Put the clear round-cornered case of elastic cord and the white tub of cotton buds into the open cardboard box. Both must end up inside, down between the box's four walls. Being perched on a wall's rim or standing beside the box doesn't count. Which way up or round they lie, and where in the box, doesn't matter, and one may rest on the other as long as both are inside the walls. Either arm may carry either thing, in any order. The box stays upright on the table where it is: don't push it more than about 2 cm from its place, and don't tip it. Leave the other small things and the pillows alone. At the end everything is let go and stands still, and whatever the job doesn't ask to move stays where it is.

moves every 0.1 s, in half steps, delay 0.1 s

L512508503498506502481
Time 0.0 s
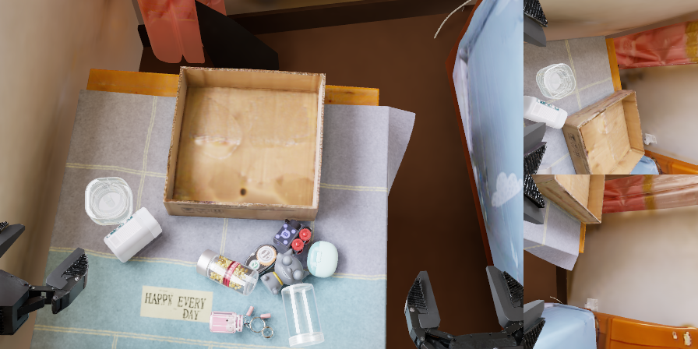C569 R569722304494527596600497507082e572696157 L431721314530558576593499463083e429712196

L521516506498514504482
L541532511495526506484
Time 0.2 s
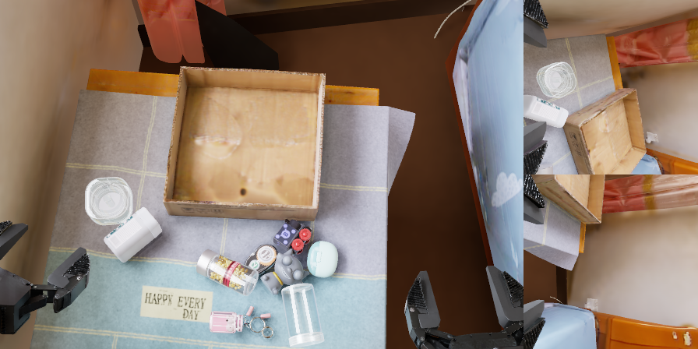C569 R569722304494527596600497507082e572696157 L432722314532559574592500461077e428712196

L555548510493534507491
L559562511493540509500
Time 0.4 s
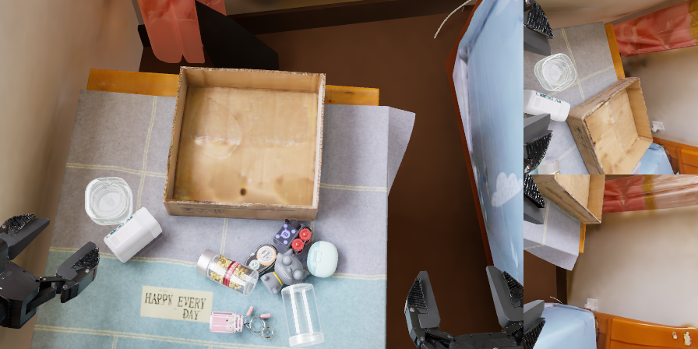C569 R569722304494527596600497507082e572696157 L437726315538561570588501452065e424711197

L555566510495540510500e442480516
L535554508495530506500e454484515
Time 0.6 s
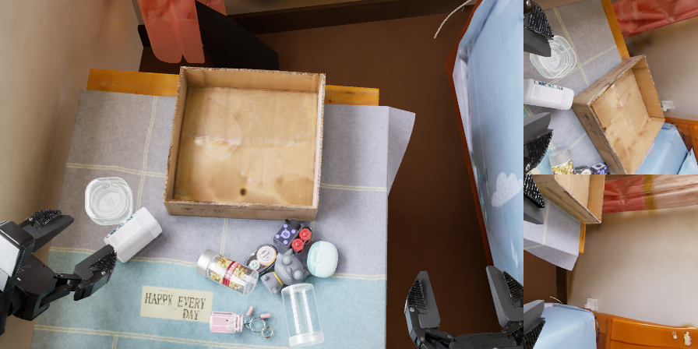C569 R569722304494527596600497507082e572696157 L443732316545563563580503440064e419709199

L520540504496520504500
L508520503500510502500
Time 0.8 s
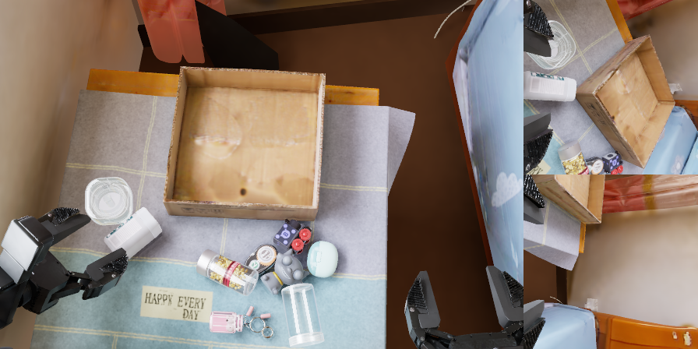C569 R569722304494527596600497507082e572696157 L446737317550565557574503433064e415708200

L504506500
hold
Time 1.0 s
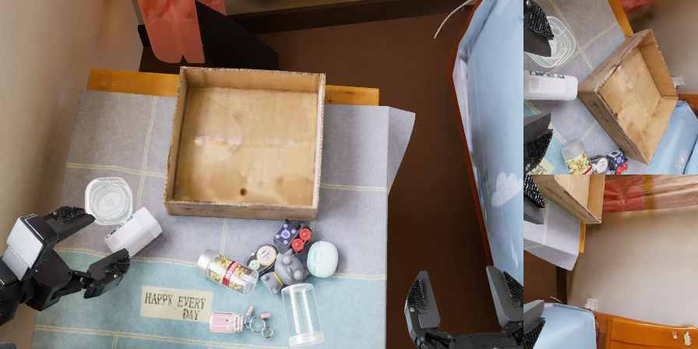C569 R569722304494527596600497507082e572696157 L446738317551565556572504430064e414708201

hold
hold
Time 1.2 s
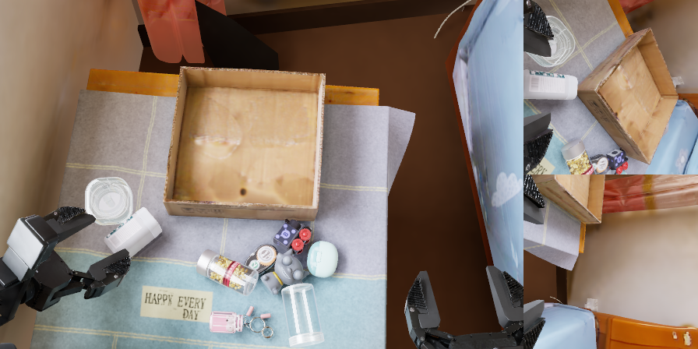C569 R569722304494527596600497507082e572696157 L446738317551565556572504430064e414708201

L506514505
L511530509
L520548516
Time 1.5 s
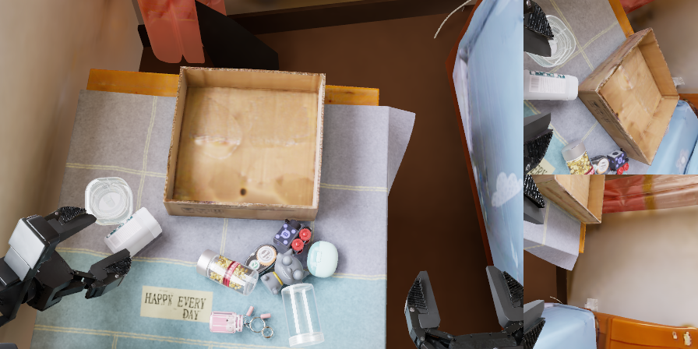C569 R569722304494527596600497507082e572696157 L447740318551565556572504430064e415708201

L524556523
L522550521
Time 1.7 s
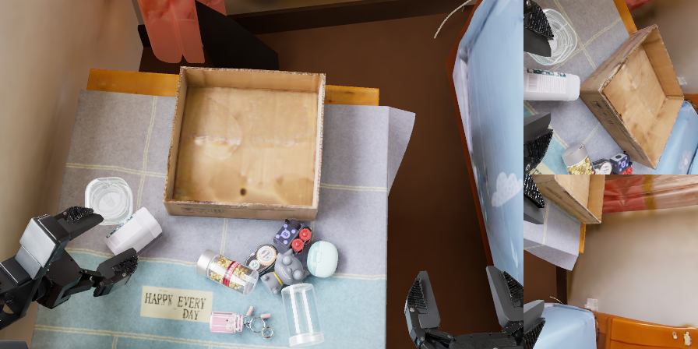C569 R569722304494527596600497507082e572696157 L449745319551565556572504430064e416709201

L516538516
L513528513
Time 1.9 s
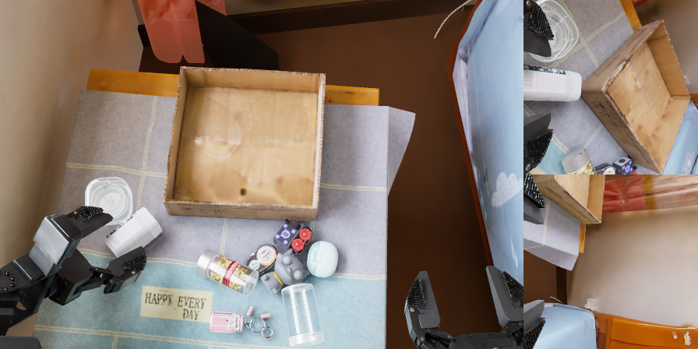C569 R569722304494527596600497507082e572696157 L450750321551565556572504430064e417710203

L511526513
L507514509500500500460
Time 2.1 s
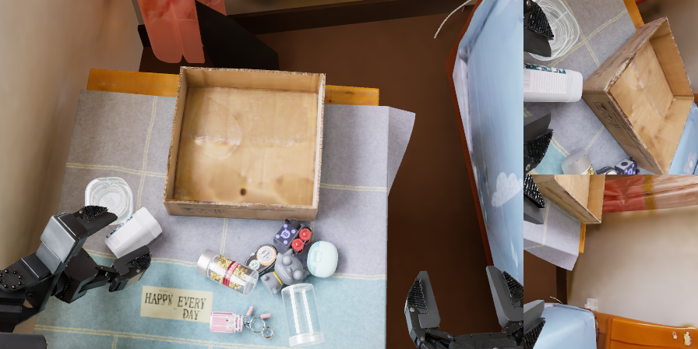C569 R569722304494527596600497507082e572696157 L451753322551565556572504430064e418710203

L504504504500500500460
L502498502500500500460
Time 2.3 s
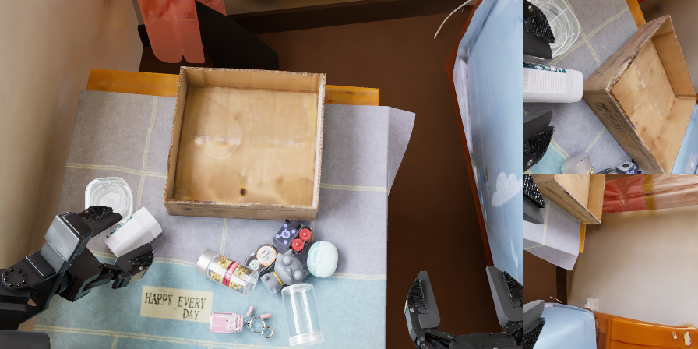C569 R569722304494527596600497507082e572696157 L452755323551565556572503430051e419710204

L500500502500500500460
L500500502500500500461
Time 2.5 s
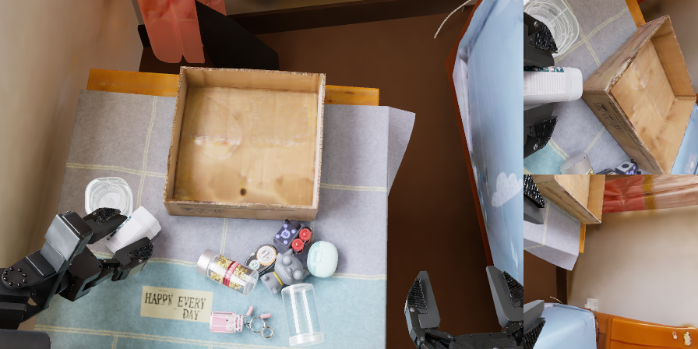C569 R569722304494527596600497507082e572696157 L452754323551565556572503430040e419710204

L500500502500500500461
L500500500500500500461
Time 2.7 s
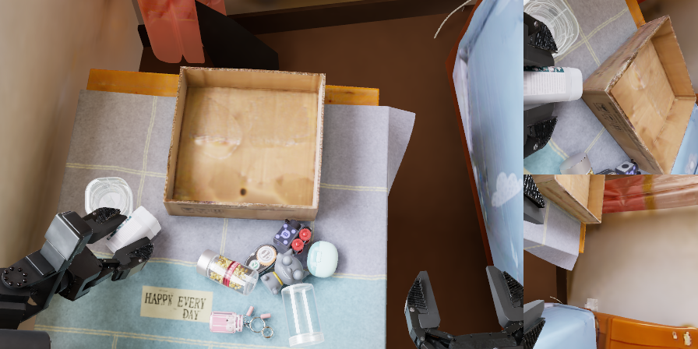C569 R569722304494527596600497507082e572696157 L452754323551565556572503430040e419710204

hold
L500478500
L500456500
L501416508
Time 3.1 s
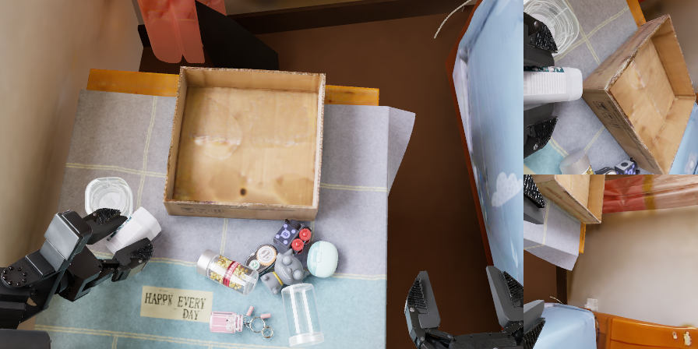C569 R569722304494527596600497507082e572696157 L452752323551566555572503430040e418710205

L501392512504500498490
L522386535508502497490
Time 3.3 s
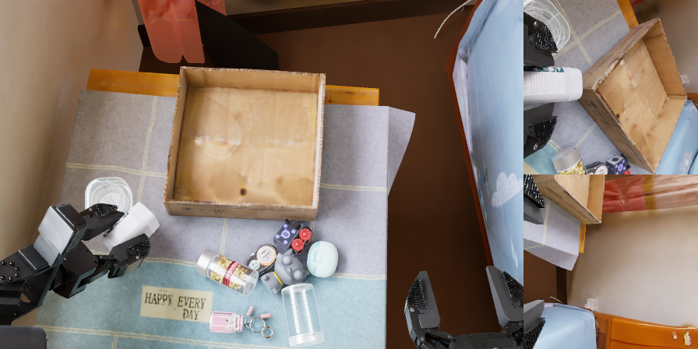C569 R569722304494527596600497507082e572696157 L453744323551566555572502430040e417710207

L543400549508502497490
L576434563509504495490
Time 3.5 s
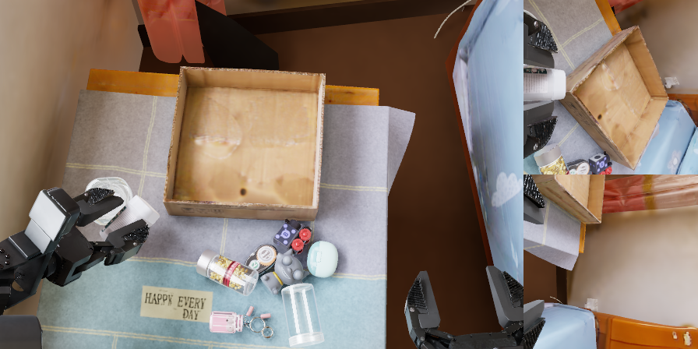C569 R569722304494527596600497507082e572696157 L455734326552564556572503430033e416710213

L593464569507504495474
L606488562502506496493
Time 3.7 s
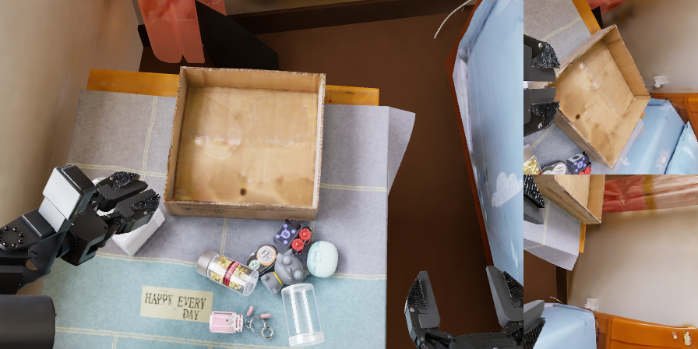C569 R569722304494527596600497507082e572696157 L462728333554562558571504430004e418711221

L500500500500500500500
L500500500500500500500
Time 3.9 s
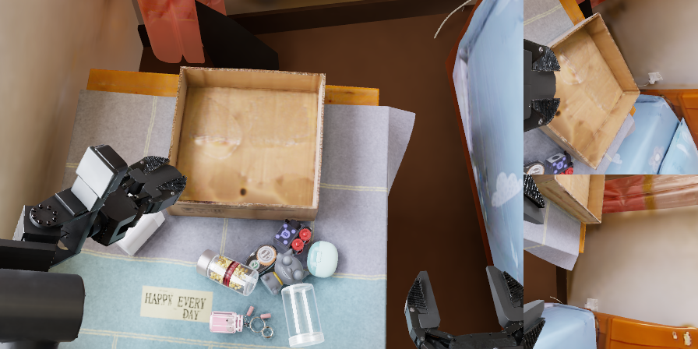C569 R569722304494527596600497507082e572696157 L470727337556561557570503429000e421712227

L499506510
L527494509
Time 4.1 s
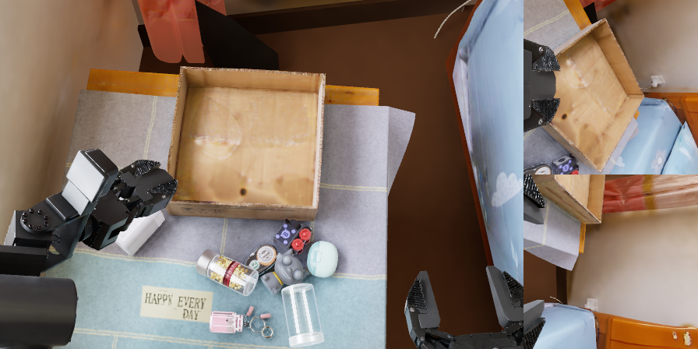C569 R569722304494527596600497507082e572696157 L468728337554561557571503430000e420712226

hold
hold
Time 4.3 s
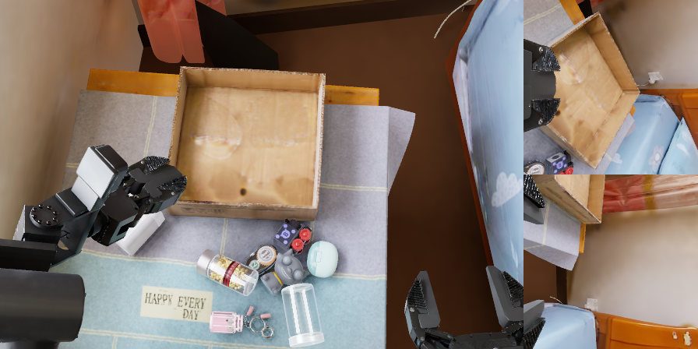C569 R569722304494527596600497507082e572696157 L470728337555561557570503429000e421712228

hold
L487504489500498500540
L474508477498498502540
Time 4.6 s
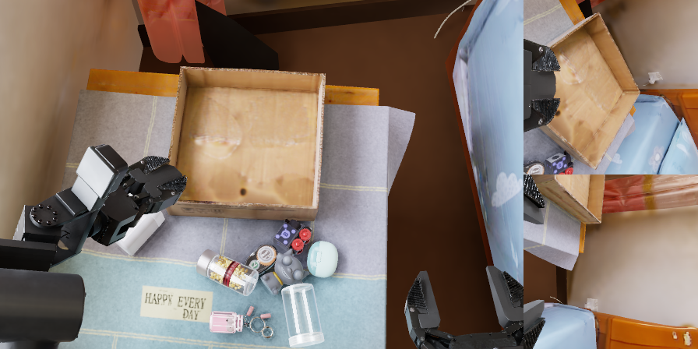C569 R569722304494527596600497507082e572696157 L470728337555561557571503429003e421712227

L453518455496496502540
L436524439494494503540
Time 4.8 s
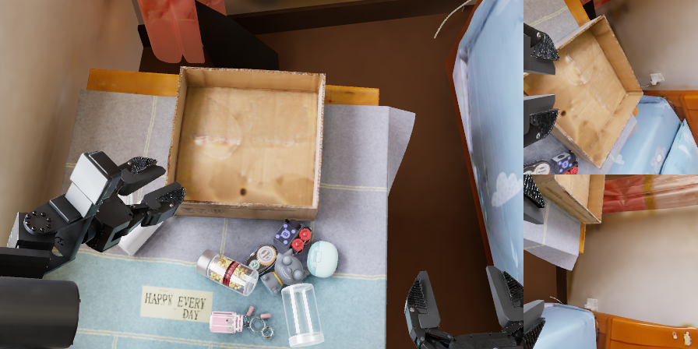C569 R569722304494527596600497507082e572696157 L467729334554562557571503430029e420712224

L426534425492492503540
L426534425492492503537
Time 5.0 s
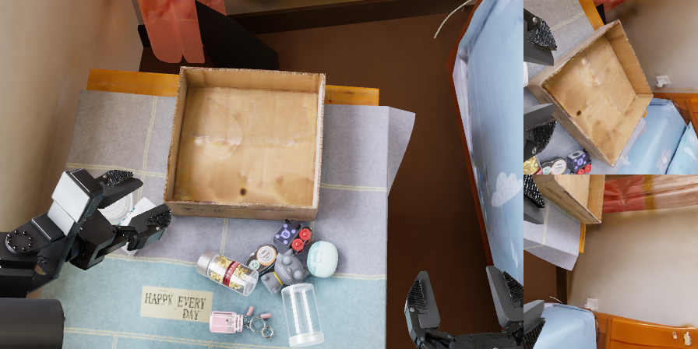C569 R569722304494527596600497507082e572696157 L460731328552563557573502431052e418711217

L427542428492492503524
L433546432492492503512
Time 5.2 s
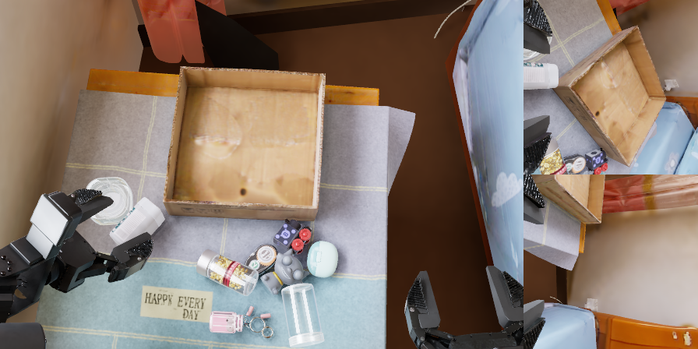C569 R569722304494527596600497507082e572696157 L453735321550565557574501433074e416710208

L455546451494494503500
L477540473
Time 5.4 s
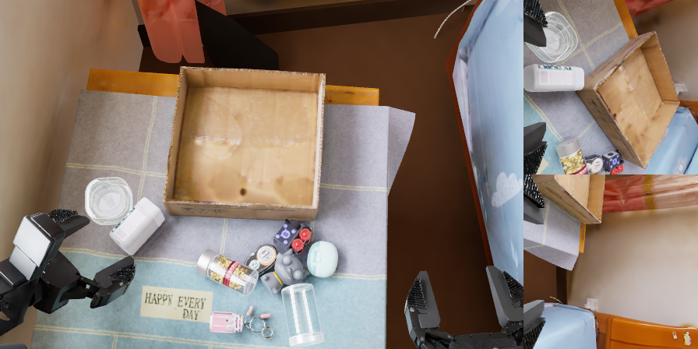C569 R569722304494527596600497507082e572696157 L447739315548567557576501435082e416709201

L491524489
L494510495
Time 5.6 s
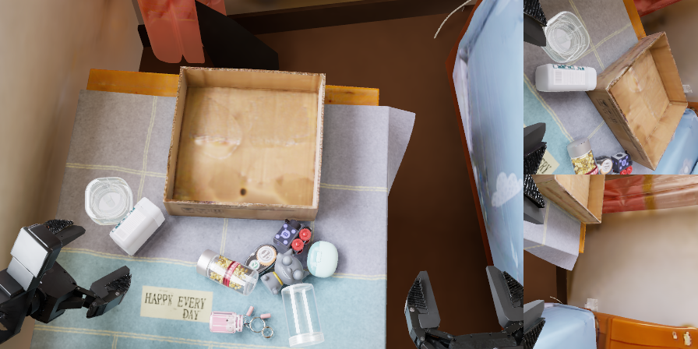C569 R569722304494527596600497507082e572696157 L446742313547568556576501435083e417708198

hold
hold
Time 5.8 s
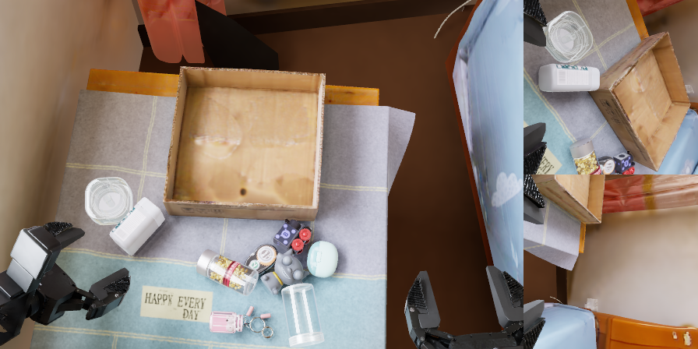C569 R569722304494527596600497507082e572696157 L445743313547568556576501436083e417708197

L502520502
L506540505498498500500
L514568504
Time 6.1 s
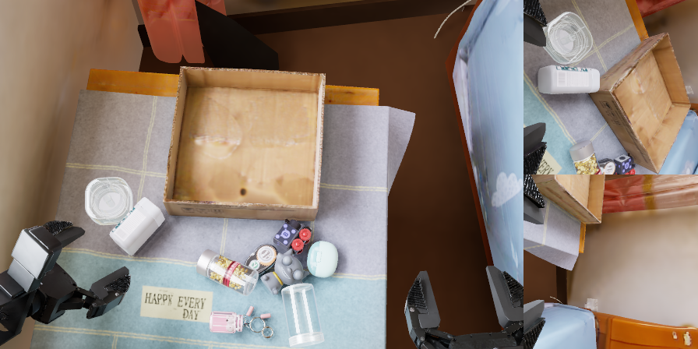C569 R569722304494527596600497507082e572696157 L445745314547568557577501436083e418708197

L517580508
L519572508
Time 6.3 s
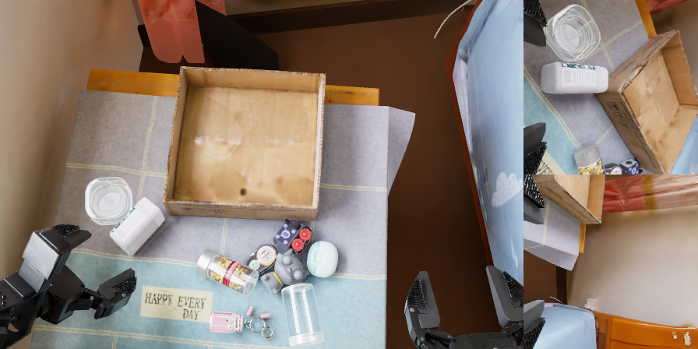C569 R569722304494527596600497507082e572696157 L446752315546568557577500436083e419709197

L519556512
L520528520e494504521
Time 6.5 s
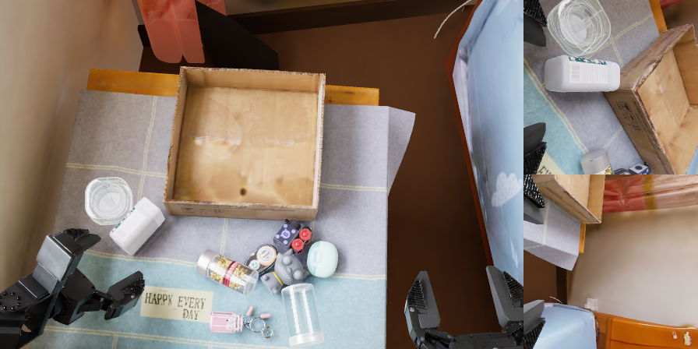C569 R569722304494527596600497507082e572696157 L448759315546569556577500436083e421710197

L521512526e489502529
L515500532
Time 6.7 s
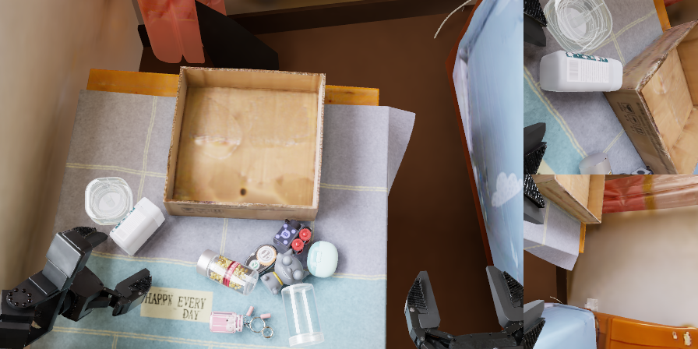C569 R569722304494527596600497507082e572696157 L450762318546569556577500437083e421710199

L510498535
L502498536
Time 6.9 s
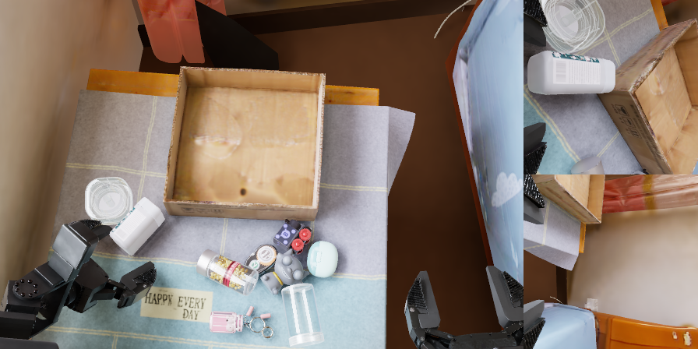C569 R569722304494527596600497507082e572696157 L451762321546569556577500436083e420711202

L498498536
L500494518500500500460
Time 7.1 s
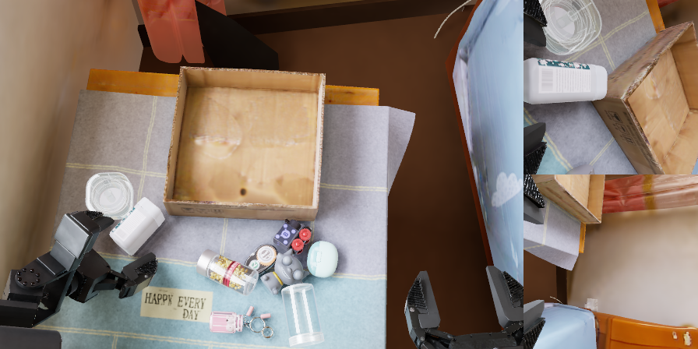C569 R569722304494527596600497507082e572696157 L451762324546568556577500436083e420711206

L506488503500500500460
L506492497500500500460
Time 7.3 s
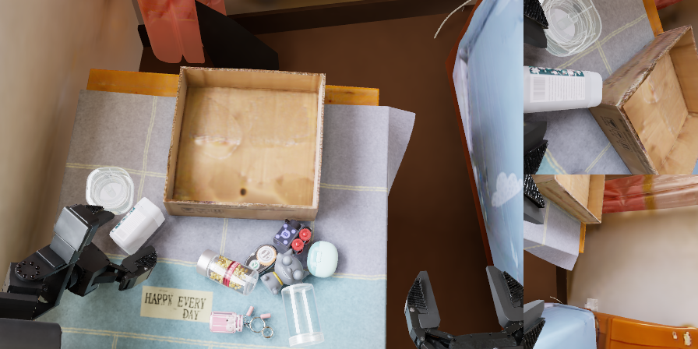C569 R569722304494527596600497507082e572696157 L451761326546568556577500437075e420711207

L504498496500500500460e490496499
L502502496498500500460e490496499
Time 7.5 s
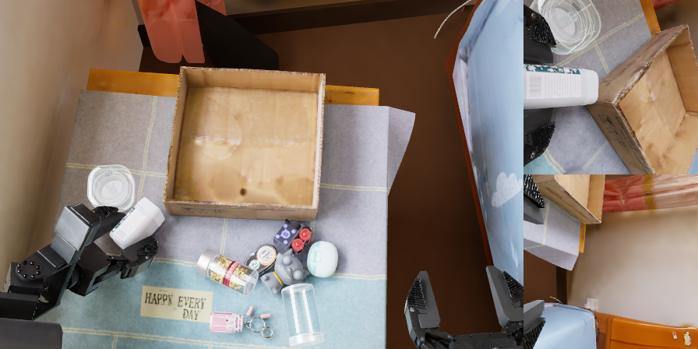C569 R569722304494527596600497507082e572696157 L452761326546568557577500437046e420711207

L500500496498502500460
L500500498500500500460
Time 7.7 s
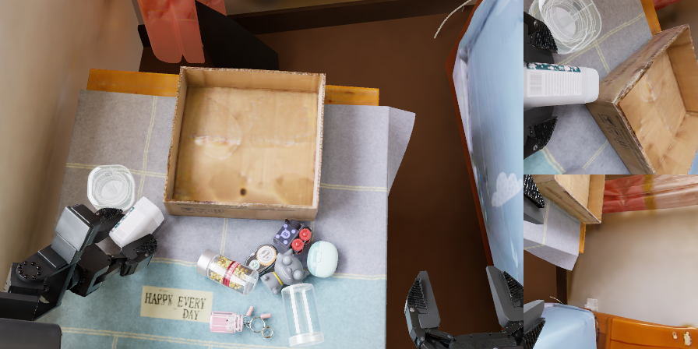C569 R569722304494527596600497507082e572696157 L452761325546568556577500437041e419711207

L500500500500500500460
hold
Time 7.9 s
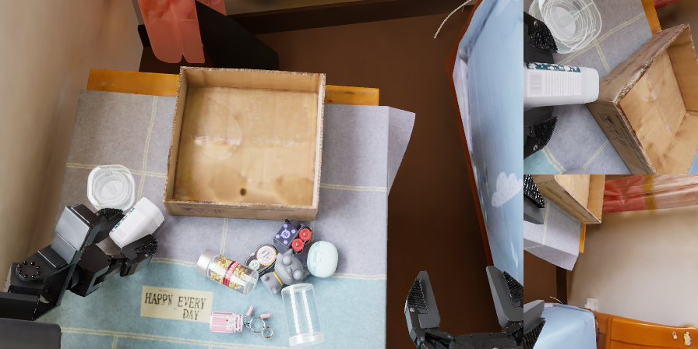C569 R569722304494527596600497507082e572696157 L452761325546569556577500437041e419711207

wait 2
L497480494
L491460489
L484424484
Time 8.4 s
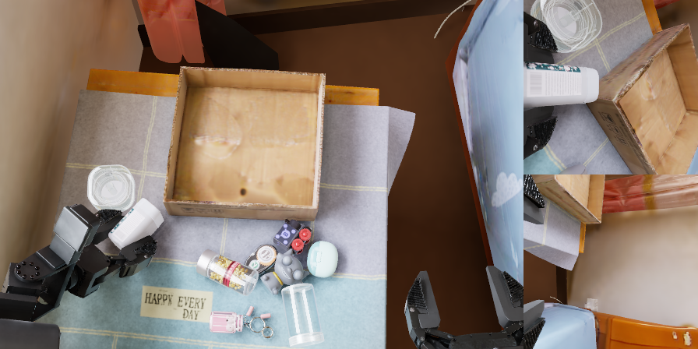C569 R569722304494527596600497507082e572696157 L452758324546569556577499437041e418711207

L478402477504500498490
L493384487508498497490
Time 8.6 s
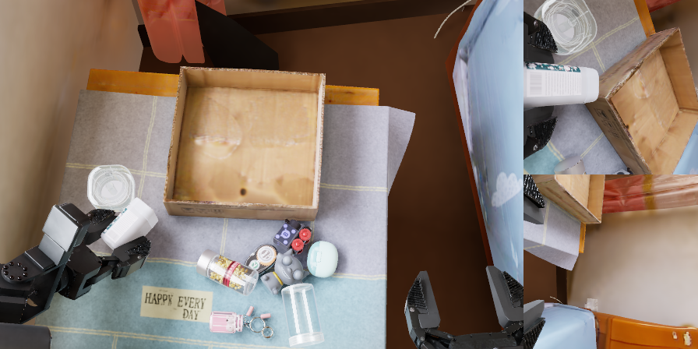C569 R569722304494527596600497507082e572696157 L450751322547569556577499437041e416710206

L509386495510496497490
L553414526511498495490
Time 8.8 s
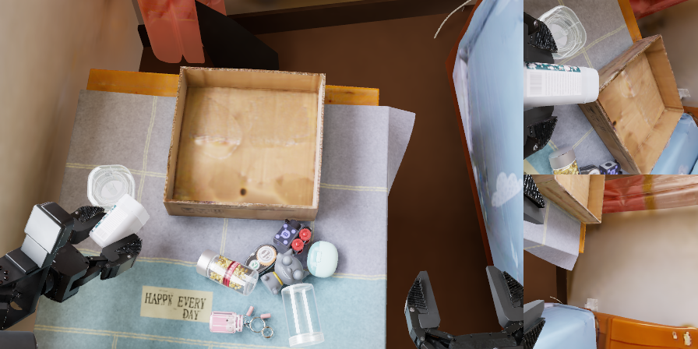C569 R569722304494527596600497507082e572696157 L450740321547567558578499438041e415709206

L583444549511498495490
L606474562506500497490
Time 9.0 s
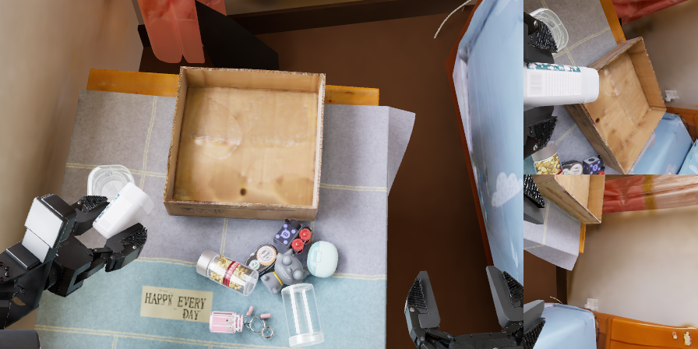C569 R569722304494527596600497507082e572696157 L455733324547565561579500439041e417710211

L607488566504502498490
L607498566500506500490
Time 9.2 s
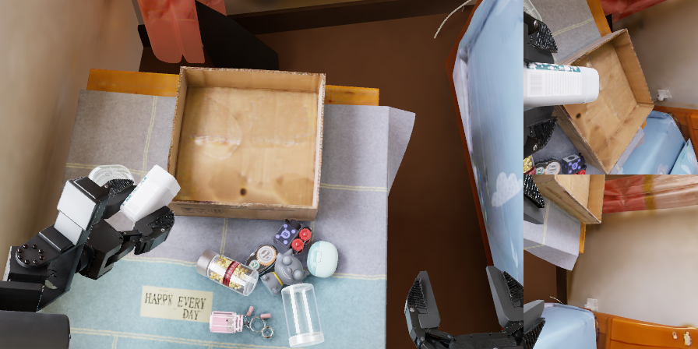C569 R569722304494527596600497507082e572696157 L465731330547563562579501439041e421712219

L607498566498508502490
L607498566495510506490
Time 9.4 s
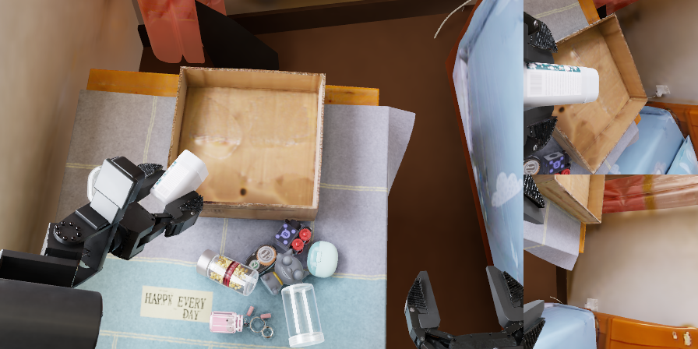C569 R569722304494527596600497507082e572696157 L475732336548564560578500438041e426713228

L607498566493512507490
L603510566491512509490
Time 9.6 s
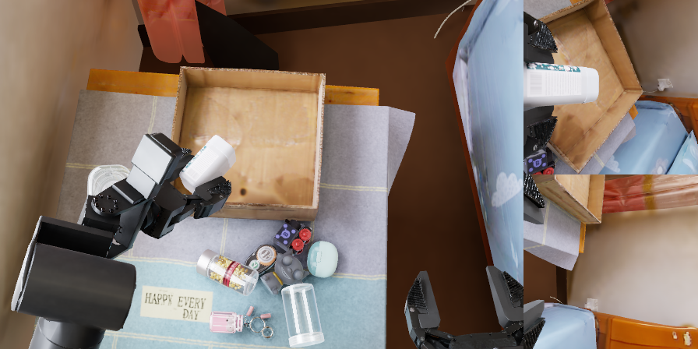C569 R569722304494527596600497507082e572696157 L485733342548567557576500435041e431712239

L599524565489512511490
L579558551489510509490
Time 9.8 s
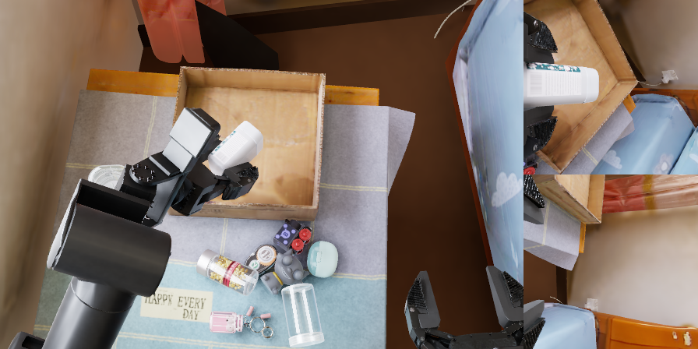C569 R569722304494527596600497507082e572696157 L495735348548571552573500432041e436709249

L562578541493508507490
L532588518496504504490
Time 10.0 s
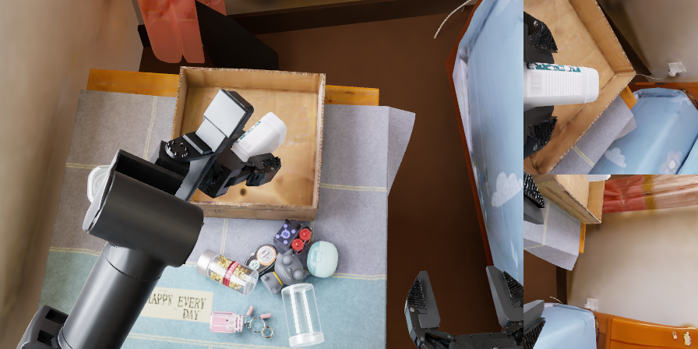C569 R569722304494527596600497507082e572696157 L503742354548574548571500430041e442707255

L517574506e498502496
L504556500e487502494
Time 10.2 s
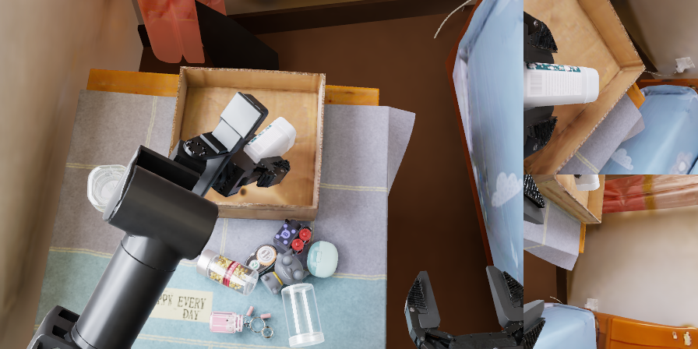C569 R569722304494527596600497507082e572696157 L506750355548574547570500429041e444707255

L498542498
L502518500500500500524
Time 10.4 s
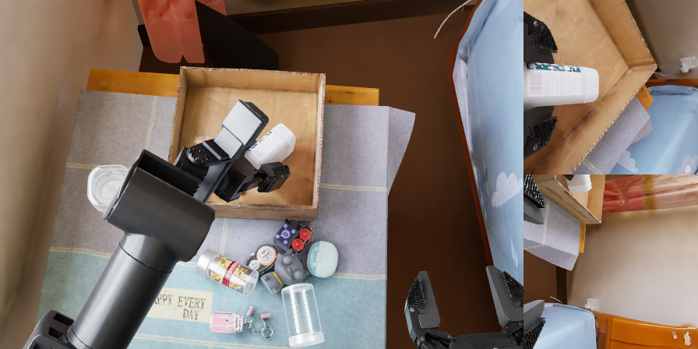C569 R569722304494527596600497507082e572696157 L506755355548575546570499429041e442707255

L500508498500500500524
L504500500500500500522
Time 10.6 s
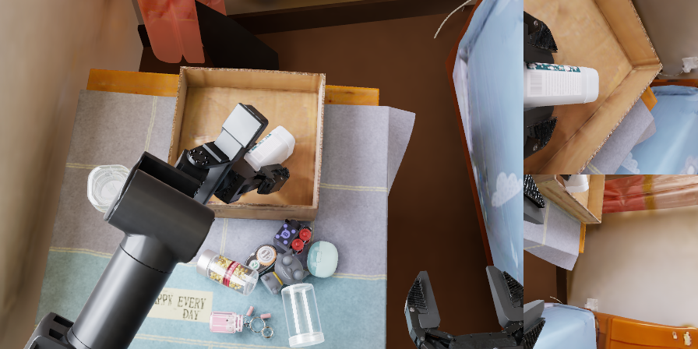C569 R569722304494527596600497507082e572696157 L506757355547575546570499429046e442707255

L504498500500500500512e491496507
Le489496507
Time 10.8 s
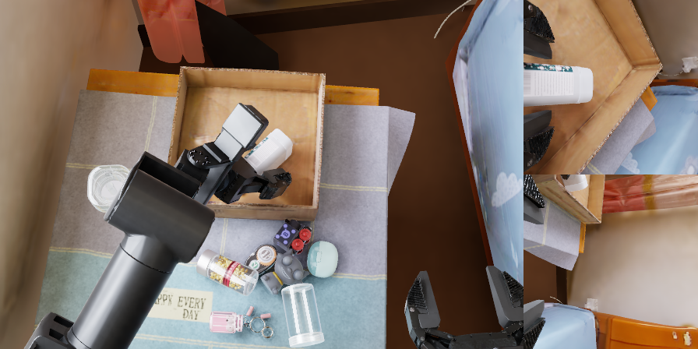C569 R569722304494527596600497507082e572696157 L506757355547575546570499429061e442707255

hold
hold
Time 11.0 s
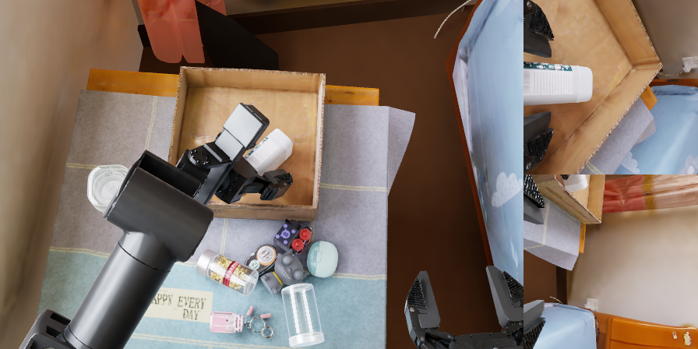C569 R569722304494527596600497507082e572696157 L506757355547575546570499429063e441707255

hold
hold
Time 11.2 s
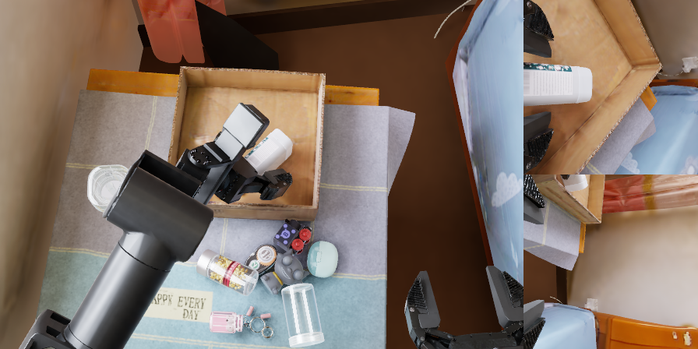C569 R569722304494527596600497507082e572696157 L506757355547575546570499429063e441706255

hold
hold
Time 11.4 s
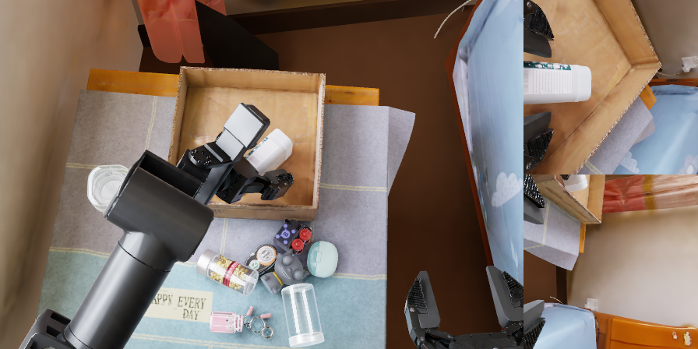C569 R569722304494527596600497507082e572696157 L506757355547575546570499429063e441706255

hold
L496480498
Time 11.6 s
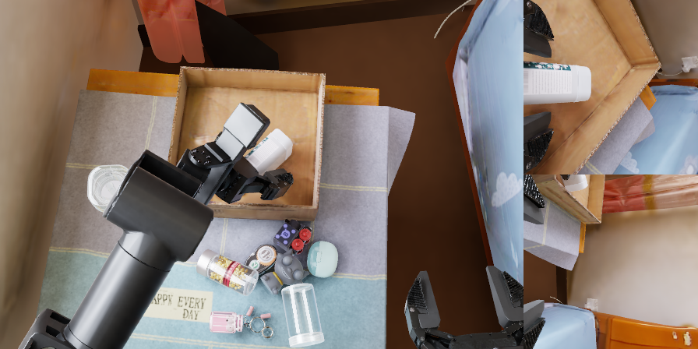C569 R569722304494527596600497507082e572696157 L506757355547575546570499429063e441706255

L492456495
L479420490
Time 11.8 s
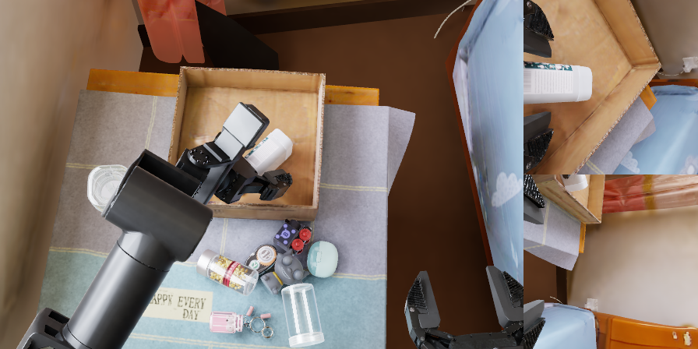C569 R569722304494527596600497507082e572696157 L506755354547575546570499429063e440706256

L462398484
L428412482509482493500
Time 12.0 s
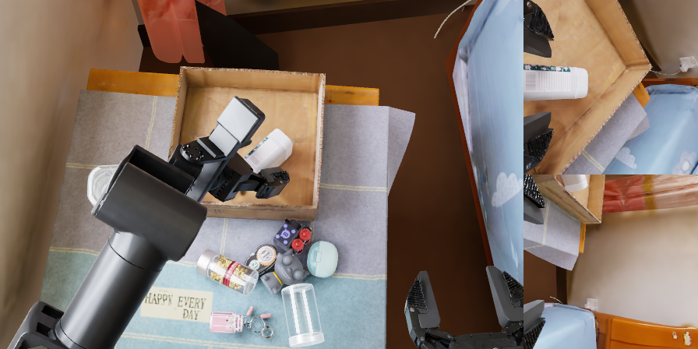C569 R569722304494527596600497507082e572696157 L503746353547576545570499429063e438706256

L402436479516468486500
L381486465514456485519e483552379
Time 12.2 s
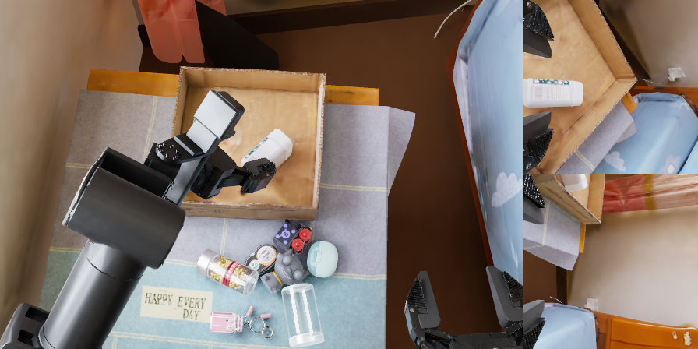C569 R569722304494527596600497507082e572696157 L496736352546571553575500434063e435707253

L375506466516450486519e501548363
L378514458509450489516
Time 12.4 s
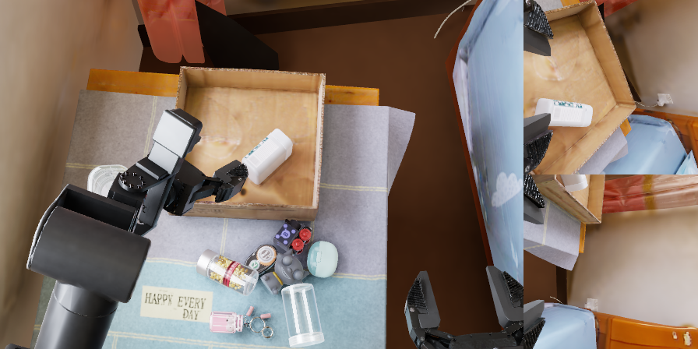C569 R569722304494527596600497507082e572696157 L483734349540566564585500447070e434712241

L376516454505448494508
L378512456500450498500
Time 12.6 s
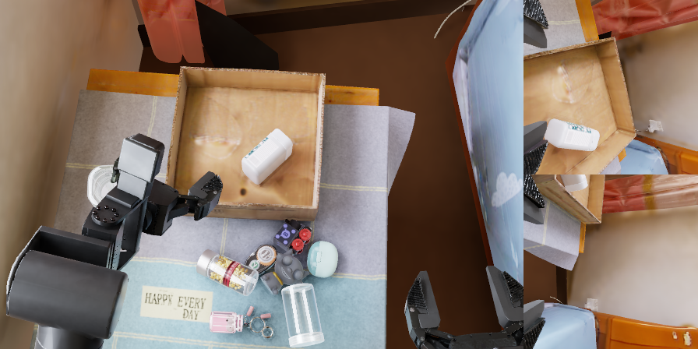C569 R569722304494527596600497507082e572696157 L471735346529562573593499463081e437715229

L380516455496454500500
L379524463490460503500e512502465
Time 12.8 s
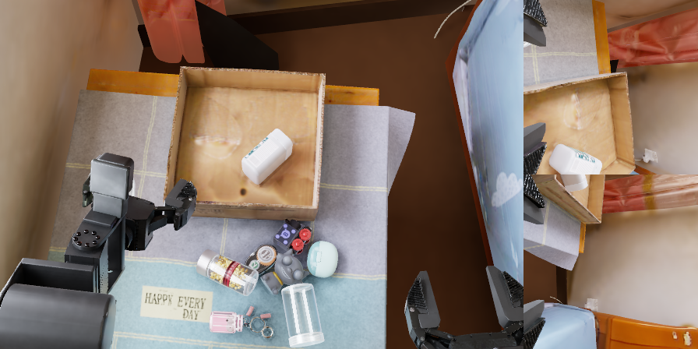C569 R569722304494527596600497507082e572696157 L459736342517562577598499480083e441717221

L385534467488466503500e500500486
L421538487490476501500
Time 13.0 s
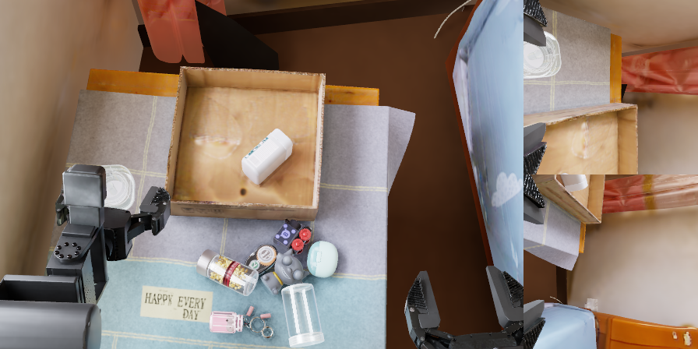C569 R569722304494527596600497507082e572696157 L447739338506565576600499493083e442717218

L457548503490484501500
L487530507494494499500
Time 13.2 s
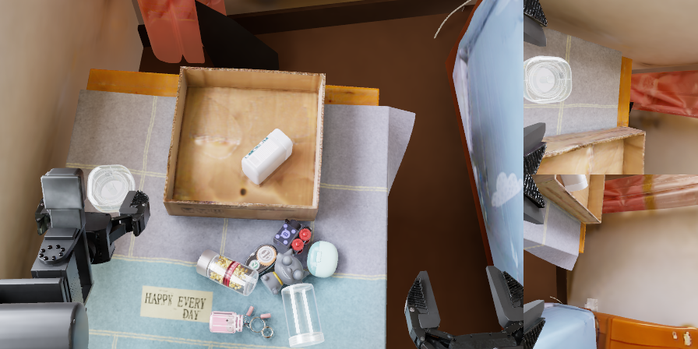C569 R569722304494527596600497507082e572696157 L440743337500568574600500501083e443717218

L496508504
hold
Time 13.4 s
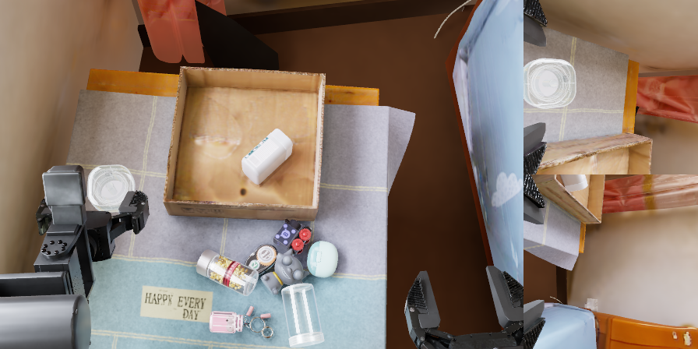C569 R569722304494527596600497507082e572696157 L439745338498569572600500502083e443717219

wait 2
L499516508
L498532516
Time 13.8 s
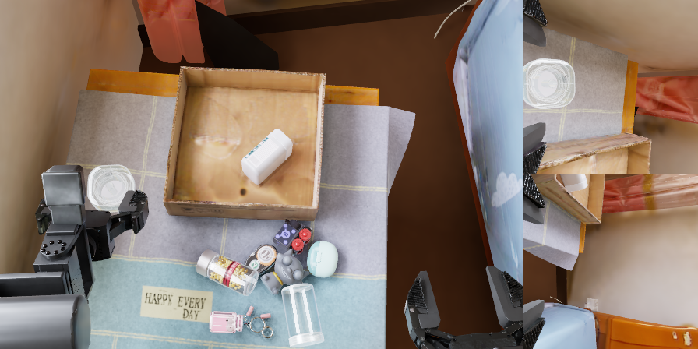C569 R569722304494527596600497507082e572696157 L439745338498569573600500502083e443717219

L498552522498496500500
L497562528
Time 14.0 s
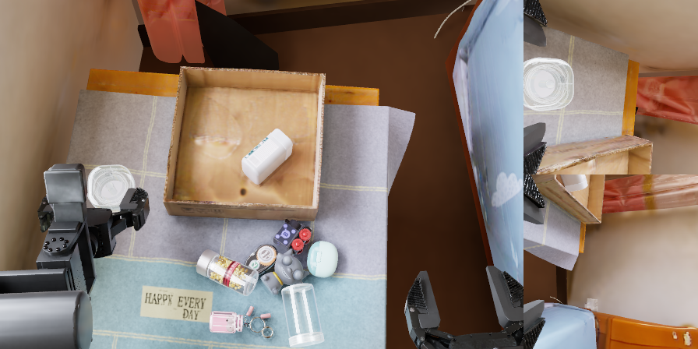C569 R569722304494527596600497507082e572696157 L439749340498568573600500503083e444717219

L501554526e475498509
L500542520e463496510
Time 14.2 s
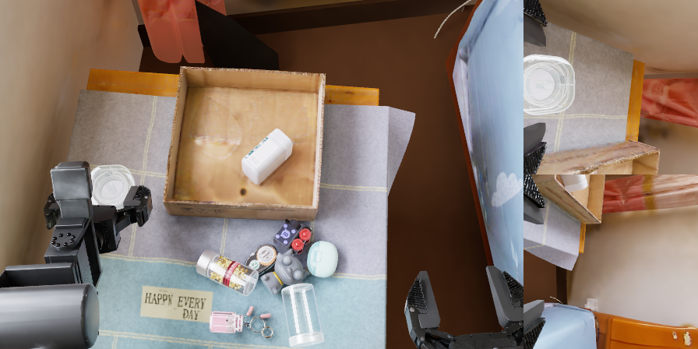C569 R569722304494527596600497507082e572696157 L439755343497569573600499504083e443717220

L496530518
L500530516
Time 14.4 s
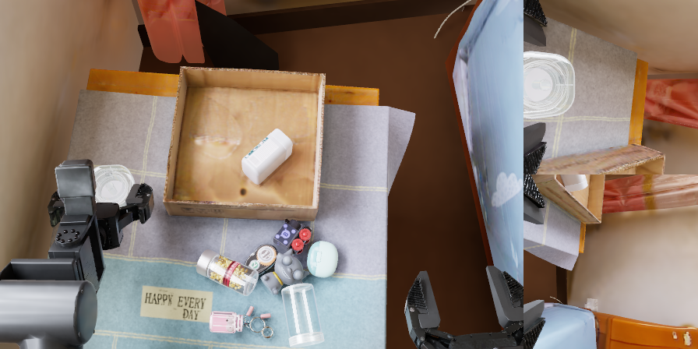C569 R569722304494527596600497507082e572696157 L438759345497569572600500504083e440717221

L501516510500500500467
L500506502500500500467e472496503
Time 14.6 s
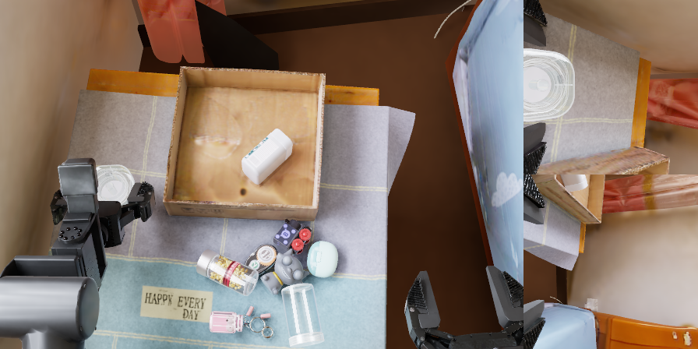C569 R569722304494527596600497507082e572696157 L438761346497569572600500504082e439717221

L500500502500500500470e472496501
L498504498498500502481
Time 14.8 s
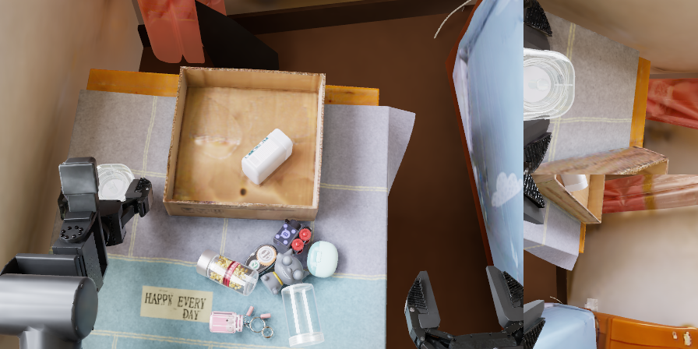C569 R569722304494527596600497507082e572696157 L439761347497568573600499504068e437717222

L500506496498500502484
L500506496498500500484
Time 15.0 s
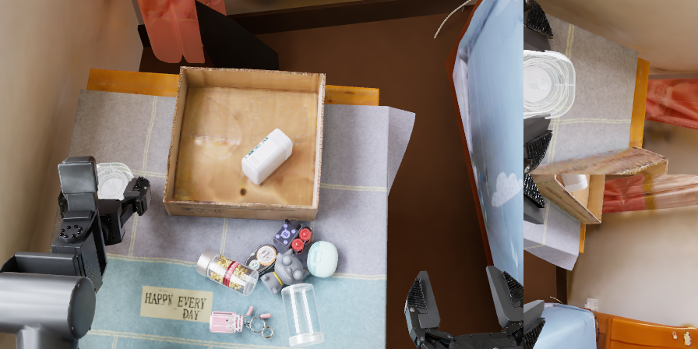C569 R569722304494527596600497507082e572696157 L438761347497568573600500504066e436716222

L500506496498500500484
L500506496
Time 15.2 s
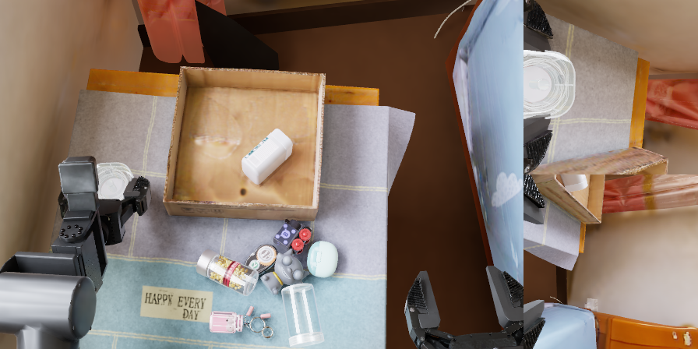C569 R569722304494527596600497507082e572696157 L438761347497569573600500504066e436716222

L500506496
L500506496
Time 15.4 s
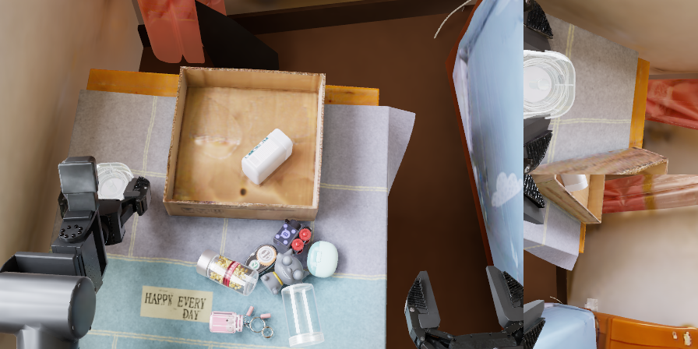C569 R569722304494527596600497507082e572696157 L438761347497569573600500505066e436716222

L500504496
L500504496
L500504498
L500504498
L500504498
L500504498
L500504498
L500504498
L500482498
L500458498
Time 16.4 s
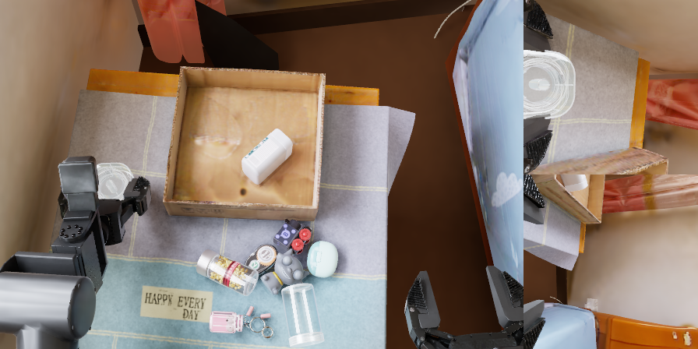C569 R569722304494527596600497507082e572696157 L438761347497569572600500504066e436716222

L507412511504498500490
L513372532510494499490e511496549
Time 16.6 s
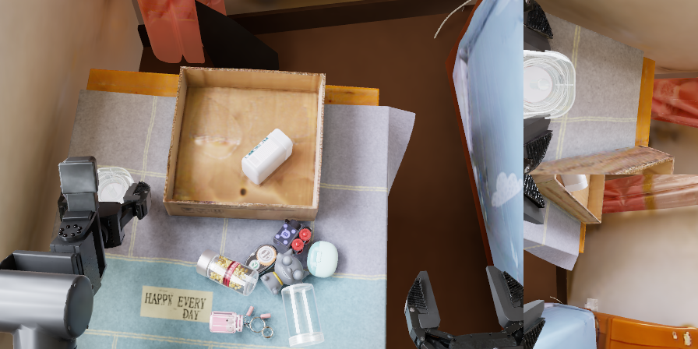C569 R569722304494527596600497507082e572696157 L439758345497572570600500504066e437716224

L540372555514492498490e531494566
L559388571516490498490
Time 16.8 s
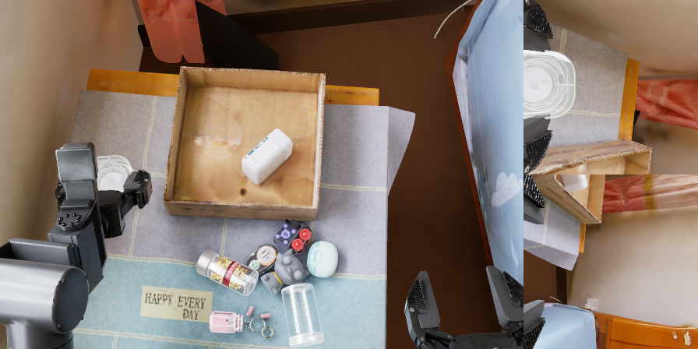C569 R569722304494527596600497507082e572696157 L441748347495570571600501507066e439716228

L590422578514488498490
L598446581512486499490
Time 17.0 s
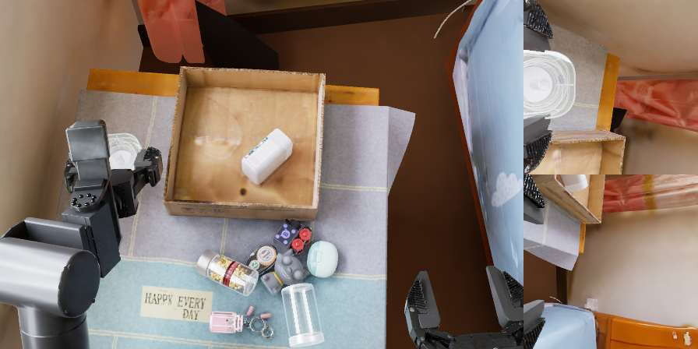C569 R569722304494527596600497507082e572696157 L447739353492568573599500511066e445715235

L610470579504488496490
L610476577500486496490
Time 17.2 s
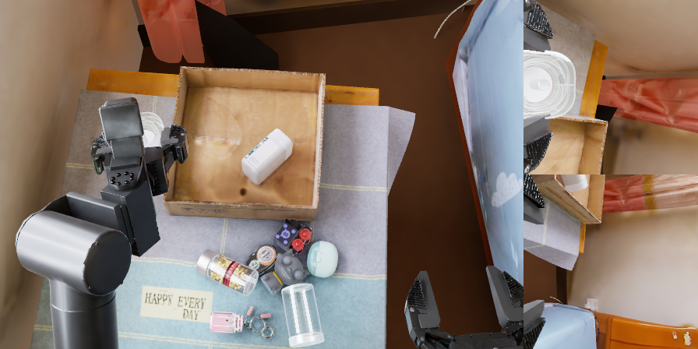C569 R569722304494527596600497507082e572696157 L457737360487566574599500516066e449713242

L613488571494486495490
L614496565488486497490
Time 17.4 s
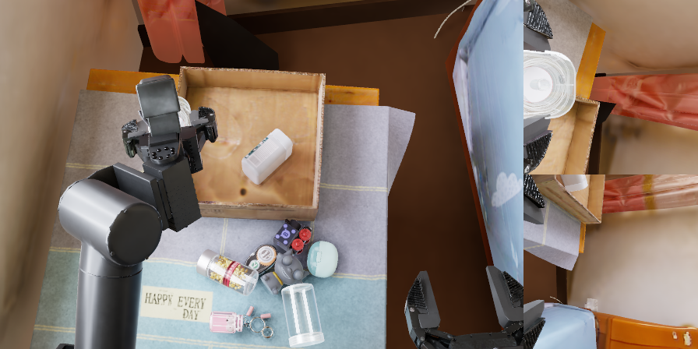C569 R569722304494527596600497507082e572696157 L467737367484568571598500522066e451709250

L593532552488488497490
L576562543490490497490
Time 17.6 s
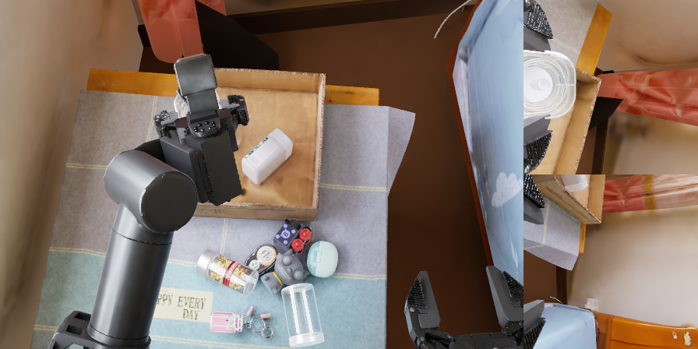C569 R569722304494527596600497507082e572696157 L478740372481572566596500527066e453705258

L540578522494492497490
L518566518
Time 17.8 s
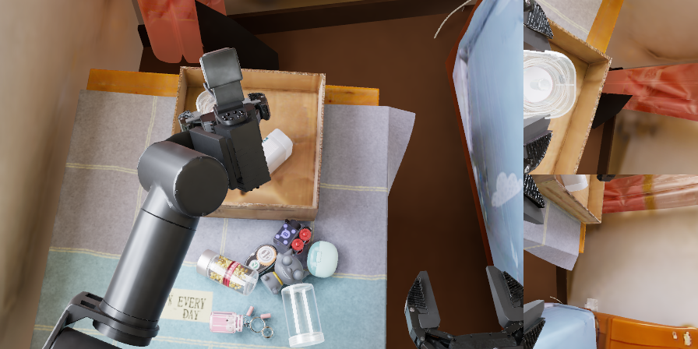C569 R569722304494527596600497507082e572696157 L485749375480575563595500530067e455701263

L503544512e489494509
L501526508e485494510
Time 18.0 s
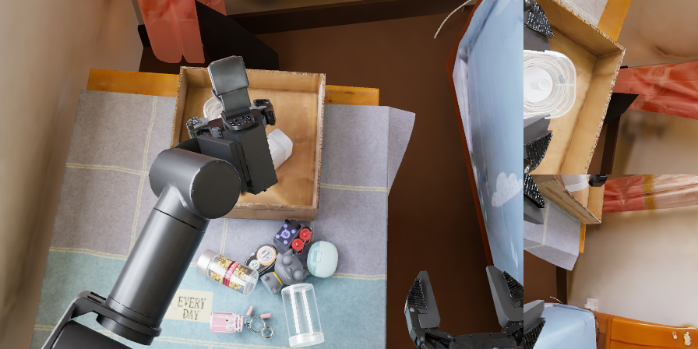C569 R569722304494527596600497507082e572696157 L486756375480576562595500530067e455700265

L498500514506500501516
L499496508504500500516
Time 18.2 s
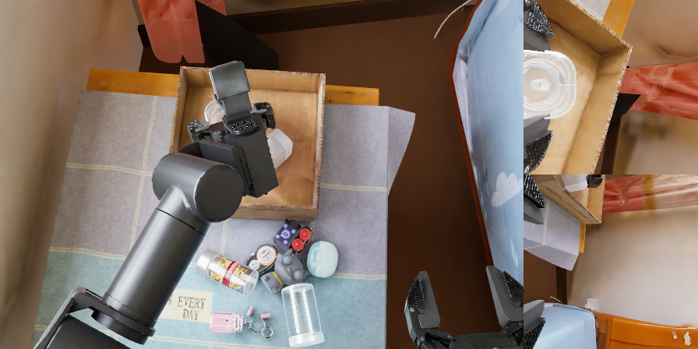C569 R569722304494527596600497507082e572696157 L486759376480575563595500530067e454699265

L499492508502500498514
L501488508502498498508e489494509
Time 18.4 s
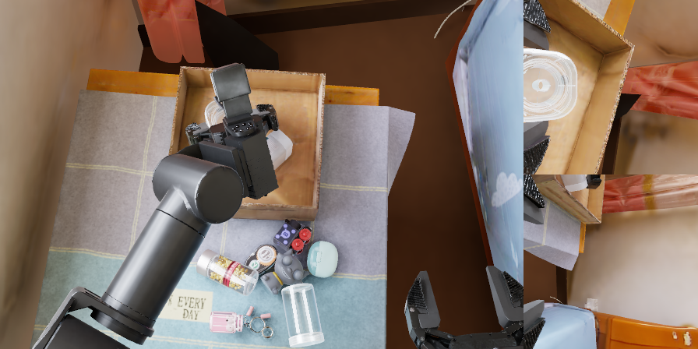C569 R569722304494527596600497507082e572696157 L486760375480575563595501530077e453699266

L499488508e489494509
L499484512
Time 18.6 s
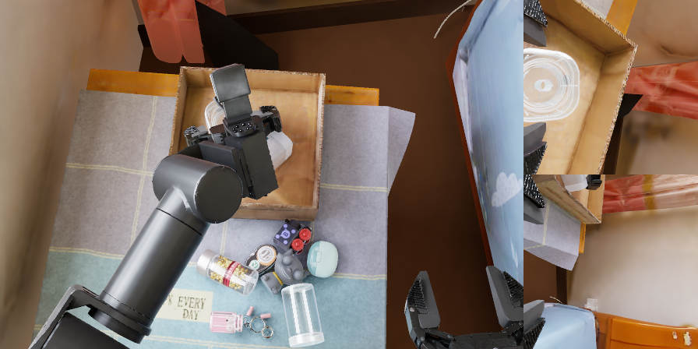C569 R569722304494527596600497507082e572696157 L486760375480576562595501530083e452699266

L501490506
L504494504
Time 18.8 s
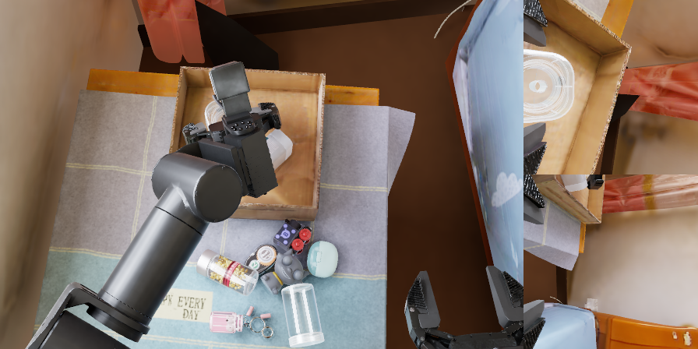C569 R569722304494527596600497507082e572696157 L485759376479575563595501531083e452699266

L502496502
hold
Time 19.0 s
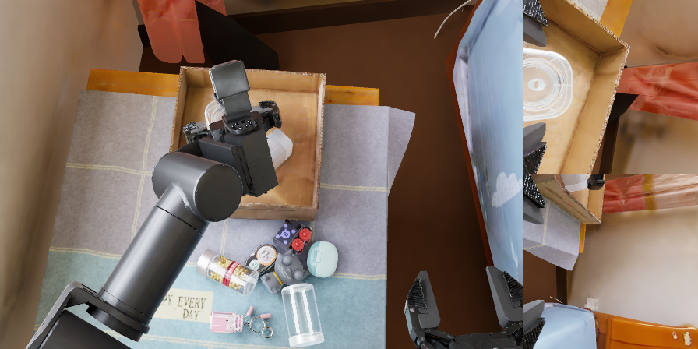C569 R569722304494527596600497507082e572696157 L486758376480575563595500531083e452699266

hold
hold
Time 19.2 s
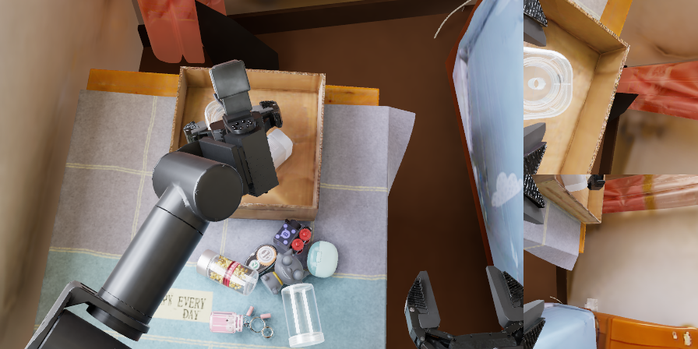C569 R569722304494527596600497507082e572696157 L486758376480575563595500531083e452699267

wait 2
L500482498
L503464494
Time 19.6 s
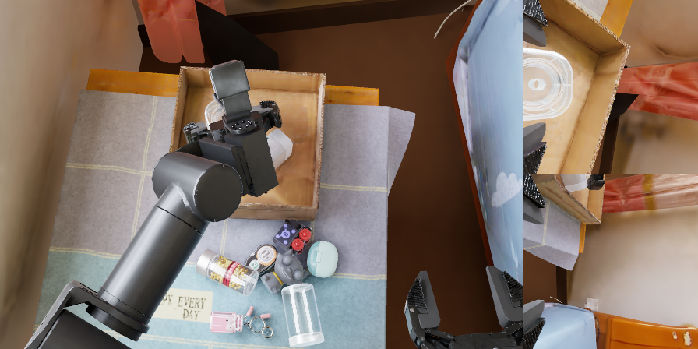C569 R569722304494527596600497507082e572696157 L486758376479575563595500531083e452699267

L505434490502502498500
L506414485502504498500e465496506
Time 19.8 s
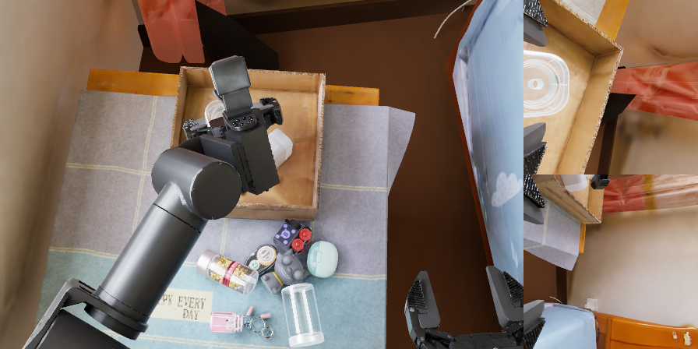C569 R569722304494527596600497507082e572696157 L486753376479575563595500531083e451699267

L504404480504510496500e453496505
L502400478506516497500
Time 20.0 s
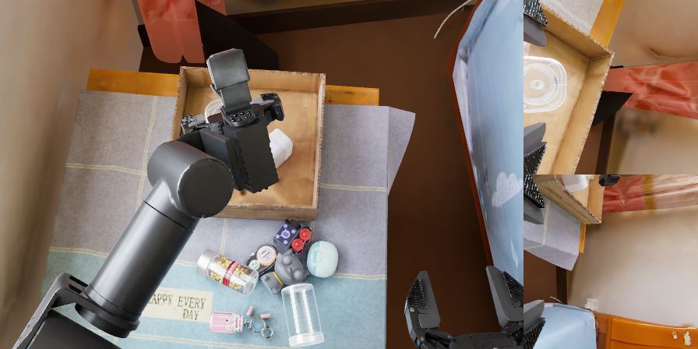C569 R569722304494527596600497507082e572696157 L487744374481575564596499529083e447698267

L499430474504510500500
L493462471502504504500
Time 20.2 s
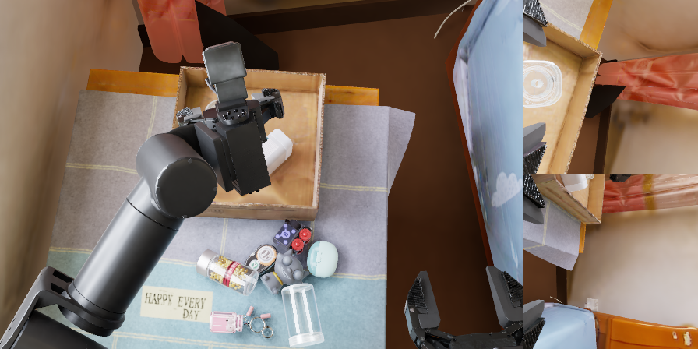C569 R569722304494527596600497507082e572696157 L487734371485573566597498524083e443698267

L498490480
L499498492e486498500
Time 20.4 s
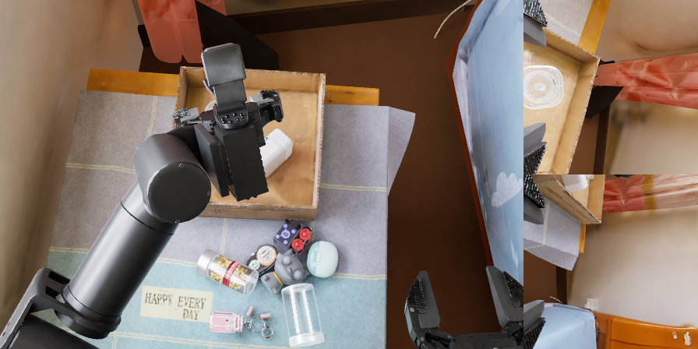C569 R569722304494527596600497507082e572696157 L486731369485573567597499523083e442699266

Le488496503
hold
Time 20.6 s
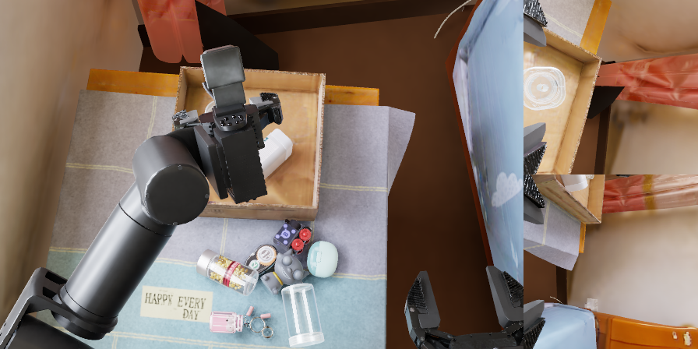C569 R569722304494527596600497507082e572696157 L486731368485573567597499523083e441699266

hold
hold
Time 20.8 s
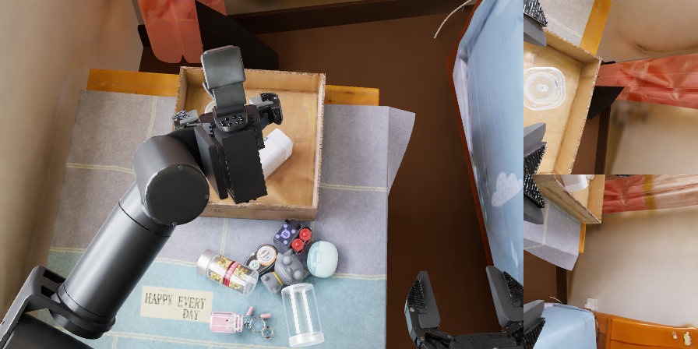C569 R569722304494527596600497507082e572696157 L486731368485573567597499523083e440699266

hold
hold
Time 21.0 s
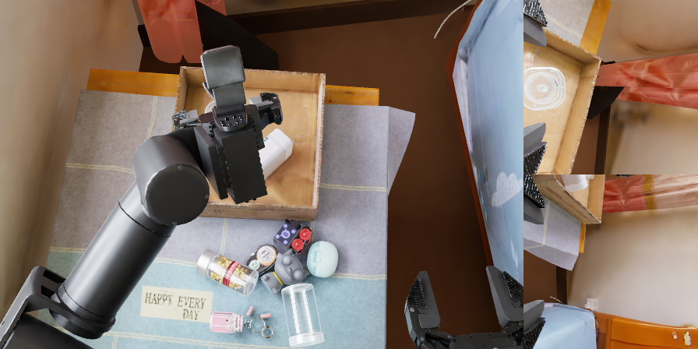C569 R569722304494527596600497507082e572696157 L486731368485573567597499523083e440699266

hold
hold
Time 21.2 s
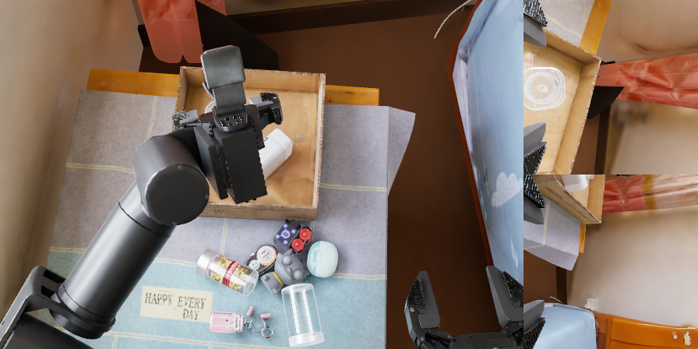C569 R569722304494527596600497507082e572696157 L486731368485573567597499523083e440699266

hold
hold
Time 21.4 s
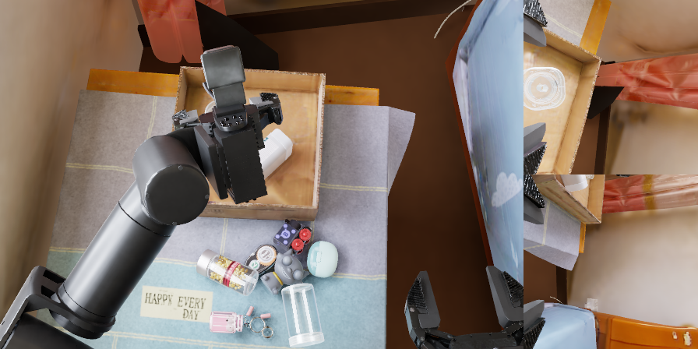C569 R569722304494527596600497507082e572696157 L486731368485573567597499523083e440699266

hold
hold
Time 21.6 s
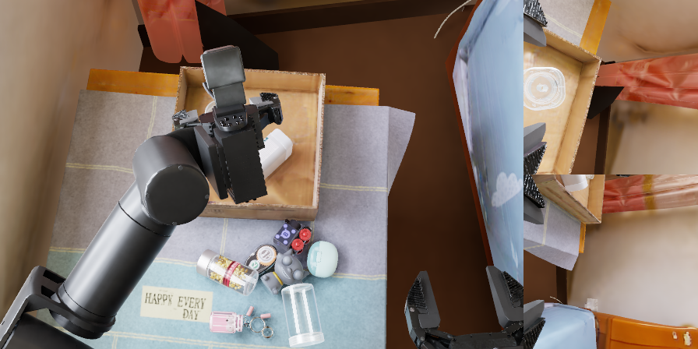C569 R569722304494527596600497507082e572696157 L486731368485573567597499523083e440699266

hold
hold
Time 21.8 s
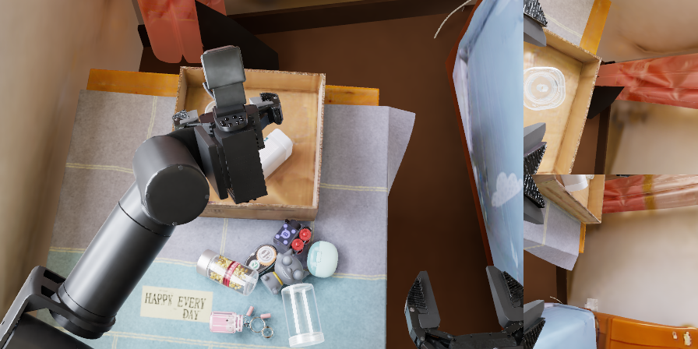C569 R569722304494527596600497507082e572696157 L486731368485573567597499523083e440699266

done
